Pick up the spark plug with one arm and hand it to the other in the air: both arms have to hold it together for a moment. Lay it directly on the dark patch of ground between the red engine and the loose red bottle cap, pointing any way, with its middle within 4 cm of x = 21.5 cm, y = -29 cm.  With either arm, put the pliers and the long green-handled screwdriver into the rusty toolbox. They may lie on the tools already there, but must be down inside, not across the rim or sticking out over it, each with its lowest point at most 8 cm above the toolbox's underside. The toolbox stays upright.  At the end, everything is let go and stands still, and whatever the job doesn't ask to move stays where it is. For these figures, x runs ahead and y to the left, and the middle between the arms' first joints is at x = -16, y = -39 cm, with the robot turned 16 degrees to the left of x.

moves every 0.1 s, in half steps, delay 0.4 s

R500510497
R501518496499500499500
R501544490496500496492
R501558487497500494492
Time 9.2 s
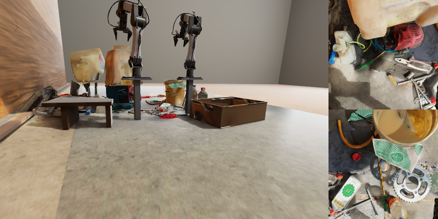C513 R537435666481587545592499540094 L413436609478587544591501542094

R501570484498498493487
R500570486501498493491
R501568490503500491495
R501568493503500491490
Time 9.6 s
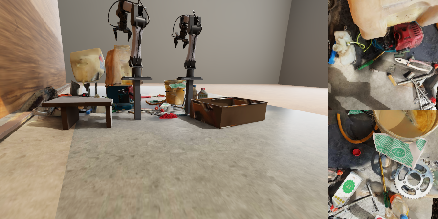C513 R538443664482590539592500540087 L413436609478587544591501542094

R501570496503500491490
R503574494503500491495
R501548499506502494500
R500546500506502494490
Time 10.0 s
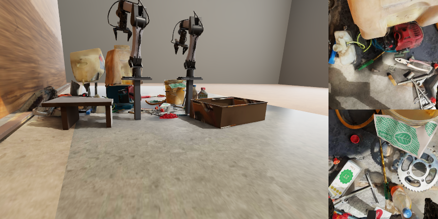C513 R538457660486593534591499542074 L413436609478587544591501542094

R500552500507502493490
R501572490503500491495
R503552494503502494500
R501548499504502493491
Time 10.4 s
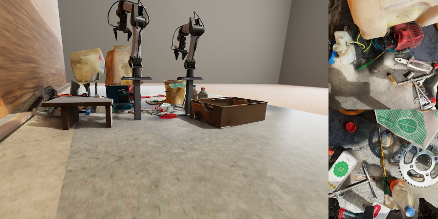C513 R538469658489594531590497543064 L413436609478587544591501542094

R501554501506502494491
R503574491501500490495
R504554493501502493500
R501552499504502493492
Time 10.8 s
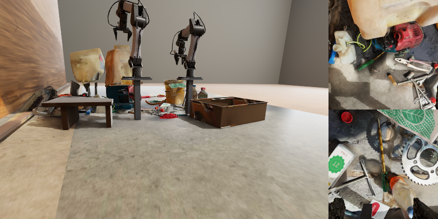C513 R538480656492596528590494544056 L413436609478587544591501542094

R503560500503502491492
R504582490498500490500
R504562496497502492500
R503560497500502492500
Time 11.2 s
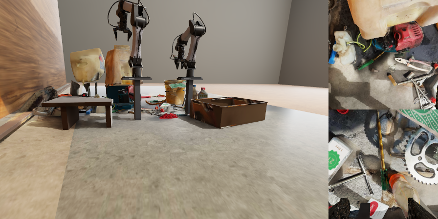C513 R538490653495596527589492545048 L413436609478587544591501542094

R501564501503500491500
R504584490498500490500
R506562494498500490500
R503558500500500492500
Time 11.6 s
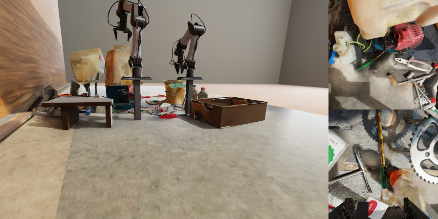C513 R539501651499597523588490546044 L413436609478587544591501542094

R503564503503500491500
R507584493498500490500
R508564491500502492500
R504558501503502491500
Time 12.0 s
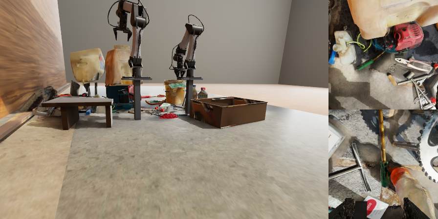C513 R539513649502598520587488547044 L413436609478587544591501542094

R503562506504500490500
R507582496500500489500
R510562493500500492500
R510560501503500491500
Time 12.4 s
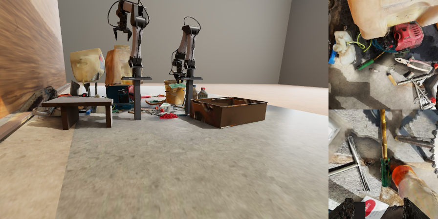C513 R540524647506598516586487549044 L413436609478587544591501542094

R510564507504500490500
R516582498498498487500
R513558498501498490500
R511556508503498491500
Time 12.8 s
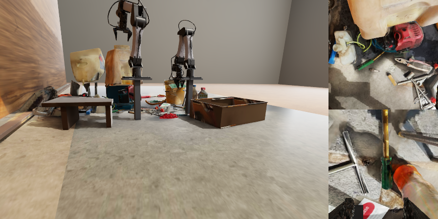C513 R540536645510599513585485550044 L413436609478587544591501542094

R512558514506498491500
R517568508500498489500
R514554511501498490500
R510542521504496493500
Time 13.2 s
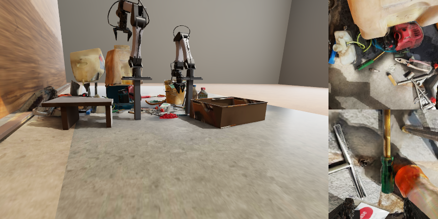C513 R542547644514598511584483551044 L413436609478587544591501542094

R512536520504496493500
R516534512500496492500
R518528504498496490500
R517522503497496492500
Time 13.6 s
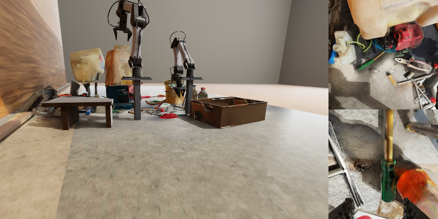C513 R543557644517598509583481552044 L413436609478587544591501542094

R517520500497496492500
R518520498497498492500
R518520495496498490500
R518520495496498490500
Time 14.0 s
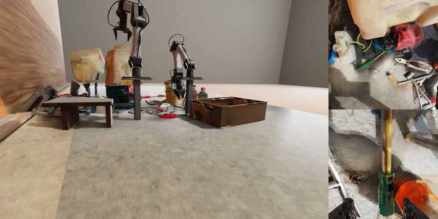C513 R544562645518598510583480552044 L413436609478587544591501542094

R517514497497498492500
R517510494497498492500
R517504494497498492500
R515504493496498493500
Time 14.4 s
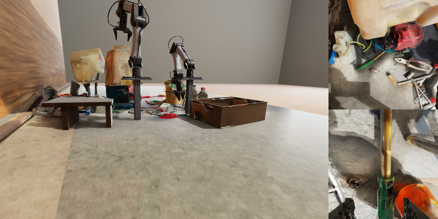C513 R545565646519598509583479552044 L413436609478587544591501542094

R517504491496498493500
R515504493496498493500
R514504491496498493500
R514504488494498492500
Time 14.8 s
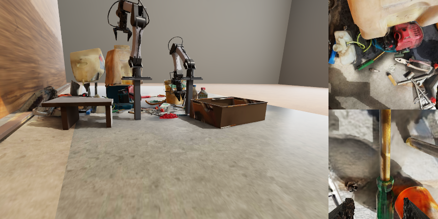C513 R545565646519598510582478552044 L413436609478587544591501542094

R515504490494498492500
R515504490494498492500
R515504487494498492500
R515504487494498492500
R515504487494498492500
R515504487494498492500
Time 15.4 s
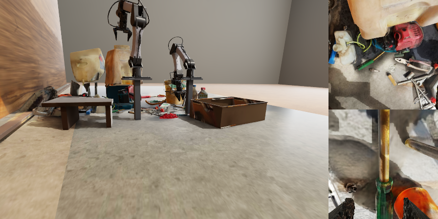C513 R545565647519598511583478552044 L413436609478587544591501542094

R515504487494498492500
R515504487494498492500
R515502487494498492500
R511500489494498494500
R507500490496498496500
R507500490
R507500490
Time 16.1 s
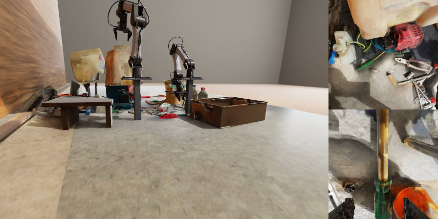C513 R546566646521597510582477553044 L413436609478587544591501542094

R505500489
R505500489
R505500489
R505500489
R505500489
R506508491494500497495
R507516493494500497495
R508534500496500499494
R511548508
R510558518500498500495
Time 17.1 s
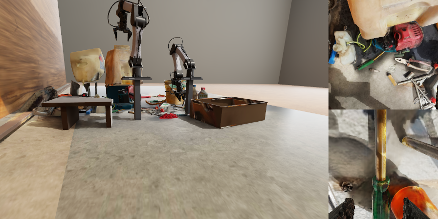C513 R546566647521597510581476553042 L413436609478587544591501542094

R505556527
R499540527506496503500
R500532523506496503500
R500528520506498503500
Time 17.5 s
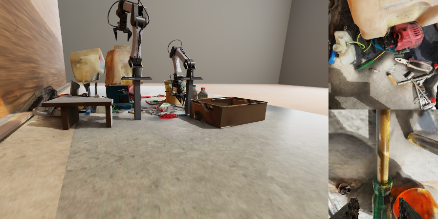C513 R548573646523597506581477554035 L413436609478587544591501542094

R503528514
R504520510
R502516510
R502514513
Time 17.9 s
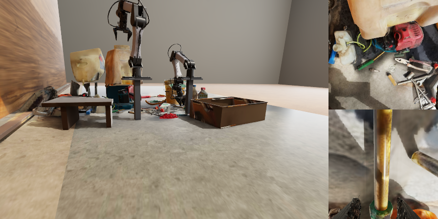C513 R548580649522597508581477555034 L413436609478587544591501542094

R500516511
R502516510
R502514510
R502512510
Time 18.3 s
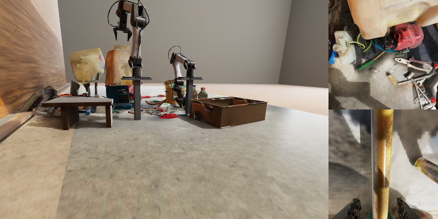C513 R549583649523597508580477555034 L413436609478587544591501542094

R500508508
R500504506
R500502506
R499502507
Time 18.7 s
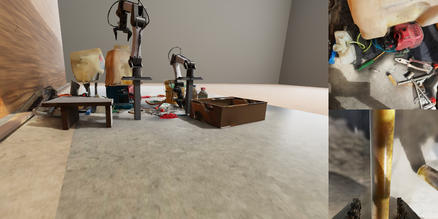C513 R549586650522597508580477555034 L413436609478587544591501542094

R500502506
R500502506
R500502506
R500502506
R500500506
R500500506
R499500504
R499500504
R499500504
R499500504
R499500504
R499500504
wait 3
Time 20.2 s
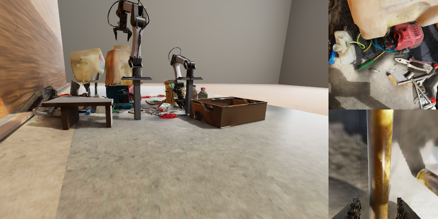C513 R549586651522597509580477555034 L413436609478587544591501542094

hold
R501500499500500500467
R501500499500500500467
R501500499500500500487
R501500499500500500486
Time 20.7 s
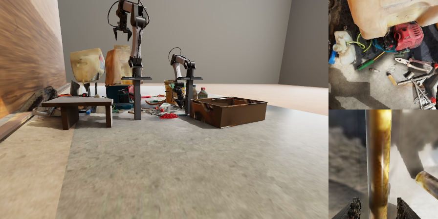C513 R549586651522597510580477555034 L413436609478587544591501542094

R501500499500500500486
R497492494
R494482492
R484454485
R474428481
R460398486500500500490
R455386492500500503490
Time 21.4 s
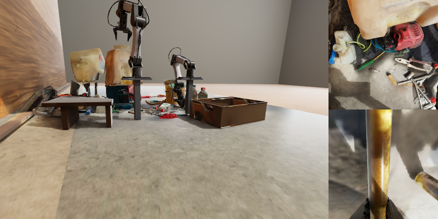C513 R549586651522597510580477555015 L413436609478587544591501542094

R462384485
R470388471490502499490
R481414459486502497490
R491436458484502496490
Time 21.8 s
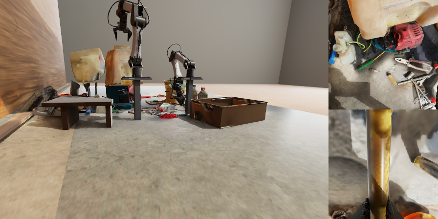C513 R544574651520597513579476557015 L413436609478587544591501542094

R502464458484504496490
R506480459484504496490
R504488467489504497490
R498488476492504500490
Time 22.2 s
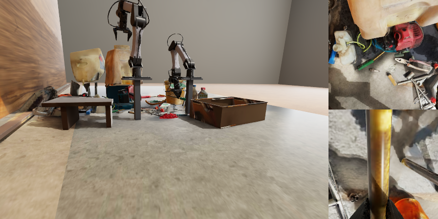C513 R538559652518597516578476557014 L413436609478587544591501542094

R497488480493502502490
R497488483493502502490
R498488482493502502490
R497488483493502502490
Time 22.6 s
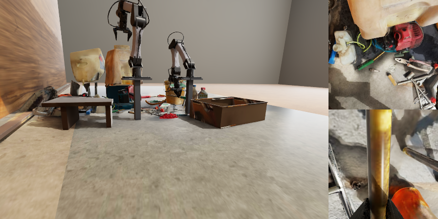C513 R539558649520597512579476557014 L413436609478587544591501542094

R497488483494502500490
R497488483494502500490
R497488483494502500490
R497488483494502500490
R497488483494502500490
R498488484494502500490
R500492489
R500496494
R500500494
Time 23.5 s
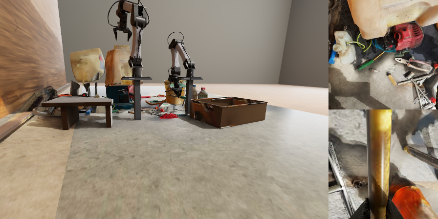C513 R539557648521597511579477557014 L413436609478587544591501542094

hold
hold
hold
R497486500
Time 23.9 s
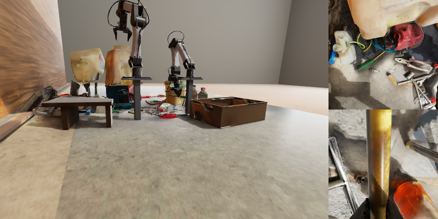C513 R539557647521597509579478557014 L413436609478587544591501542094

R497474500499498501490
R493440502499496501490
R492412500497494503490
R496384499494490500490
R504368496492488500490
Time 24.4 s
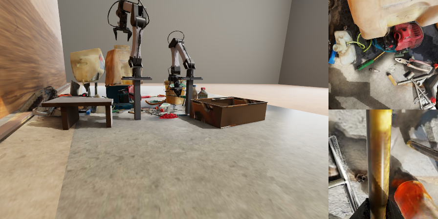C513 R539555647520597509579478557014 L413436609478587544591501542094

R521364493486488497490
R535364495484490496490
R554368508483496495490
R567372512483498497490
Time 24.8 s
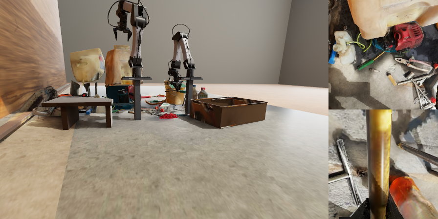C513 R536538649516598514579479557014 L413436609478587544591501542094

R586386511483504497490
R601398508483508500490
R599424496484508502490
R590444490489508503490
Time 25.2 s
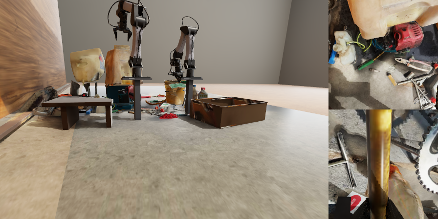C513 R542516652515598512580481556014 L413436609478587544591501542094

R579458487492506503490
R552468498
R554474499500502503490
R562480493504506504490
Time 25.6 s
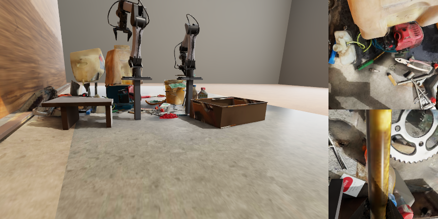C513 R559504653517599504587483547014 L413436609478587544591501542094

R578484486504512504490
R559488491503506503490
R553500479500504503490
R555510469500506503490
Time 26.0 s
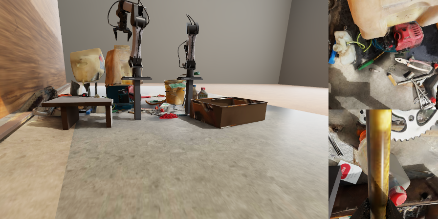C513 R569501649515599499590487541014 L413436609478587544591501542094

R567516456501514504490
R555512469503508503490
R553514477506508500490
R555518475508510500490
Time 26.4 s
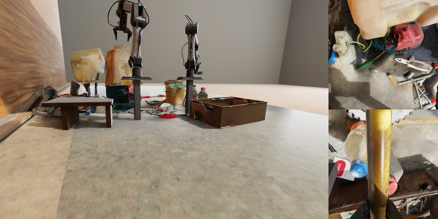C513 R579501644513599497594488531014 L413436609478587544591501542094

R565526465508516500490
R556520476510510498490
R556520479510508496490
R558526472510510496490
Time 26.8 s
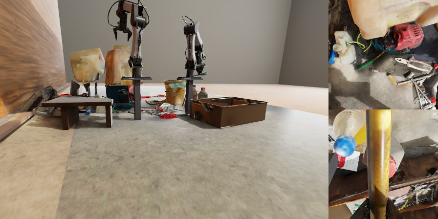C513 R587504635509599493598492520014 L413436609478587544591501542094

R563532458510516496490
R555528469508512497490
R555530469508510497490
R559532465508510497490
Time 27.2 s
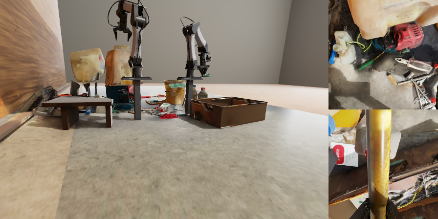C513 R594507626507599492599493508014 L413436609478587544591501542094

R561538451507516496490
R553532462506510494490
R555532464506508494490
R559534457506510494490
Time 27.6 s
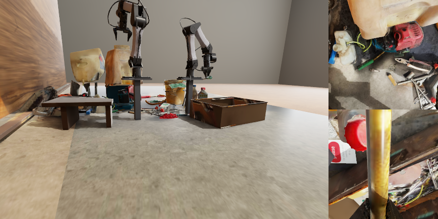C513 R600512617505600492600495495014 L413436609478587544591501542094

R564540442507516496490
R557532455506512494490
R563532458506510491490
R569532455505512489490
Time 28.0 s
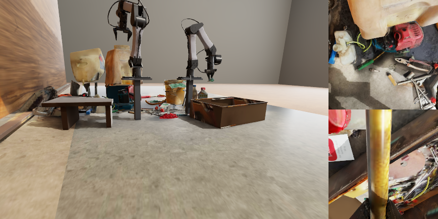C513 R605517608502600491599497483014 L413436609478587544591501542094

R577538444505516489490
R577526452504512487490
R581528453505512486490
R583534449504514487490
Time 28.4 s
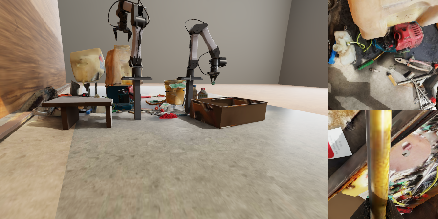C513 R608523599497600492596501471014 L413436609478587544591501542094

R581544436503518489490
R570538448503512489490
R568542449501512487490
R567550448501514487490
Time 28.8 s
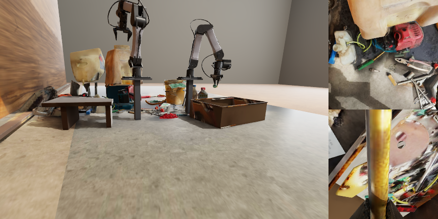C513 R613528590495600493592502460014 L413436609478587544591501542094

R570562439503518489490
R563548449503514489490
R561554454501512487490
R557564458501512487490
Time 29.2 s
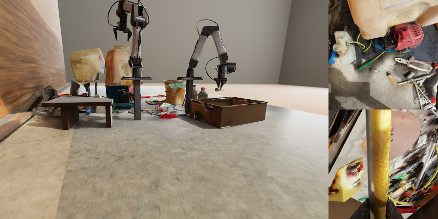C513 R618535582493600494587503450014 L413436609478587544591501542094

R556580454501514490490
R547564460501512490490
R548558465500510489490
R545554471500510489490
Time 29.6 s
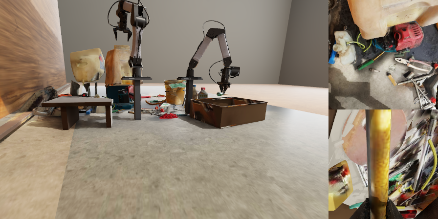C513 R623543576493600495582503443014 L413436609478587544591501542094

R542558474500510489490
R535554475501510490490
R532544478501508490490
R532536478500508489490
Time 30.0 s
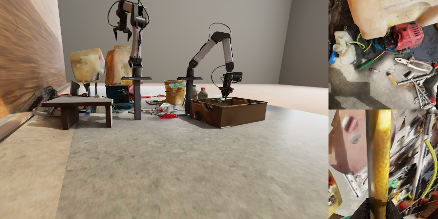C513 R626552571492600496579504439014 L413436609478587544591501542094

R532532481500506489490
R528530483500506492490
R525532483500506492490
R525532483501506493490
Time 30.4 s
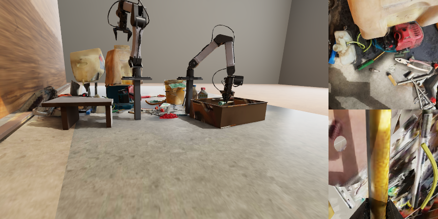C513 R627558569492600496577504436014 L413436609478587544591501542094

R524532481501506493490
R524528484501504493490
R521522487500504492490
R518520490500504492490
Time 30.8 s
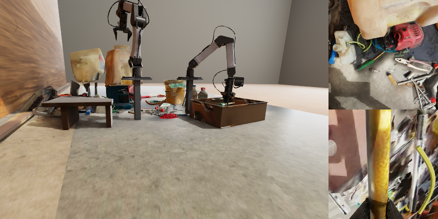C513 R628561569492600496576503435014 L413436609478587544591501542094

R518518490501504493490
R515518490501502493490
R515518490501502493490
R515518490501502493490
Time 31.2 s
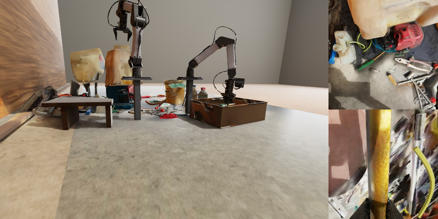C513 R629562568493600496575503434014 L413436609478587544591501542094

R514518491500502494490
R514518491500502494490
R514518491500502494490
R514518491500502494490
R514518491500502494490
R514514491
R514508491
R511502494
R508500497
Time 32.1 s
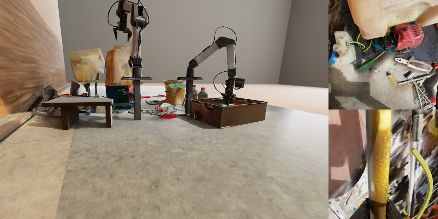C513 R629564568493600496575502434014 L413436609478587544591501542094

R504502499
R504502499
R504502499
R504502499
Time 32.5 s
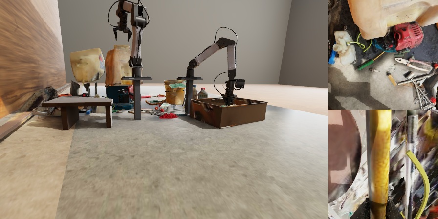C513 R630564567495600496575501434014 L413436609478587544591501542094

R504502499
hold
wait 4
R501508504
R500518508
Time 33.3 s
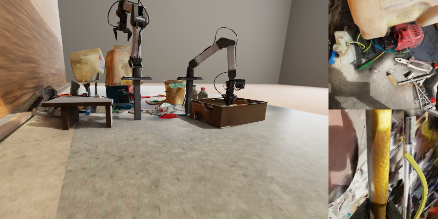C513 R631565566496600496575501433014 L413436609478587544591501542094

R502534513
R503540517
R507540515
R512532514
R514526511
R513520510
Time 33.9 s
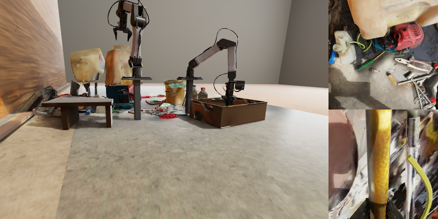C513 R630569567495600497574502433014 L413436609478587544591501542094

R510518510
R506516511
R503512511
R502512510
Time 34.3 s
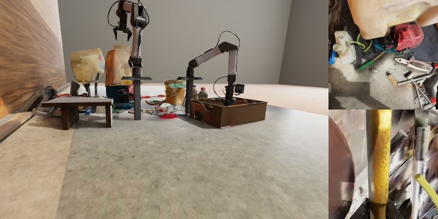C513 R631574568495600496574501433014 L413436609478587544591501542094

R504514510
R504512510
R504506510
R503502508
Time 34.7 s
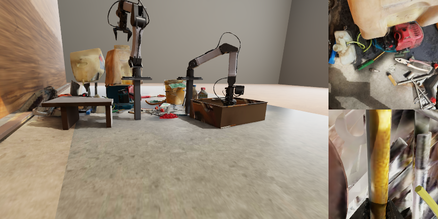C513 R631577568495600496574501433014 L413436609478587544591501542094

R503502508
R503502508
R503502508
R503502508
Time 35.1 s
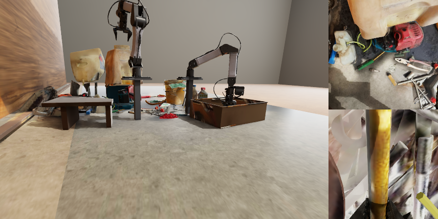C513 R632578568495600496574501432014 L413436609478587544591501542094

R503502508
R503502508
R502502507500498500518
R500502506500498500518
R497502503503500500515
R494500500
R494500497
R494500497
R494490497
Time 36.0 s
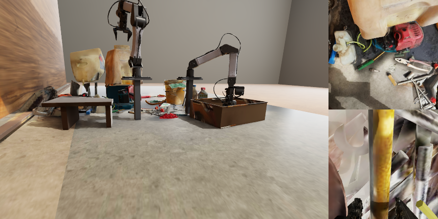C513 R633578569496600496575500434031 L413436609478587544591501542094

R493480499
R493450502501500501500
R492420506501498501500
R492382520503490500500
R492360534503482500500
R483356558504472504507
R469362575506462508507
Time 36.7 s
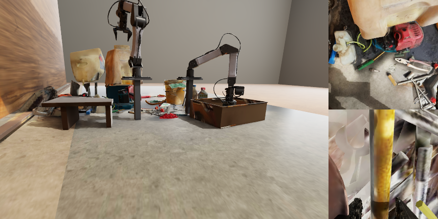C513 R632576570496600496575500434031 L413436609478587544591501542094

R455372593509458511507
R445380600507456513500
R439388606507456513505
R437394609506456514500
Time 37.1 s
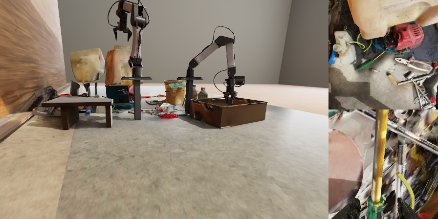C513 R637554577503600495582494442037 L413436609478587544591501542094

R430404613506458514505
R424412613504460515500
R418432596504466515506
R419448578503474517500
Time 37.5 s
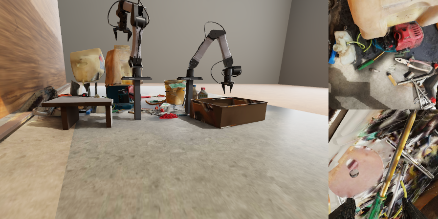C513 R635536595505600497593494463043 L413436609478587544591501542094

R423458562502480516500
R434468539500486514500
R436470541500486511500
R436470546500486508500
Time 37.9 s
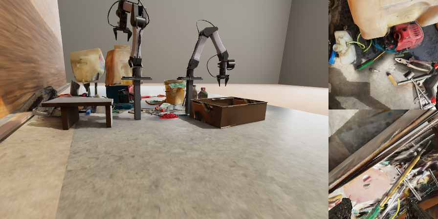C513 R630525615505600501599495486050 L413436609478587544591501542094

R430468558500482508500
R438472541500486508500
R435476535500488508507
R433478538500488508507
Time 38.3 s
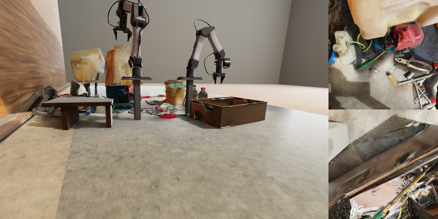C513 R624521625503600501600497497050 L413436609478587544591501542094

R426478548502482507500
R433480535502486507500
R431482528500488508500
R427484527499488507500
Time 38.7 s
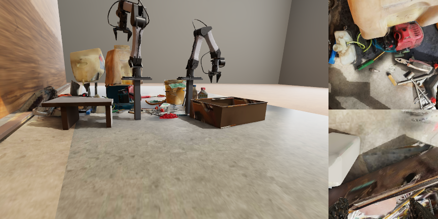C513 R617519636502600502600498508057 L413436609478587544591501542094

R419486535499482507500
R430486524499486507500
R431486517499488507507
R425486517499486507507
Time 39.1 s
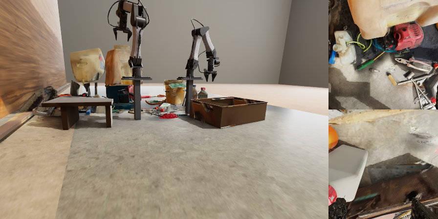C513 R609517646501600504598498519057 L413436609478587544591501542094

R416486524500482506500
R427486512497486506500
R428488505497488506500
R425488503497488506500
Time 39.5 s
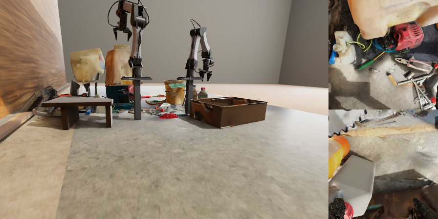C513 R600517654500600505595498530063 L413436609478587544591501542094

R414488508499482504500
R428490500499486504500
R429490495499488504507
R428492494499486504507
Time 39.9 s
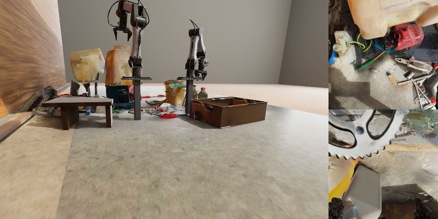C513 R589516661499600506591498541063 L413436609478587544591501542094

R415492499499482504500
R432492495500486506500
R435492490501488504500
R430494486501486504500
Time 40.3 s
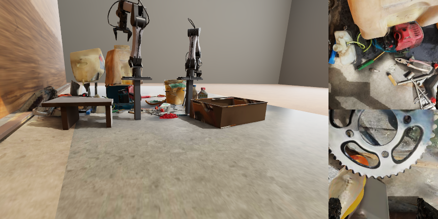C513 R576516665498600506586499551069 L413436609478587544591501542094

R418496487503482503500
R433494491503486503500
R439498491506488503506
R436502488506486503506
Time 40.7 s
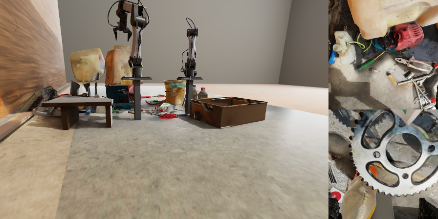C513 R564517667496600504579501561069 L413436609478587544591501542094

R422508486506482503500
R439504488506486503500
R443510487504488504500
R442518483504486504500
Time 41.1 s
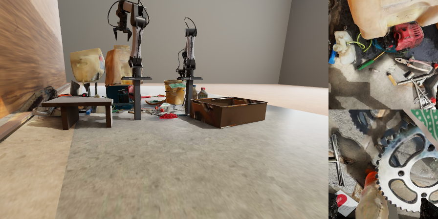C513 R551518666495600504572501570075 L413436609478587544591501542094

R429526476503482503500
R443526475501486504500
R446528475501488504500
R446532475501488504500
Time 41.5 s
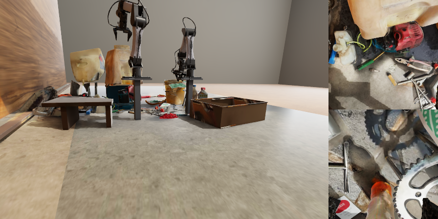C513 R539519665493600505563500577075 L413436609478587544591501542094

R433536471501482504500
R447532474500486503500
R450530474501488504500
R447532474501486504500
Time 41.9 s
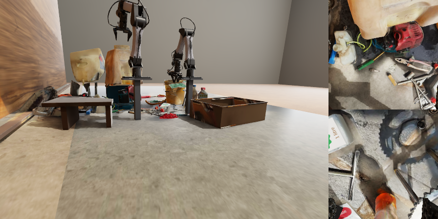C513 R528523662492600505554500584075 L413436609478587544591501542094

R437538467501482504500
R451532472500486503500
R452532475501488504500
R447532477503486506500
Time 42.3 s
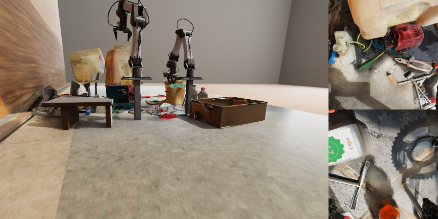C513 R517528658491599504545501589075 L413436609478587544591501542094

R433536474503482506500
R445526482503486506500
R439524488504486507500
R432524493506486508500
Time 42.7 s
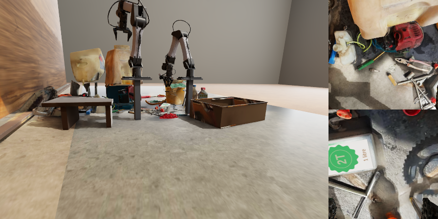C513 R508534652491600502535502594075 L413436609478587544591501542094

R422532486506482508500
R439524488504486507500
R440526490503486508500
R436528488503484508500
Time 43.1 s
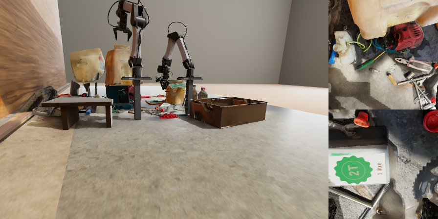C513 R499540647490600500524502597075 L413436609478587544591501542094

R426536481503480508500
R439528483503484508500
R442530485503484508500
R442536488502482507500
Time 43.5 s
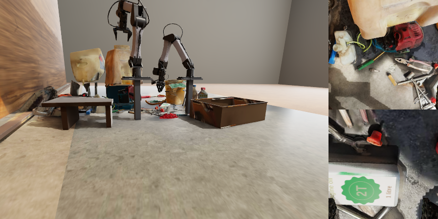C513 R489546643489599500514501599075 L413436609478587544591501542094

R433544483502478507500
R445534485502480507500
R455530487502482507500
R462526494502482507500
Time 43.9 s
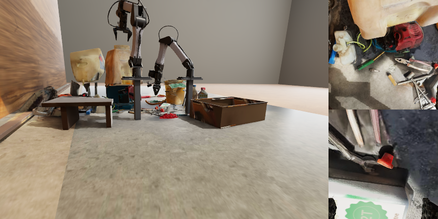C513 R480553638488599499504501600075 L413436609478587544591501542094

R463526495500482506500
R467522493500484506500
R472516495500486506500
R479512496500486506500
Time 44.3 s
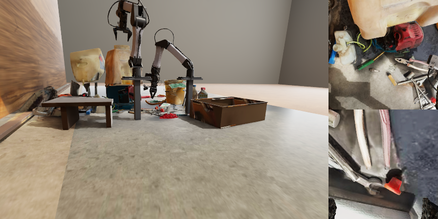C513 R472560635487599498495501600075 L413436609478587544591501542094

R482512499501488504500
R483510500501488504500
R483510500501488504500
R483510500501490504500
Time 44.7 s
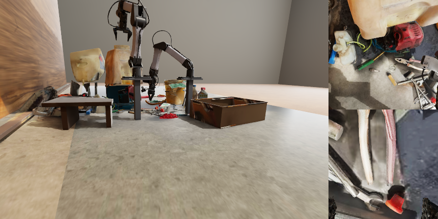C513 R468563633486599497490501599075 L413436609478587544591501542094

R486508500501490504500
R490504502500492503500
R493500504500492503500
R494498506500494503500
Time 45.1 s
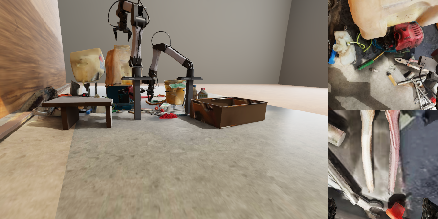C513 R466565632486599497486501599075 L413436609478587544591501542094

R499498504500494503500
hold
hold
hold
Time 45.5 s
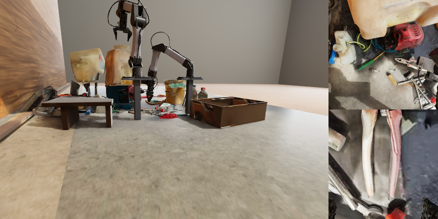C513 R464566632485599497485501599075 L413436609478587544591501542094

hold
hold
R501500504
hold
hold
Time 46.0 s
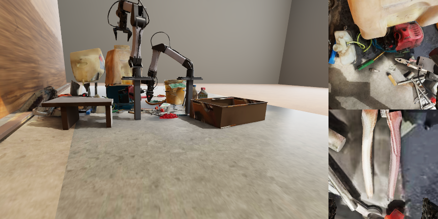C513 R464566632485599497483501599075 L413436609478587544591501542094

R504500501
R504500501
R504500501
R504500501
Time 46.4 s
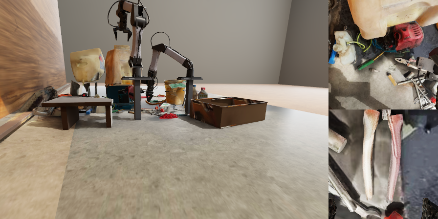C513 R464566632484599496481501598075 L413436609478587544591501542094

R504500501
R504500501
R504500501
R504500501
R504500501
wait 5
R496508499
R496514499499502501500
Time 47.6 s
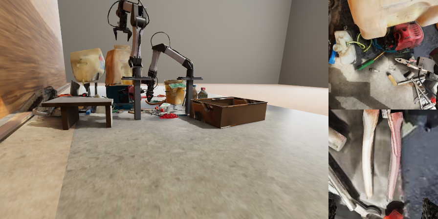C513 R464566632484599496482501598075 L413436609478587544591501542094

R489536497499504504500
R483556497499504507500
R479568499499506507500
R467560502500506511500
R460540506502506513500
R460532506502506513500
R466528506502504510500
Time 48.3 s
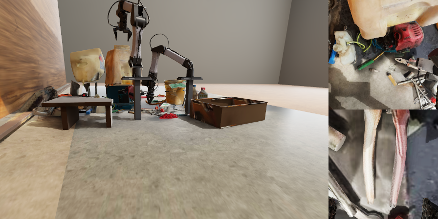C513 R466574631485599495482502598075 L413436609478587544591501542094

R470528505502504507500
R477522503500504506500
R480518503
R480516503
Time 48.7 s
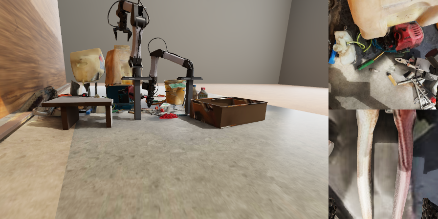C513 R464581631481598496483501599075 L413436609478587544591501542094

R482518502
R482518502
R483518500
R482516502
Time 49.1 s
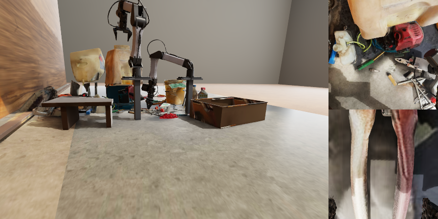C513 R463584632481598496484501599075 L413436609478587544591501542094

R482510502
R482506502
R483504500
R483504500
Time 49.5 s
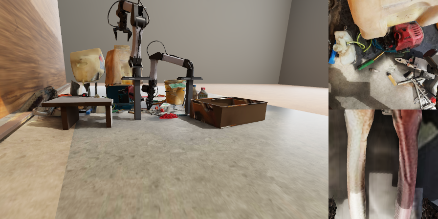C513 R463586631480598496484501599075 L413436609478587544591501542094

R483504500
R484504502
R484504502
R484504502
R484504502
R486504500
R489502500
R493502499
R494502500
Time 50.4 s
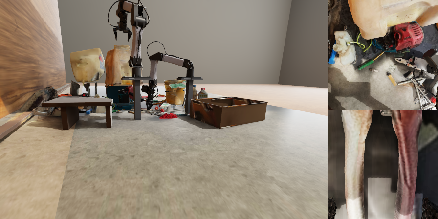C513 R462587632480598496484501599075 L413436609478587544591501542094

R494502500
R496502499
R496502499
R496502499
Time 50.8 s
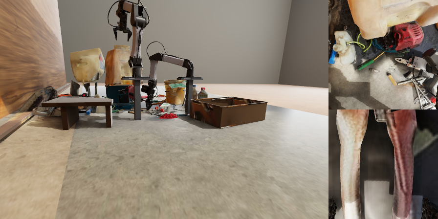C513 R461587632479598496485501599075 L413436609478587544591501542094

R496502499
R496502499
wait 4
R501502496
R503502497
R503502497500500500460
R503502497500500500460
R503502497500500497460
R504502496500498497460
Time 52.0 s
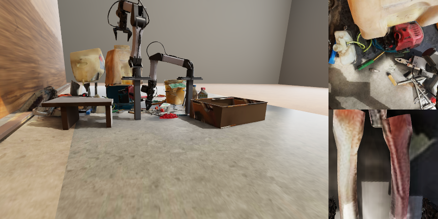C513 R461587632478598496486501599075 L413436609478587544591501542094

R504502496500498497460
R504502496500498497460
R503490491500492497490
R501478490500486497490
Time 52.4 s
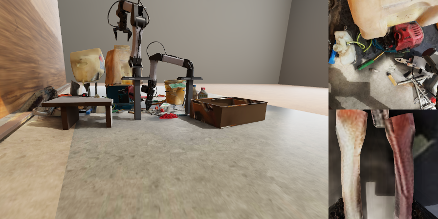C513 R460587633478598497486500599053 L413436609478587544591501542094

R505446483499478499490
R510416476500468500490
R534380477500476500490
R538354487501486504490
R543344511503502511490
R550350529506514514490
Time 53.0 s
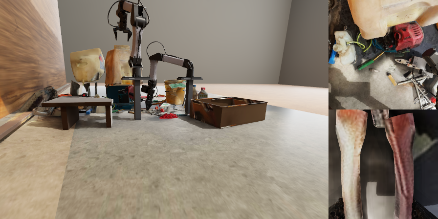C513 R464586630481598495481501598053 L413436609478587544591501542094

R564366546506524511490
R574380558506530511490
R553404554506526511490
R536422543506522508490
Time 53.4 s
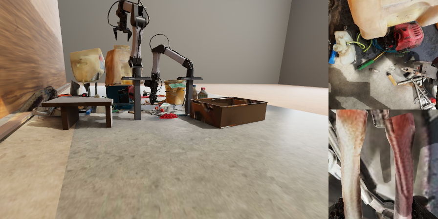C513 R475567627484598494479503598053 L413436609478587544591501542094

R512448525504512507490
R503462511504506504490
R502470507
R502472507
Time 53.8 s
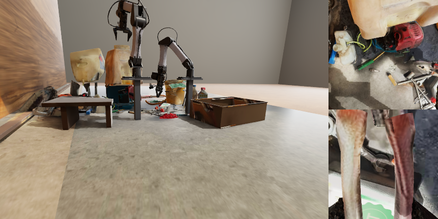C513 R487554635481598498494501600053 L413436609478587544591501542094

R500470508504502504490
R500470508504502504490
R500470508504502504490
R497470509504502504490
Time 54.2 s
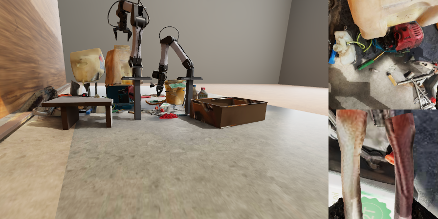C513 R487553635480598498496501600053 L413436609478587544591501542094

R496470510504502504490
R496470510506502506490
R496470510506502506490
R496470510506502506490
R496470510504502504490
R496470510504502504490
R495472511506500506490
R496476510504500504490
R497478509
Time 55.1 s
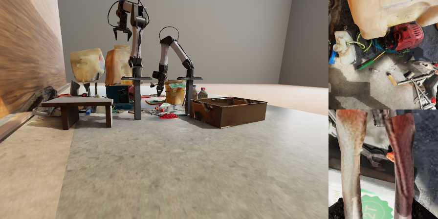C513 R488553635481598498496501600054 L413436609478587544591501542094

R494478509
R494478509504500504490
R493478510504500504490
R496478510504500504490
R494478509504500504490
R494478509504500504490
R494478509504500504490
R496478510504500504490
R504470515504504504490
R512468520504506504490
R539452535503514503490
R560440547504522501490
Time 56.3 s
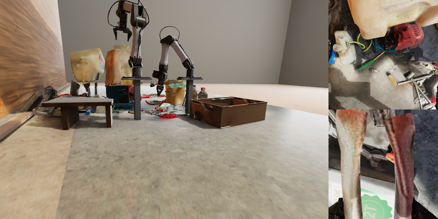C513 R488551635480598498496501600054 L413436609478587544591501542094

R584424559503528500490
R596416565503530500490
R606414563501530499490
R611416558500530497490
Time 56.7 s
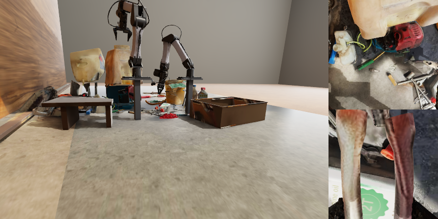C513 R492546639479598501504500600054 L413436609478587544591501542094

R614420549499528496490
R618424542497526494490
R605436529496520496490
R588444521497516497490
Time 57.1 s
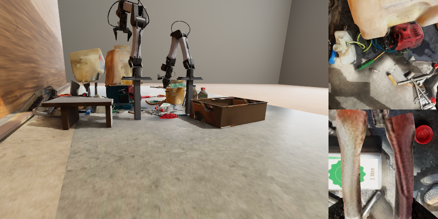C513 R508532652478597509526497596054 L413436609478587544591501542094

R571446524499512499490
R546452525501508501490
R549452530504510501490
R557450530506512503490
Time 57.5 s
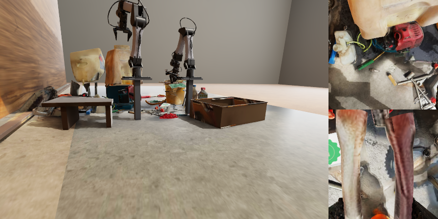C513 R527523659482598512544497590054 L413436609478587544591501542094

R570446531504516501490
R553452529506510503490
R554456525506510503490
R561460517506512503490
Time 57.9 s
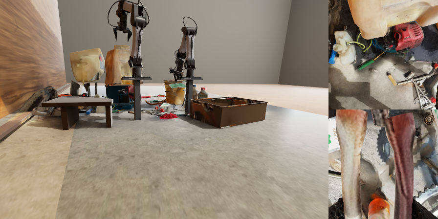C513 R537518661484598512553498585054 L413436609478587544591501542094

R575460517506516503490
R558462520507512501490
R557464519509510503490
R564468512509512503490
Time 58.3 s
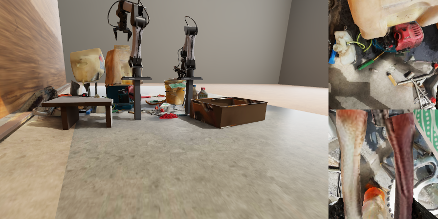C513 R548514663486598514562498578054 L413436609478587544591501542094

R579470507507518501490
R564470512507514501490
R560474508508512500490
R565478502508512500490
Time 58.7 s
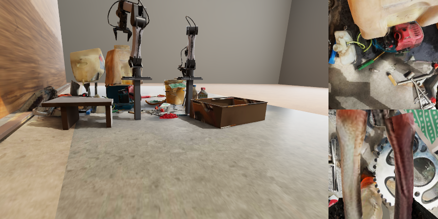C513 R559512664488598515571498570054 L413436609478587544591501542094

R578482495508516500490
R565482496508512500490
R561486492508512500490
R563490486508514500490
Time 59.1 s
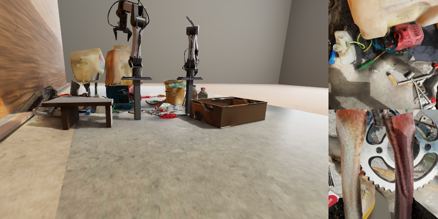C513 R571512662491598517580497560054 L413436609478587544591501542094

R573494479508518500490
R559496485508514500490
R553500479507512501490
R556504474507512501490
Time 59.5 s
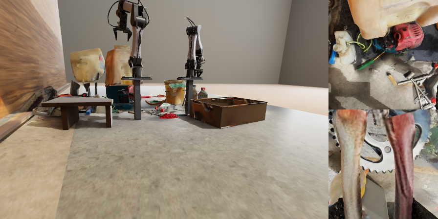C513 R583512658494598518587496550054 L413436609478587544591501542094

R565508465507516501490
R555510472506512500490
R548516471506512500490
R549518464506512500490
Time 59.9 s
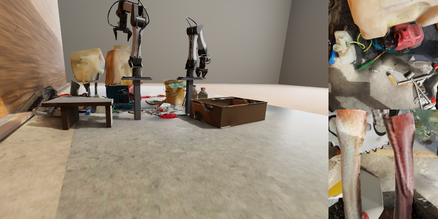C513 R593511653497598520592496538054 L413436609478587544591501542094

R557520452506516500490
R547518462506512500490
R543518461507512498490
R542520457507512498490
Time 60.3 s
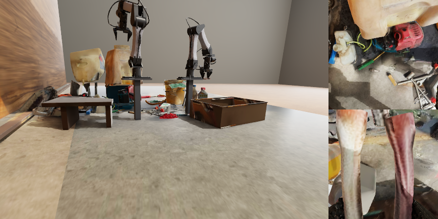C513 R602513646499598520596495526054 L413436609478587544591501542094

R547524446507516498490
R542520457507512498490
R538522458507512498490
R539524454507512498490
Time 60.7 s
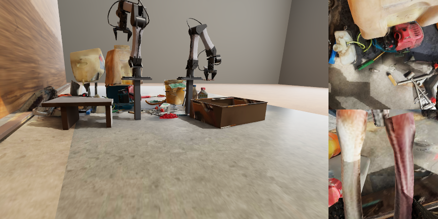C513 R610515636502598520599495514054 L413436609478587544591501543094

R540528444507516498490
R533524454506512497490
R530526454507512496490
R532528450507514496490
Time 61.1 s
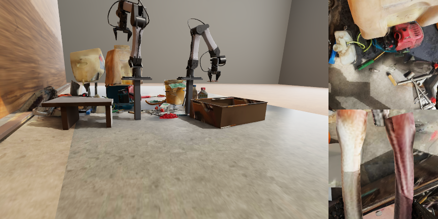C513 R617518627505598519600495502054 L413436609478587544591501543094

R533536437506516497490
R527530449506512497490
R528530451506512494490
R530532449506512494490
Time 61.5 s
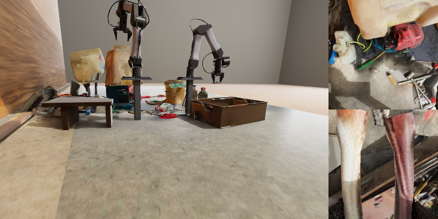C513 R622522617508598519599494490054 L413436609478587544591501543094

R534538439506516494490
R529532450506512494490
R535528450504512493490
R543528447506514491490
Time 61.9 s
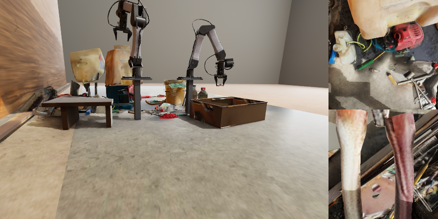C513 R626526606510598517597494478053 L413436609478587544591501543094

R546534436506516491490
R546526444504514490490
R549524447504512487490
R550528445504514487490
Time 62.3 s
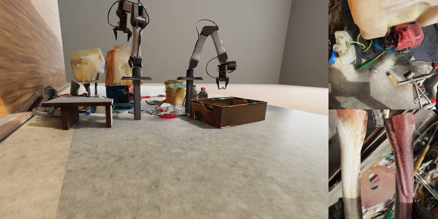C513 R627533596510598516594496467053 L413436609478587544591501543094

R551538436503518489490
R543530444504516490490
R546532444503516489490
R550534443501518490490
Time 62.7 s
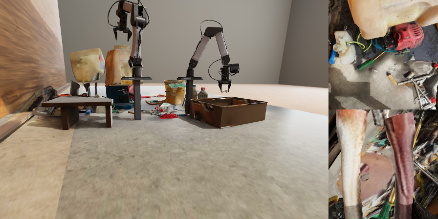C513 R631538586513598515590495456053 L413436609478587544591501543094

R551544433503522491490
R544534443503520491490
R544536446501522490490
R549542447501526493490
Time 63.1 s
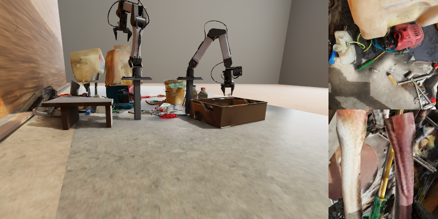C513 R635544576515598513585494447053 L413436609478587544591501543094

R553554440501530493490
R544542448501526493490
R543544450498528493490
R546552450498528493490
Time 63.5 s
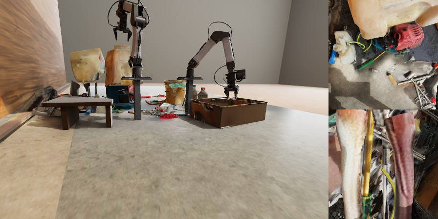C513 R640551568517598511578493438053 L413436609478587544591501543094

R551562447498530493490
R544566451497528494490
R538558458497524494490
R533550468497520494490
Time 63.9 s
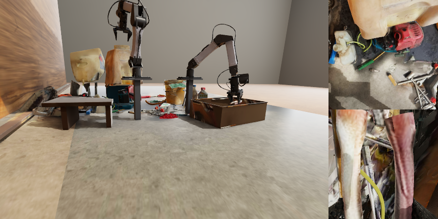C513 R645558561519598509569493428053 L413436609478587544591501543094

R529536475497514494490
R524532481496510493490
R522528483497508492490
R520530486497506492490
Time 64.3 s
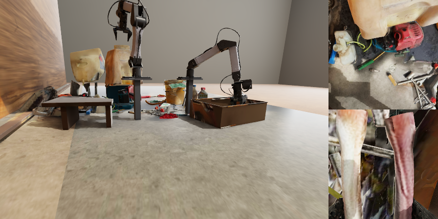C513 R649568556520598507560493421053 L413436609478587544591501543094

R518528487497504494490
R521524487497502494490
R521516487497502494490
R520518488497502494490
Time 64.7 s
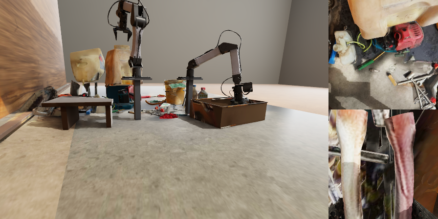C513 R650573555520598506557493418053 L413436609478587544591501543094

R514522491497502494490
R514524491497502494490
R514518491497502494490
R517512488497502494490
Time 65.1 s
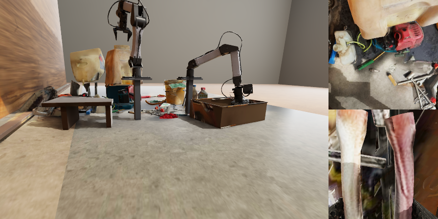C513 R651575555521598506557493418053 L413436609478587544591501543094

R518506487496502493490
R518506487497502492490
R517506488497502494490
R515506490497502494490
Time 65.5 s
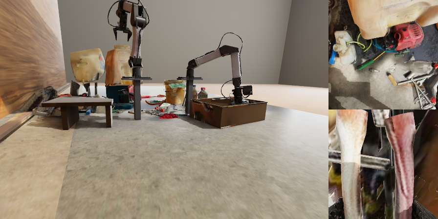C513 R650577555520598506557493418053 L413436609478587544591501543094

R514506491
R513506490
R513506490
R513506490
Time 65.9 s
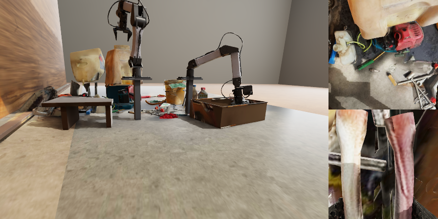C513 R651577555521598505556492418053 L413436609478587544591501543094

R513506490
R513506493
R511504494
R507502496
R504500496
R504500496
R504500499
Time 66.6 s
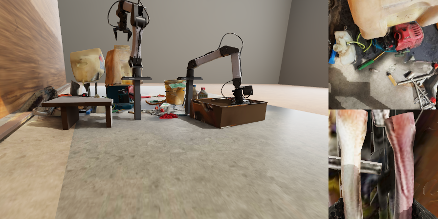C513 R652578554522597504556491418053 L413436609478587544591501543094

hold
R504502499
R503500497
R503500497
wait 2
R504500499
hold
R503500497500500500517 L499510499500504500500
R501502499500500500517 L499520499499506499500
R501492499500500500516 L496546496496516499494
R493484504 L496564496496524499494
R485468510 L497574497496534499490
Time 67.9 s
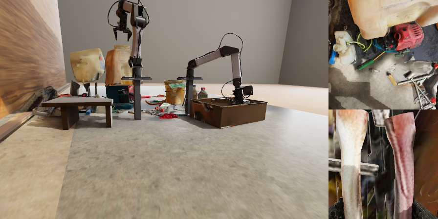C513 R653578554523597504556490418054 L413436609478587544591501542094

R485448513503498506500 L497574503499540499493
R483432514503496506500 L497572506503542500500
R482418524504494507500 L499574507503542500493
R471418541509490511500 L499574507503544500493
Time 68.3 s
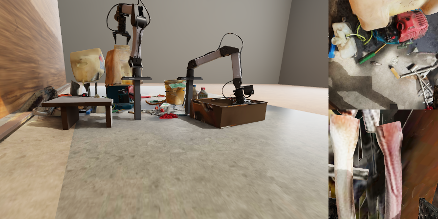C513 R654577553525597503556488418069 L411447606483591538593502537086

R456422557512486517500 L497572509504544501500
R454446556513486518500 L499550510504536501500
R447452569513482521500 L499556510503536500492
R442452580515478522500 L499566510501536499492
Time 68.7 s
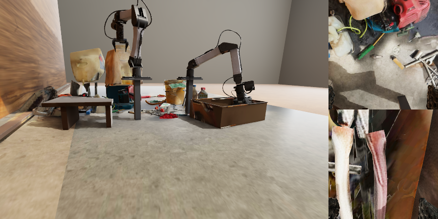C513 R656566552528596502555485418070 L410462604492593535598501521076

R434444594516476527500 L499588504496538496500
R443450579515478522500 L501572504499532496500
R443450579513478521500 L499568507500532497492
R433454583515478522500 L497570506500534497492
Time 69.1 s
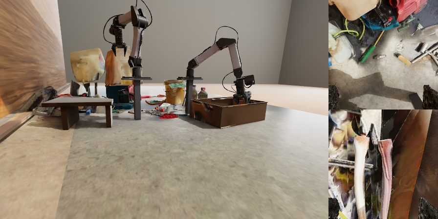C513 R654558558524597505560489420070 L409471604495594534600503506069

R424452596516476527500 L499586501496536496500
R433458583515480522500 L501572501497530494500
R433458580513480524495 L501570501499532496493
R428458583513480524495 L499572499499532499493
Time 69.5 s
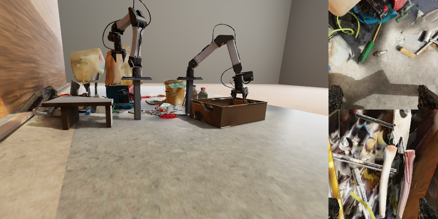C513 R652551568519598510566494425070 L408482603500595530600503491061

R421454593513478527500 L500588494496536499500
R426460582512482525500 L503574494496530499500
R425460580512482525500 L500572494496530499492
R419462580512484528500 L496576493496532501492
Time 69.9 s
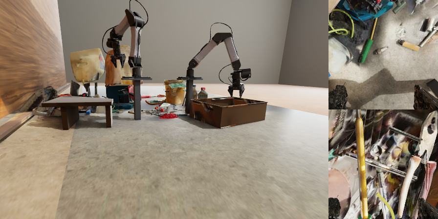C513 R649545578514598515573500431065 L407494602504596526597502477055

R411458589513482529500 L496592487490534502500
R419462575512486528500 L501578484492528500500
R416462575512488528500 L498574487492528503495
R412462576510488530500 L497578486493532504495
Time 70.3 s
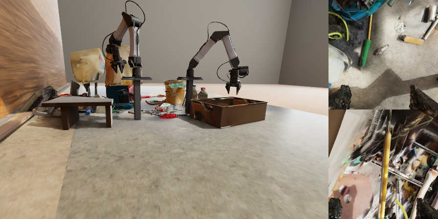C513 R645540589508598518579504439065 L406505602507597524593502464048

R405460586509486531500 L498592484490534504500
R415464571508488530500 L504578482490528502500
R411466566508490530495 L501574484492530503500
R406466565508490532495 L500576486493532504500
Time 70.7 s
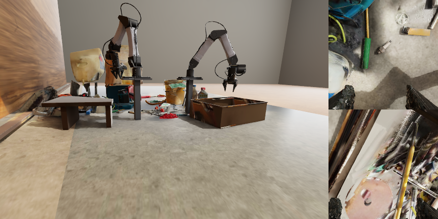C513 R641535600502598521584510446065 L405516601508598519587502451043

R402462575508486532500 L503592483490534502500
R408466564506488531500 L508578480490528502500
R405466561505488530500 L507576482492530503500
R402466558503490531500 L505578483493532504500
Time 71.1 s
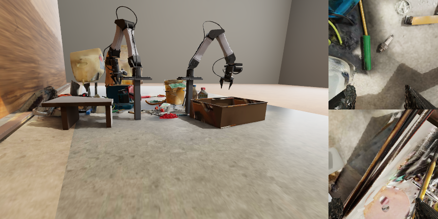C513 R636531611496597523587515453061 L403528600507599514580503440043

R396464567502488533500 L507592482490536504500
R402470552503490531500 L511576480490530502500
R400472548502490533500 L510572481492530503500
R398472548500490531500 L508574486492532503500
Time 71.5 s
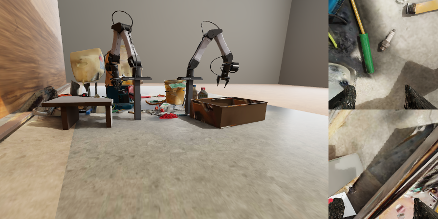C513 R631528622489596525589521460061 L402540599506599510571503430043

R391470555499488533500 L512586484490534504500
R400470545499488530500 L513570487490528502500
R397472537499490530494 L503556494493526504500
R396472536498490531494 L496548499496524504500
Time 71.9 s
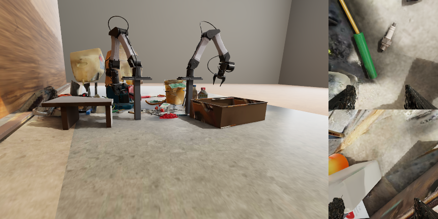C513 R624526633481595525591527467061 L401552597504600506561503421043

R390470541498488531500 L500554497496526504500
R397474531496490530500 L508546491493522502500
R397474526496490530500 L511536491494518500500
R394472523493490530500 L510528493494514500500
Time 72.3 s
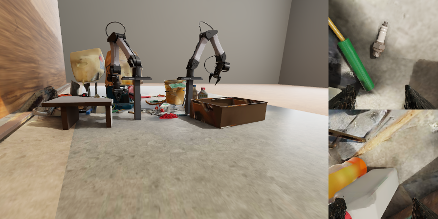C513 R615524643474593525591532475056 L401561596502600503552502414043

R385472530493488530500 L510526493496512499500
R397474520493490530500 L514524488493510496500
R396474513492492528500 L517518488493508496500
R394472509492490528500 L517514488493506496500
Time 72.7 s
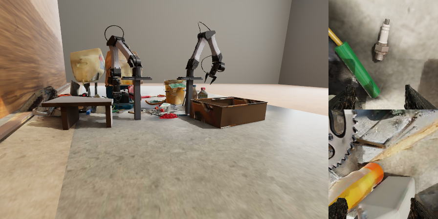C513 R606523652466591523591538482056 L401567596499600502545503411043

R383474512491488530500 L518512487493506493500
R394474503491490527500 L520512486493506493500
R394474495489490528495 L521512484493506493500
R391476489486490529495 L522512483491504492500
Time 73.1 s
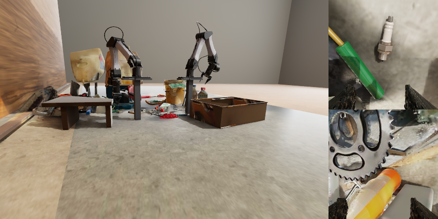C513 R596522660460589521590543489056 L400568596497600503543503410043

R378476491485488530500 L522512483491504492500
R391476483486490529500 L522512483491504492500
R392478476485492527500 L522512483491504492500
R392478471485492527500 L522512483491504492500
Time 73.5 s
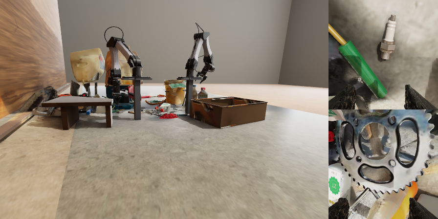C513 R584521666453586519588548497051 L400568596497600503543504410043

R382476472485488527500 L522512483491504492500
R399476475488490524500 L522510483491504492500
R403476473489490523500 L520506486493502493500
R403478468488490521500 L514502491496502496500
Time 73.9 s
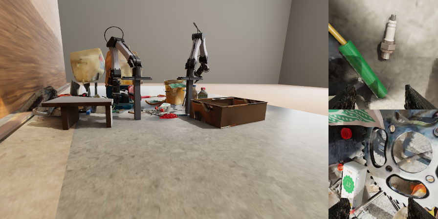C513 R571521669446583513584554502051 L400568596497600503543504410043

R393478466488488521500 L510502493
R409478470489490520500 L510502493
R413480469490492519495 L508502491
R412482465492492520495 L508502491
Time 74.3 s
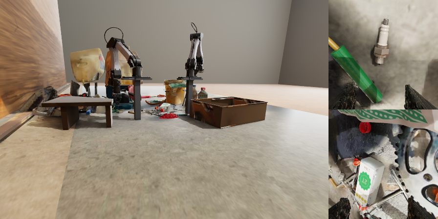C513 R558520669440579506580560507051 L401569595499600501541501409043

R400484459489490520500 L510502493
R415482465490490519500 L510502493
R420482464490492519500 L508502491
R417486459490492519500 L508502491
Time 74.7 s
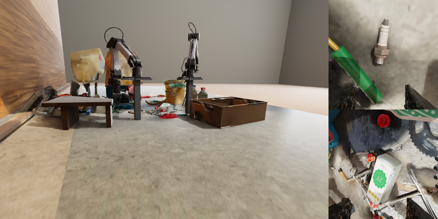C513 R545519668435576500575565511047 L401569595499600501541501409043

R406490451489490520500 L508502491
R420488456489490517500 L508502491
R424490460489492517500 L510502493
R423494459489492517500 L508502491
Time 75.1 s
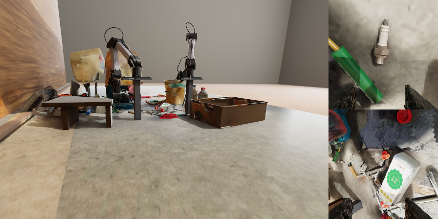C513 R533519665431572494571569515047 L401569595499600501541501409043

R413502449486490517500 L508502491
R427502449485490516500 L508500494
R431510450485492516495 L507500493
R430520449482492516495 L507500493
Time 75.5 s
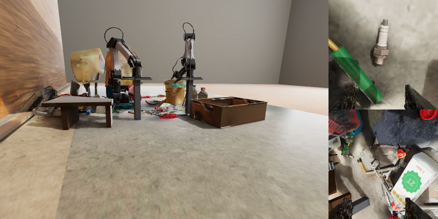C513 R521519663428568489566573519047 L401569595499600501541501409043

R424526443480490514500 L507500493
R435520446482492513500 L507500493
R447516454483494512500 L507500493
R458516460483496512500 L507500493
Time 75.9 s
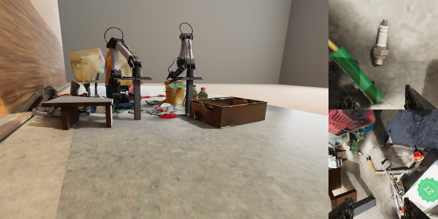C513 R508521659425564483560577522042 L401569595499600501541501409043

R461518460485494510500 L506500494
R465514458485494510500 L504500496
R471510464486496509500 L504500496
R477508466487496507500 L504500496
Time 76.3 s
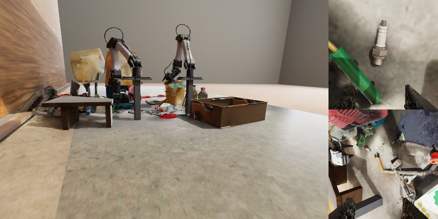C513 R498524655423560477556580523042 L402569595499600500541500409043

R487506468487496504500 L504500496
R490506468487496504500 L504500496
R490506468487496504500 L504500496
R487508468487496504500 L504500496
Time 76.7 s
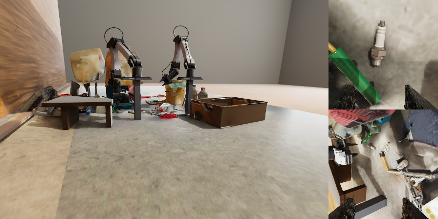C513 R493526653422557474553582522042 L402569595500600500541500409043

R485506466487494504500 L504500496
R490504470489496506500 L503500497
R494502472490496504500
R498500476490498504500
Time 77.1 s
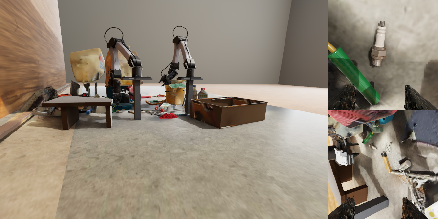C513 R491527652422556473552583522042 L402570595500600500541500409043

R500500475489496503500
R501500473489496503500
R501500473490496502500
R501500473490496502500
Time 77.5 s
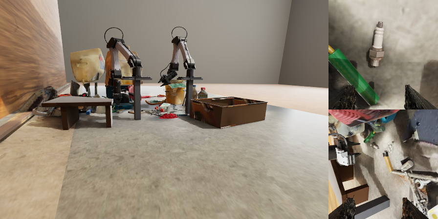C513 R490528652421555472551583522042 L402570594500600500541500409043

R501500473490496502500
R501500473490496502500
R501500473490496502500
R501500473490496502500
R501500476490498502500
R503502480492498500500
R505504483493498499500
R507504484493500499500
R507504484493500499500
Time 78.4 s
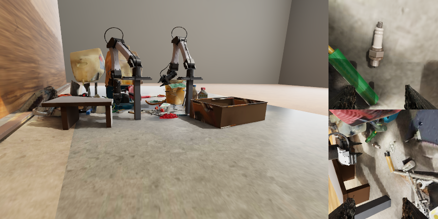C513 R489528651421554471550584522042 L402570594500600500541500409043

R507504484493500499500
R507504484494500497500
R507504484494500497500
R507504484494500497500
R507504484494500497500
R507504484494500497500
R505504489
R504502493
R501500496
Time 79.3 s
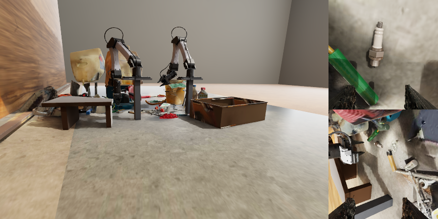C513 R489528650421553470549585521042 L402570594500600500541500409043

R503500497
R503500497 L500510503
R503500497 L500518503
R503502497 L497540506499502501493
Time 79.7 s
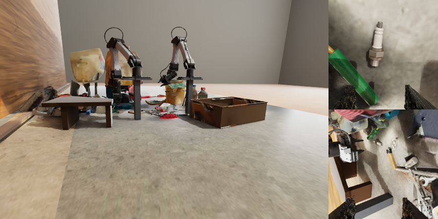C513 R489528649421553470549585520042 L402570594500600499541500409043

R503500497 L490556513500504506493
R503500497 L482546522503504508500
R503502497 L478540526506504511500
R503502497 L474536530507504513500
R503500497 L474538530507504513500
R503500497 L478532526507504510500
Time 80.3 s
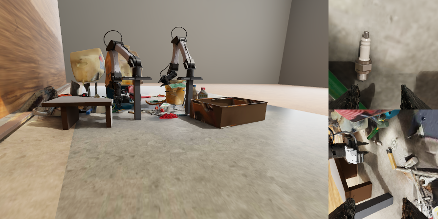C513 R489528649421553470549585520042 L405577592503600495540494409037

R503500497 L479526524507502510500
R501500496 L479522524507502510500
R503500497 L479522524506502508500
R503502497 L482522522507502507500
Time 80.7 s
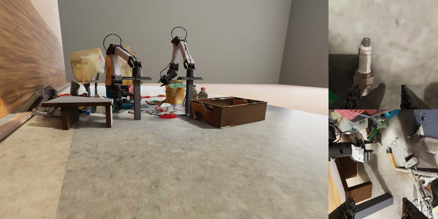C513 R489528649421553470549585520042 L405582593502600496539495408037

R503502497 L485522519506502506500
R503500497 L489524511504500504500
R503500497 L496524504
R503500497 L497518503
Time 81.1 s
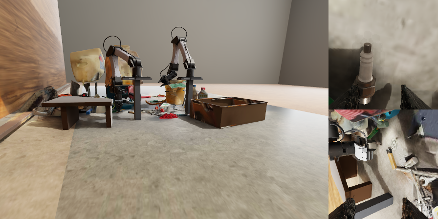C513 R489528649421553470549585520042 L403584594500600497539497408037

R503500497 L492510509
R503502497 L486506514506500506500
R503500497 L485504516506500506500
L485504516506500506500
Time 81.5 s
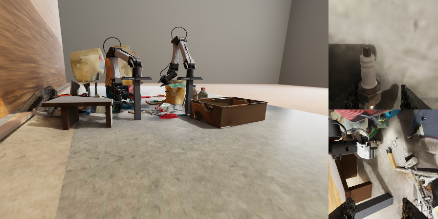C513 R489528649421553470549585520042 L404587594500600497538497408037

L486504514504500507500
L485504516504500507500
L485504516506500506500
L485504516506500506500
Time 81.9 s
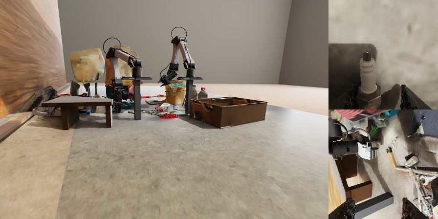C513 R490528649421553469550585519042 L404587594500600496538497408037

L485504516506500506500
L485504516506500506500
L485504516506500506500
L486504514506500506500
L485504516506500506500
L486504514506500506500
L485504516504500507500
L485504513504500507500
L486504514506500506500
L486504514506500506500
L486504514506500506500
L486504514504500504500
L486504514504500504500
L486504514504500504500
L486504514506500506500
L486504514504500504500
L487504513504500504500
L489504511504500504500
L490504510
L492504509
L492504509
L492504509
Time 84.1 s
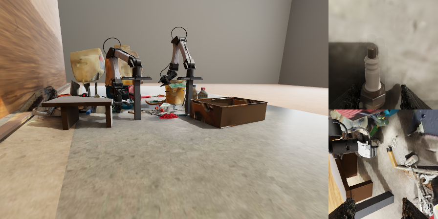C513 R490528648421553469550585519042 L403587594499600497538498408037

L492504509
L492504509
L492504509
L492502509
L493500507
L496500504
L497500503
L497500503
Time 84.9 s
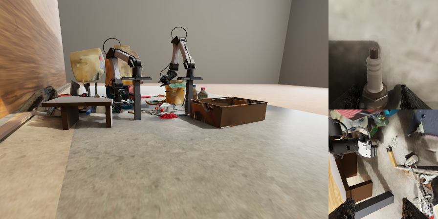C513 R490528648421553469550585519042 L403588595498600498538499408037

L497500503501500501464
L497500503501500501464
L499500501500500500483
L499500501500500500482
L499500501500500500482
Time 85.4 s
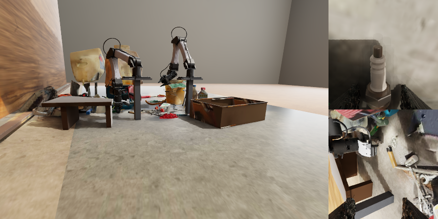C513 R490528648421553469550585519042 L402588595498600498538499408019

L504488499
L507474496
L525442497497496500490
L537408502496492499490
L554380522493480496490
L567374534489468495490
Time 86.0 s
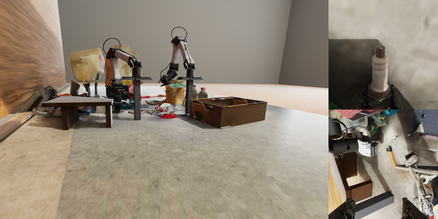C513 R490528648421553469550585519042 L402588595498600498538499408019

L592378528481456488490
L612382514474448483490
L623384497469444478490
L626386491467440476490
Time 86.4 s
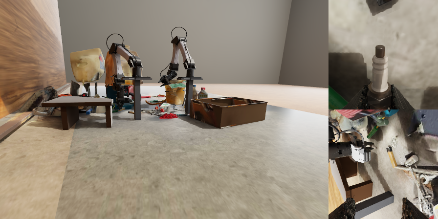C513 R490528648421553469550585519042 L409574598498600496541497409019

L606402488471446478490
L585418490477454481490
L552444492484466485490
L532460492491476489490
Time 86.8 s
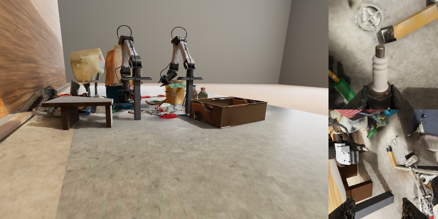C513 R490528648421553469550585519042 L425558604504599487556487418019

L521470498496484490490
L517472503498488493490
L516472507501492493490
L513474510503494494490
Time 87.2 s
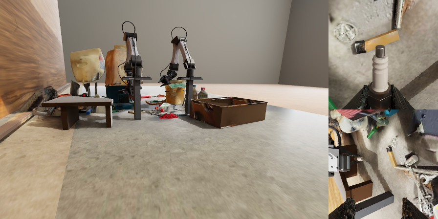C513 R490528648421553469550585519042 L433551603511597479567477429019

L513474510503494494490
L513474510503494494490
L513474510503494494490
L513474510503494494490
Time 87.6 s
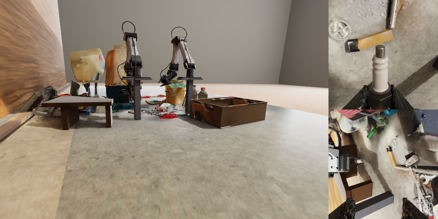C513 R490528648421553469550585519042 L433551602512597478568476431019

L513474510503496494490
L511478508503496494490
L510482504501496493490
L510484504500496494490
L509484506
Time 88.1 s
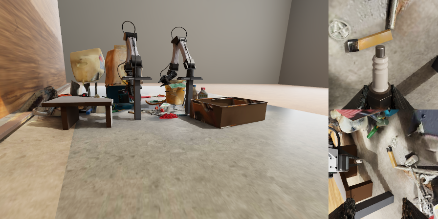C513 R490528648421553469550585519042 L434550603512597479569476432019

L507484507
L507484507
L507486507
L507486507
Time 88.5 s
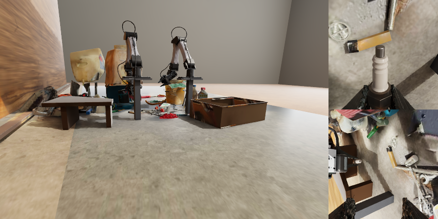C513 R490528648421553469550585519042 L434550602513597478569475432019

L507486507
L507486507
L507486507
L504486507
L504490507
L503494503
hold
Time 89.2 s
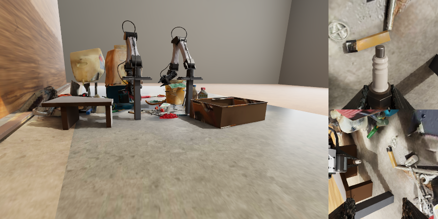C513 R490528648421553469550585519042 L434549602514597478569475433019

L509496503500496497490
L516492507499494496490
L534484516496484490490
L551476525493476487490
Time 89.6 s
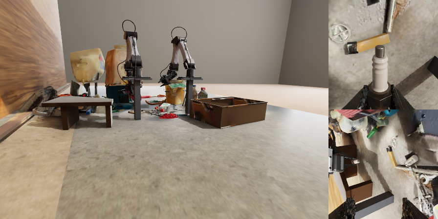C513 R490528648421553469550585519042 L435548603515597479570475433019

L568468530490466482490
L581464528487460479490
L562470516487466482490
L564470517486462480490
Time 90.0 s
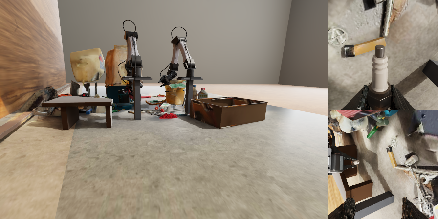C513 R490528648421553469550585519042 L438547606519596479572472437019

L568468522484458479490
L557474519488466483490
L561476520488464480490
L563478522487460476490
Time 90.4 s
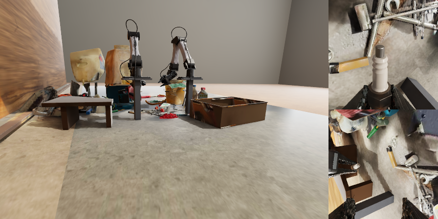C513 R490528648421553469550585519042 L448543610530593478578463450019

L564480532490454470490
L564484537491452469490
L563490536492452468490
L563496541495452468490
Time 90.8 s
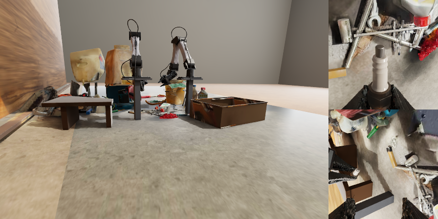C513 R490528648421553469550585519042 L456539614541589479582454466019

L562502543498452465490
L560508541498450465490
L554514536499450463490
L552518539502452463490
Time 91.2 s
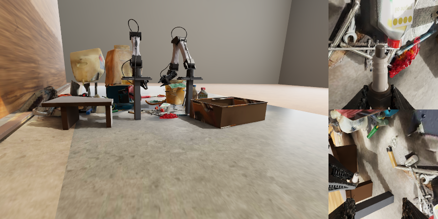C513 R490528648421553469550585519042 L465536619556582487581443487019

L537518531502466472490
L533518532507468473490
L530516532508470474490
L530518526507472476490
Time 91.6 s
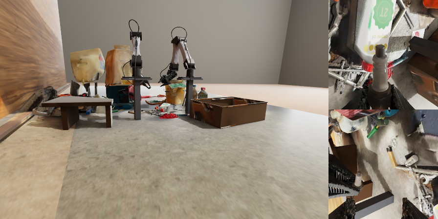C513 R490528648421553469550585519042 L472535625568573502573432506019

L523516522507480482490
L520512522508482483490
L517512520508484483490
L519514518508484483490
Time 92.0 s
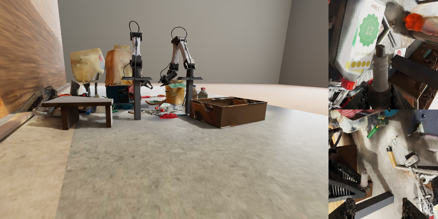C513 R490528648421553469550585519042 L475536629574566513564425517019

L519514515508484483490
L517512514507486484490
L517510514508488486490
L511508511508492489490
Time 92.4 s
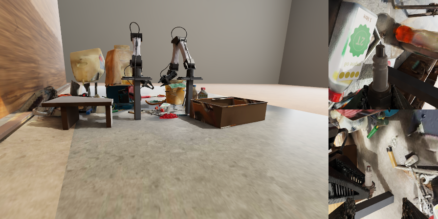C513 R490528648421553469550585519042 L477536632576562521558421522019

L510508504508496491490
L507508501508498494490
L507510496508500494490
L507512493507500496490
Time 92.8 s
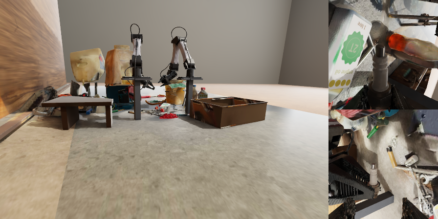C513 R490528648421553469550585519042 L479537634577558526552419526019

L507512493507502496490
L507512493507502496490
L507512493507502496490
L507512493507502496490
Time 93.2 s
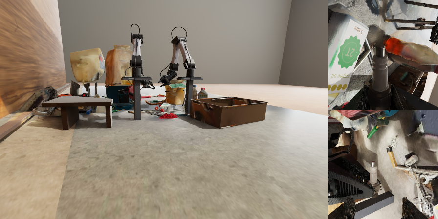C513 R490528648421553469550585519042 L479536635577557528551418526019

L506514491504502496490
L507514490504502496490
L507514490504502496490
L507514490504504496490
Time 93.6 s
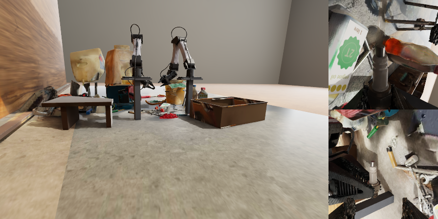C513 R490528648421553469550585519042 L479536635577557529551418525019

L507514490504504496490
L507514490504504496490
L506512491506504497490
L506512491506504497490
L506512491506504497490
L506512491506504497490
L506512491506504497490
L506510494506502497490
L504506496507502498490
L503500500507502498490
L501498504507502498490
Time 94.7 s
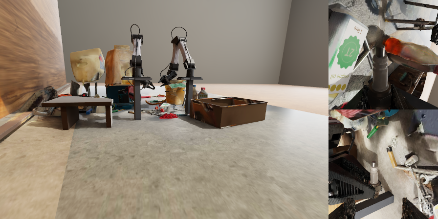C513 R490528648421553469550585519042 L479537634578556528550418526019

hold
hold
hold
R494504497
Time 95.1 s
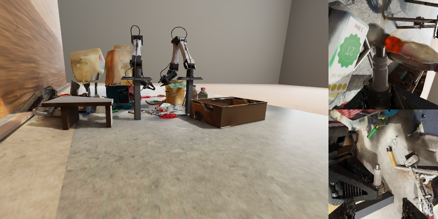C513 R490528648421553469550585519042 L480538634578555528550417525019

R489508495499502501500
R471518486497506500494
R457526478496508499494
R446534475496510499494
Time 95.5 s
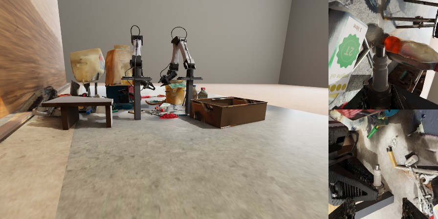C513 R490528648421553469550585519042 L480538634579555529550417524019

R446538484496512499500
R458536498497514497500
R462532508501514499500
R466528509504512499500
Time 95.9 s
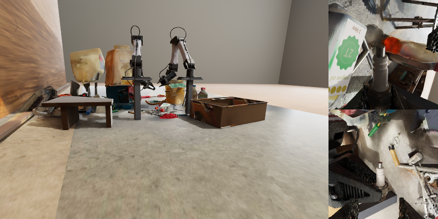C513 R485530643421553467550585516035 L480538634579554529550416522019

R470528505504510499500
R477524503504508496500
R480522506506508497500
R483522506506508497500
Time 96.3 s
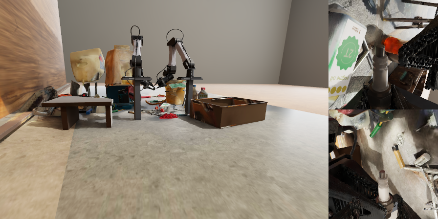C513 R479534641420552468551585512034 L480538634579554529550416522019

R483524503504506499500
R486524503503506497500
R487522504504506499500
R486520503506504497500
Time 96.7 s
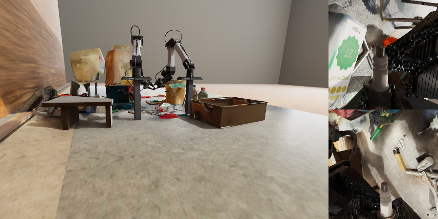C513 R476535640420552470551585511034 L480538634579554529550416522019

R489518503506504497500
R492516503
R493516504
R494514503
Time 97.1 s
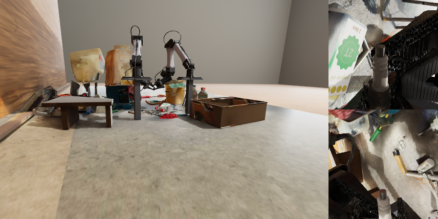C513 R475536639420552470552585510034 L480538634579554529550416523019

R494514503
R494514503
R496514504
R496514504
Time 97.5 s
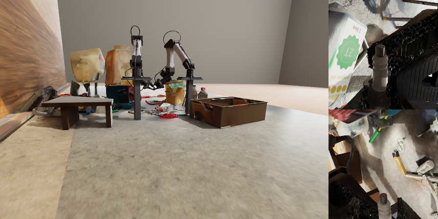C513 R475537639420553471552585510034 L480538634579554529550416523019

R496512504
R496510504
R496510504
R496510504
R496510504
R496510504
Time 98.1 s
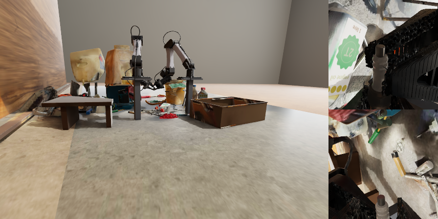C513 R474537639420553471552585511034 L480538634579554529550416523019

R496508504
R496502504
R496500504
R497498503
R497498503
R497498503
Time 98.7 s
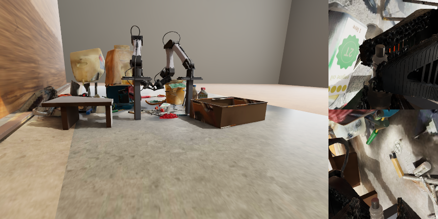C513 R474539640421554472553584511034 L480538634579555529550416523019

R497498503
R497498503
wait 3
R499498501501500501466
R499500501501500501466
R500500503500500500488
R500498503497502500489
R500498503497502500489
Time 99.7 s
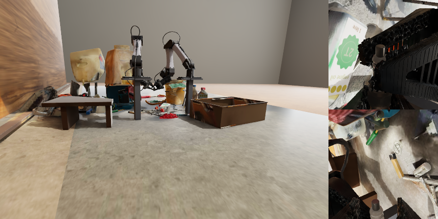C513 R474539640420554472553584511013 L480538634579555529550416523019

hold
hold
hold
hold
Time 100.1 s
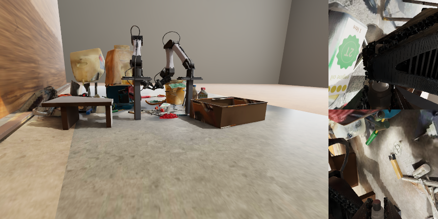C513 R474539640420554473552584514012 L480538634579555529549416523019

hold
L500500500500500500532
L500500500500500500532
L500500500500500500525
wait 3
L496496499
L489492497
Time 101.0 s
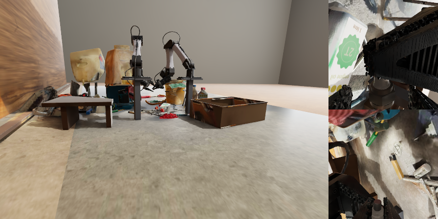C513 R474539640420554473554584510011 L480538633579555529549416523050

R504498499 L472480489
R507496501 L459470482
R509502508504498496490 L444452471
R512508517505500489490 L440438461
R512508517504502487490 L460448461
R508522530508504480490 L468450444496504499500
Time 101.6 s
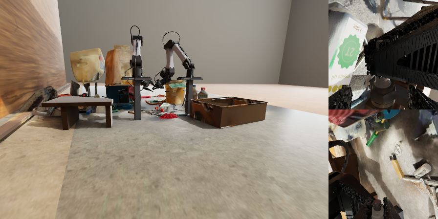C513 R474539640420554473553584511011 L477537633579555529550416523050

R505536538512506470490 L472450428491506497500
R502540541514506469490 L475448425490504496500
R502560544515508459490 L473444424491504494500
R508580541515510450490 L477444417490504496500
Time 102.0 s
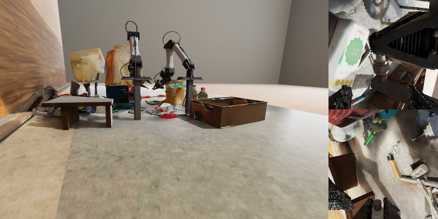C513 R474540641422556473555582513011 L468530631577555533551416520050

R510576527511508455490 L489456425489506495500
R513580527512508450490 L496464435489504495500
R515584534513510446490 L502474443487506493500
R515570528512510453490 L506480453489504495500
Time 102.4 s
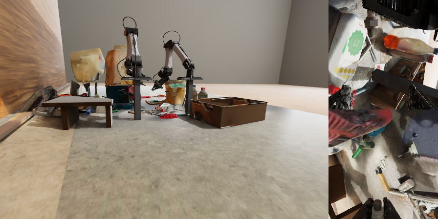C513 R471544651428567481565574517011 L461522625577555533552416519050

R516574529512510450490 L505482463490502496500
R520580531510514443490 L507484473493502496500
R520570528509512450490 L507488476491500497500
R523574525509514448490 L507490476491500497500
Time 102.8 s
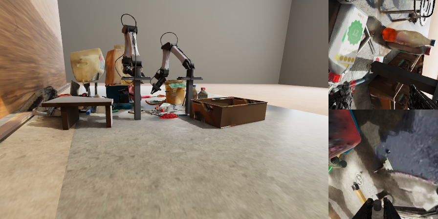C513 R468554657441580488577560520011 L459519620578554531551416519050

R529580528512518442490 L505490477491498497500
R530570521508516449490 L505490477491498497500
R534572516508516449490 L505490477491498497500
R540570511508516449490 L505490477490498496500
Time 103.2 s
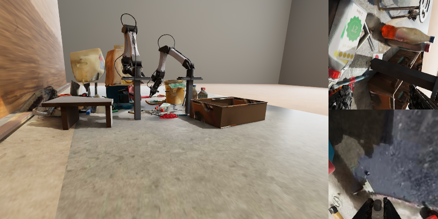C513 R466562662455589495586545522011 L459518619578554530551416519050

R536562512506516456490 L505490477490498496500
R540558502504512462490 L505492480491500497500
R544552498502512466490 L505494480491500497500
R538550501504510470490 L505494483493500496500
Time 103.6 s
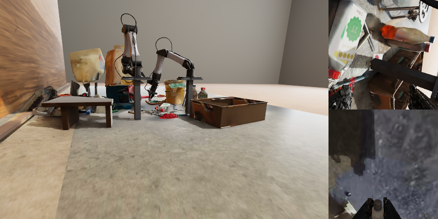C513 R464572667470595501594529519011 L460518619578554530551416519050

R537540497502508475490 L505494483494500497500
R534534494502506477490 L504494484494500497500
R531530494503506480490 L504494484494500497500
R528530494503506483490 L504494484494500497500
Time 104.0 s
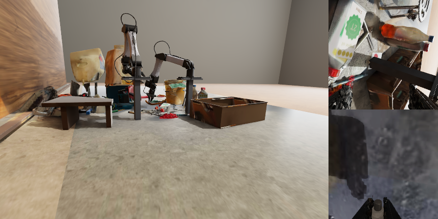C513 R464579669479598503596520517011 L460517618579554530551416520050

R528530494503506483490 L504494484494500497500
R528528494503506483490 L504494484494498497500
R525526497504506484490 L504496484494498497500
R525524497504504484490 L504496484494498497500
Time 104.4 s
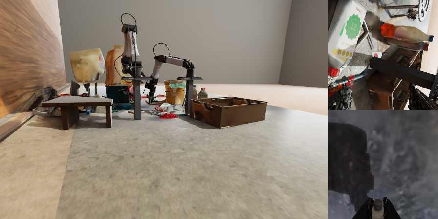C513 R465583669481598504597518516011 L460517618579554530551416519050

R523520497503504486490 L504494487494498497500
R521516498503504486490 L503494489494500497500
R521512498503504486490 L503494489494500497500
R523510497503504486490 L503494489494498497500
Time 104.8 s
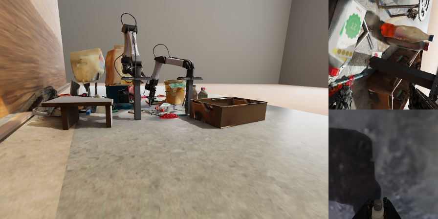C513 R466585668483598503597517516011 L460517618579554529550416520050

R525512494503504486490 L503494489
R528512494503504486490 L503494489
R527512493503504486490 L503494489494498497500
R527512493503504486490 L503494489
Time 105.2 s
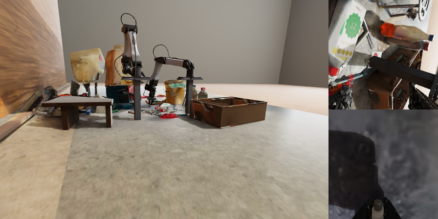C513 R465586669482598503597517516011 L460517618579554529550416520050

R527512493503504486490 L503494489494500497500
R527512493503504486490 L503498489494500497500
R528512494503504486490 L503498491
R527512493503504486490 L503500494
R525512491500504489490 L501500496
R524512490500504489490 L501500496
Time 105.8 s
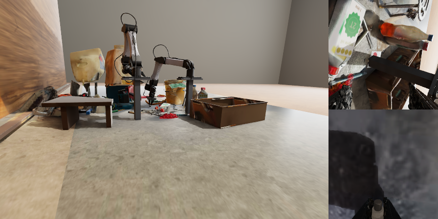C513 R465586669482598504597517516011 L460517617579554529550416521050

R524512490497502489490 L501500496
R522512488498502490490
R522510488498502490490
R520508491498502490490
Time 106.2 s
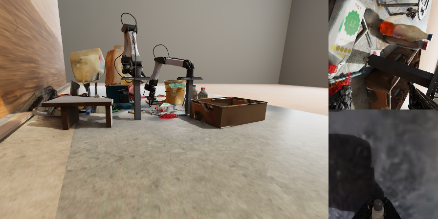C513 R466586669484599506598515515011 L460517617579554529549416522050

R520508491497502492490
R520508491497502492490
R520508491497502492490
R520508491497502492490
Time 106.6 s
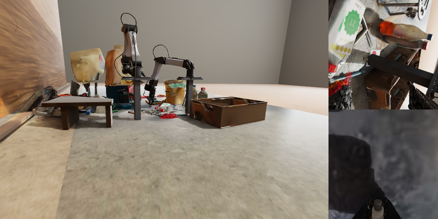C513 R466586669485599506598514515011 L460517616579554529549416522050

R518508490497502492490
R515508493498502493490
R513506496
R508504497
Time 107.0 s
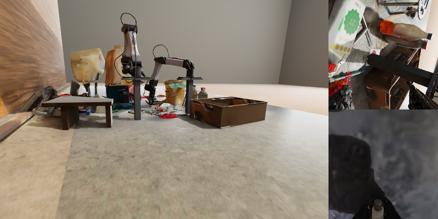C513 R467586669485599505598514515011 L460517616579554528549416522050

R507502498
R507502498
R507502498500500497527
R507502498500500497527
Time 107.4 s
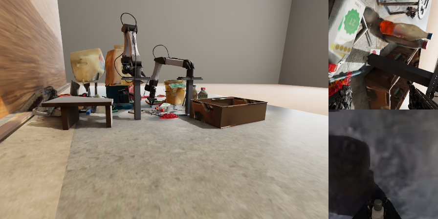C513 R468587668487599505598512515011 L460517616579554528549416522050

R507502498500500497521
R511504497
R511504497
R513504498
R511496497
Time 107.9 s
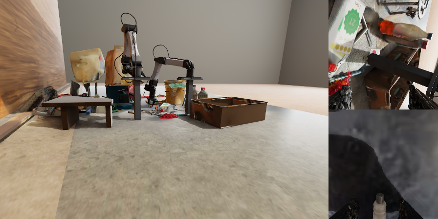C513 R467587668486599505598513515037 L460517616579554528549416522050

R511488497
R515462496
R517438494
R520402497
R506368508
R502356516507502504500
R503362517509502506500
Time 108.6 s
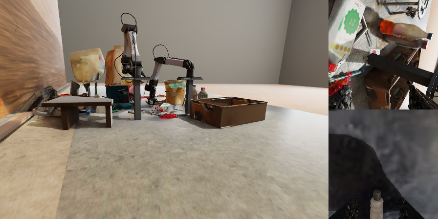C513 R470586666489599503598510515038 L460517616579554528549416522050

R509396511506500503500
R516426504
R514454505
R513466507
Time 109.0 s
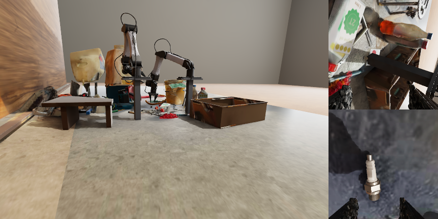C513 R471569665489599503598511515038 L460517616579554528549416522050

R506468511
R502468516
R500468517
R500468517
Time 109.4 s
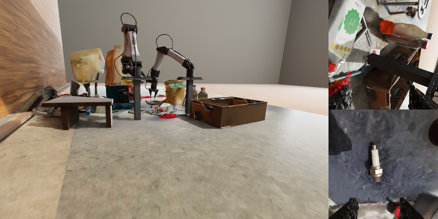C513 R473564663489599503598510514038 L460517616579554528549416522050

R500466517
R500468517
R500468517
R500466517
R500466517
R500468517
R500468517
R500466517
R500466517
R500466517
R500468517
R500468517
R497470517
R499476513
R499478510
R497478511
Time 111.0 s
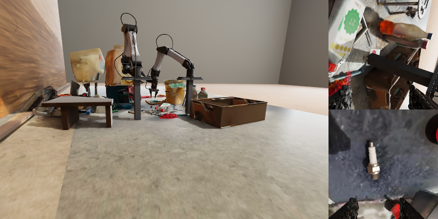C513 R474563664489599503599510514038 L460517616579554528549416522050

R497478511
R497478511
R497478511
R497478511
R499480510
R500488508
R503496503
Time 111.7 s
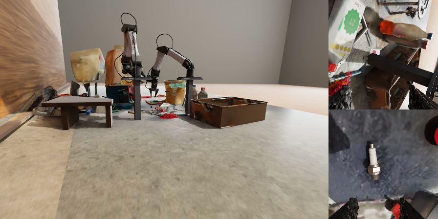C513 R474562664490599503599510514038 L460517616579554528549416522050

R504498501
R504498501
R504498501
R504498501
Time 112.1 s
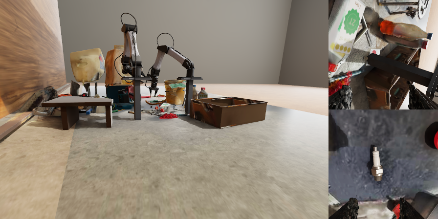C513 R473560665488599504598511514038 L460517616579554528549416522050

hold
hold
hold
hold
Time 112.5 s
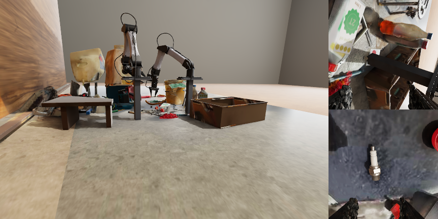C513 R474560665489599504598510515038 L460517616579554528549416522050

done
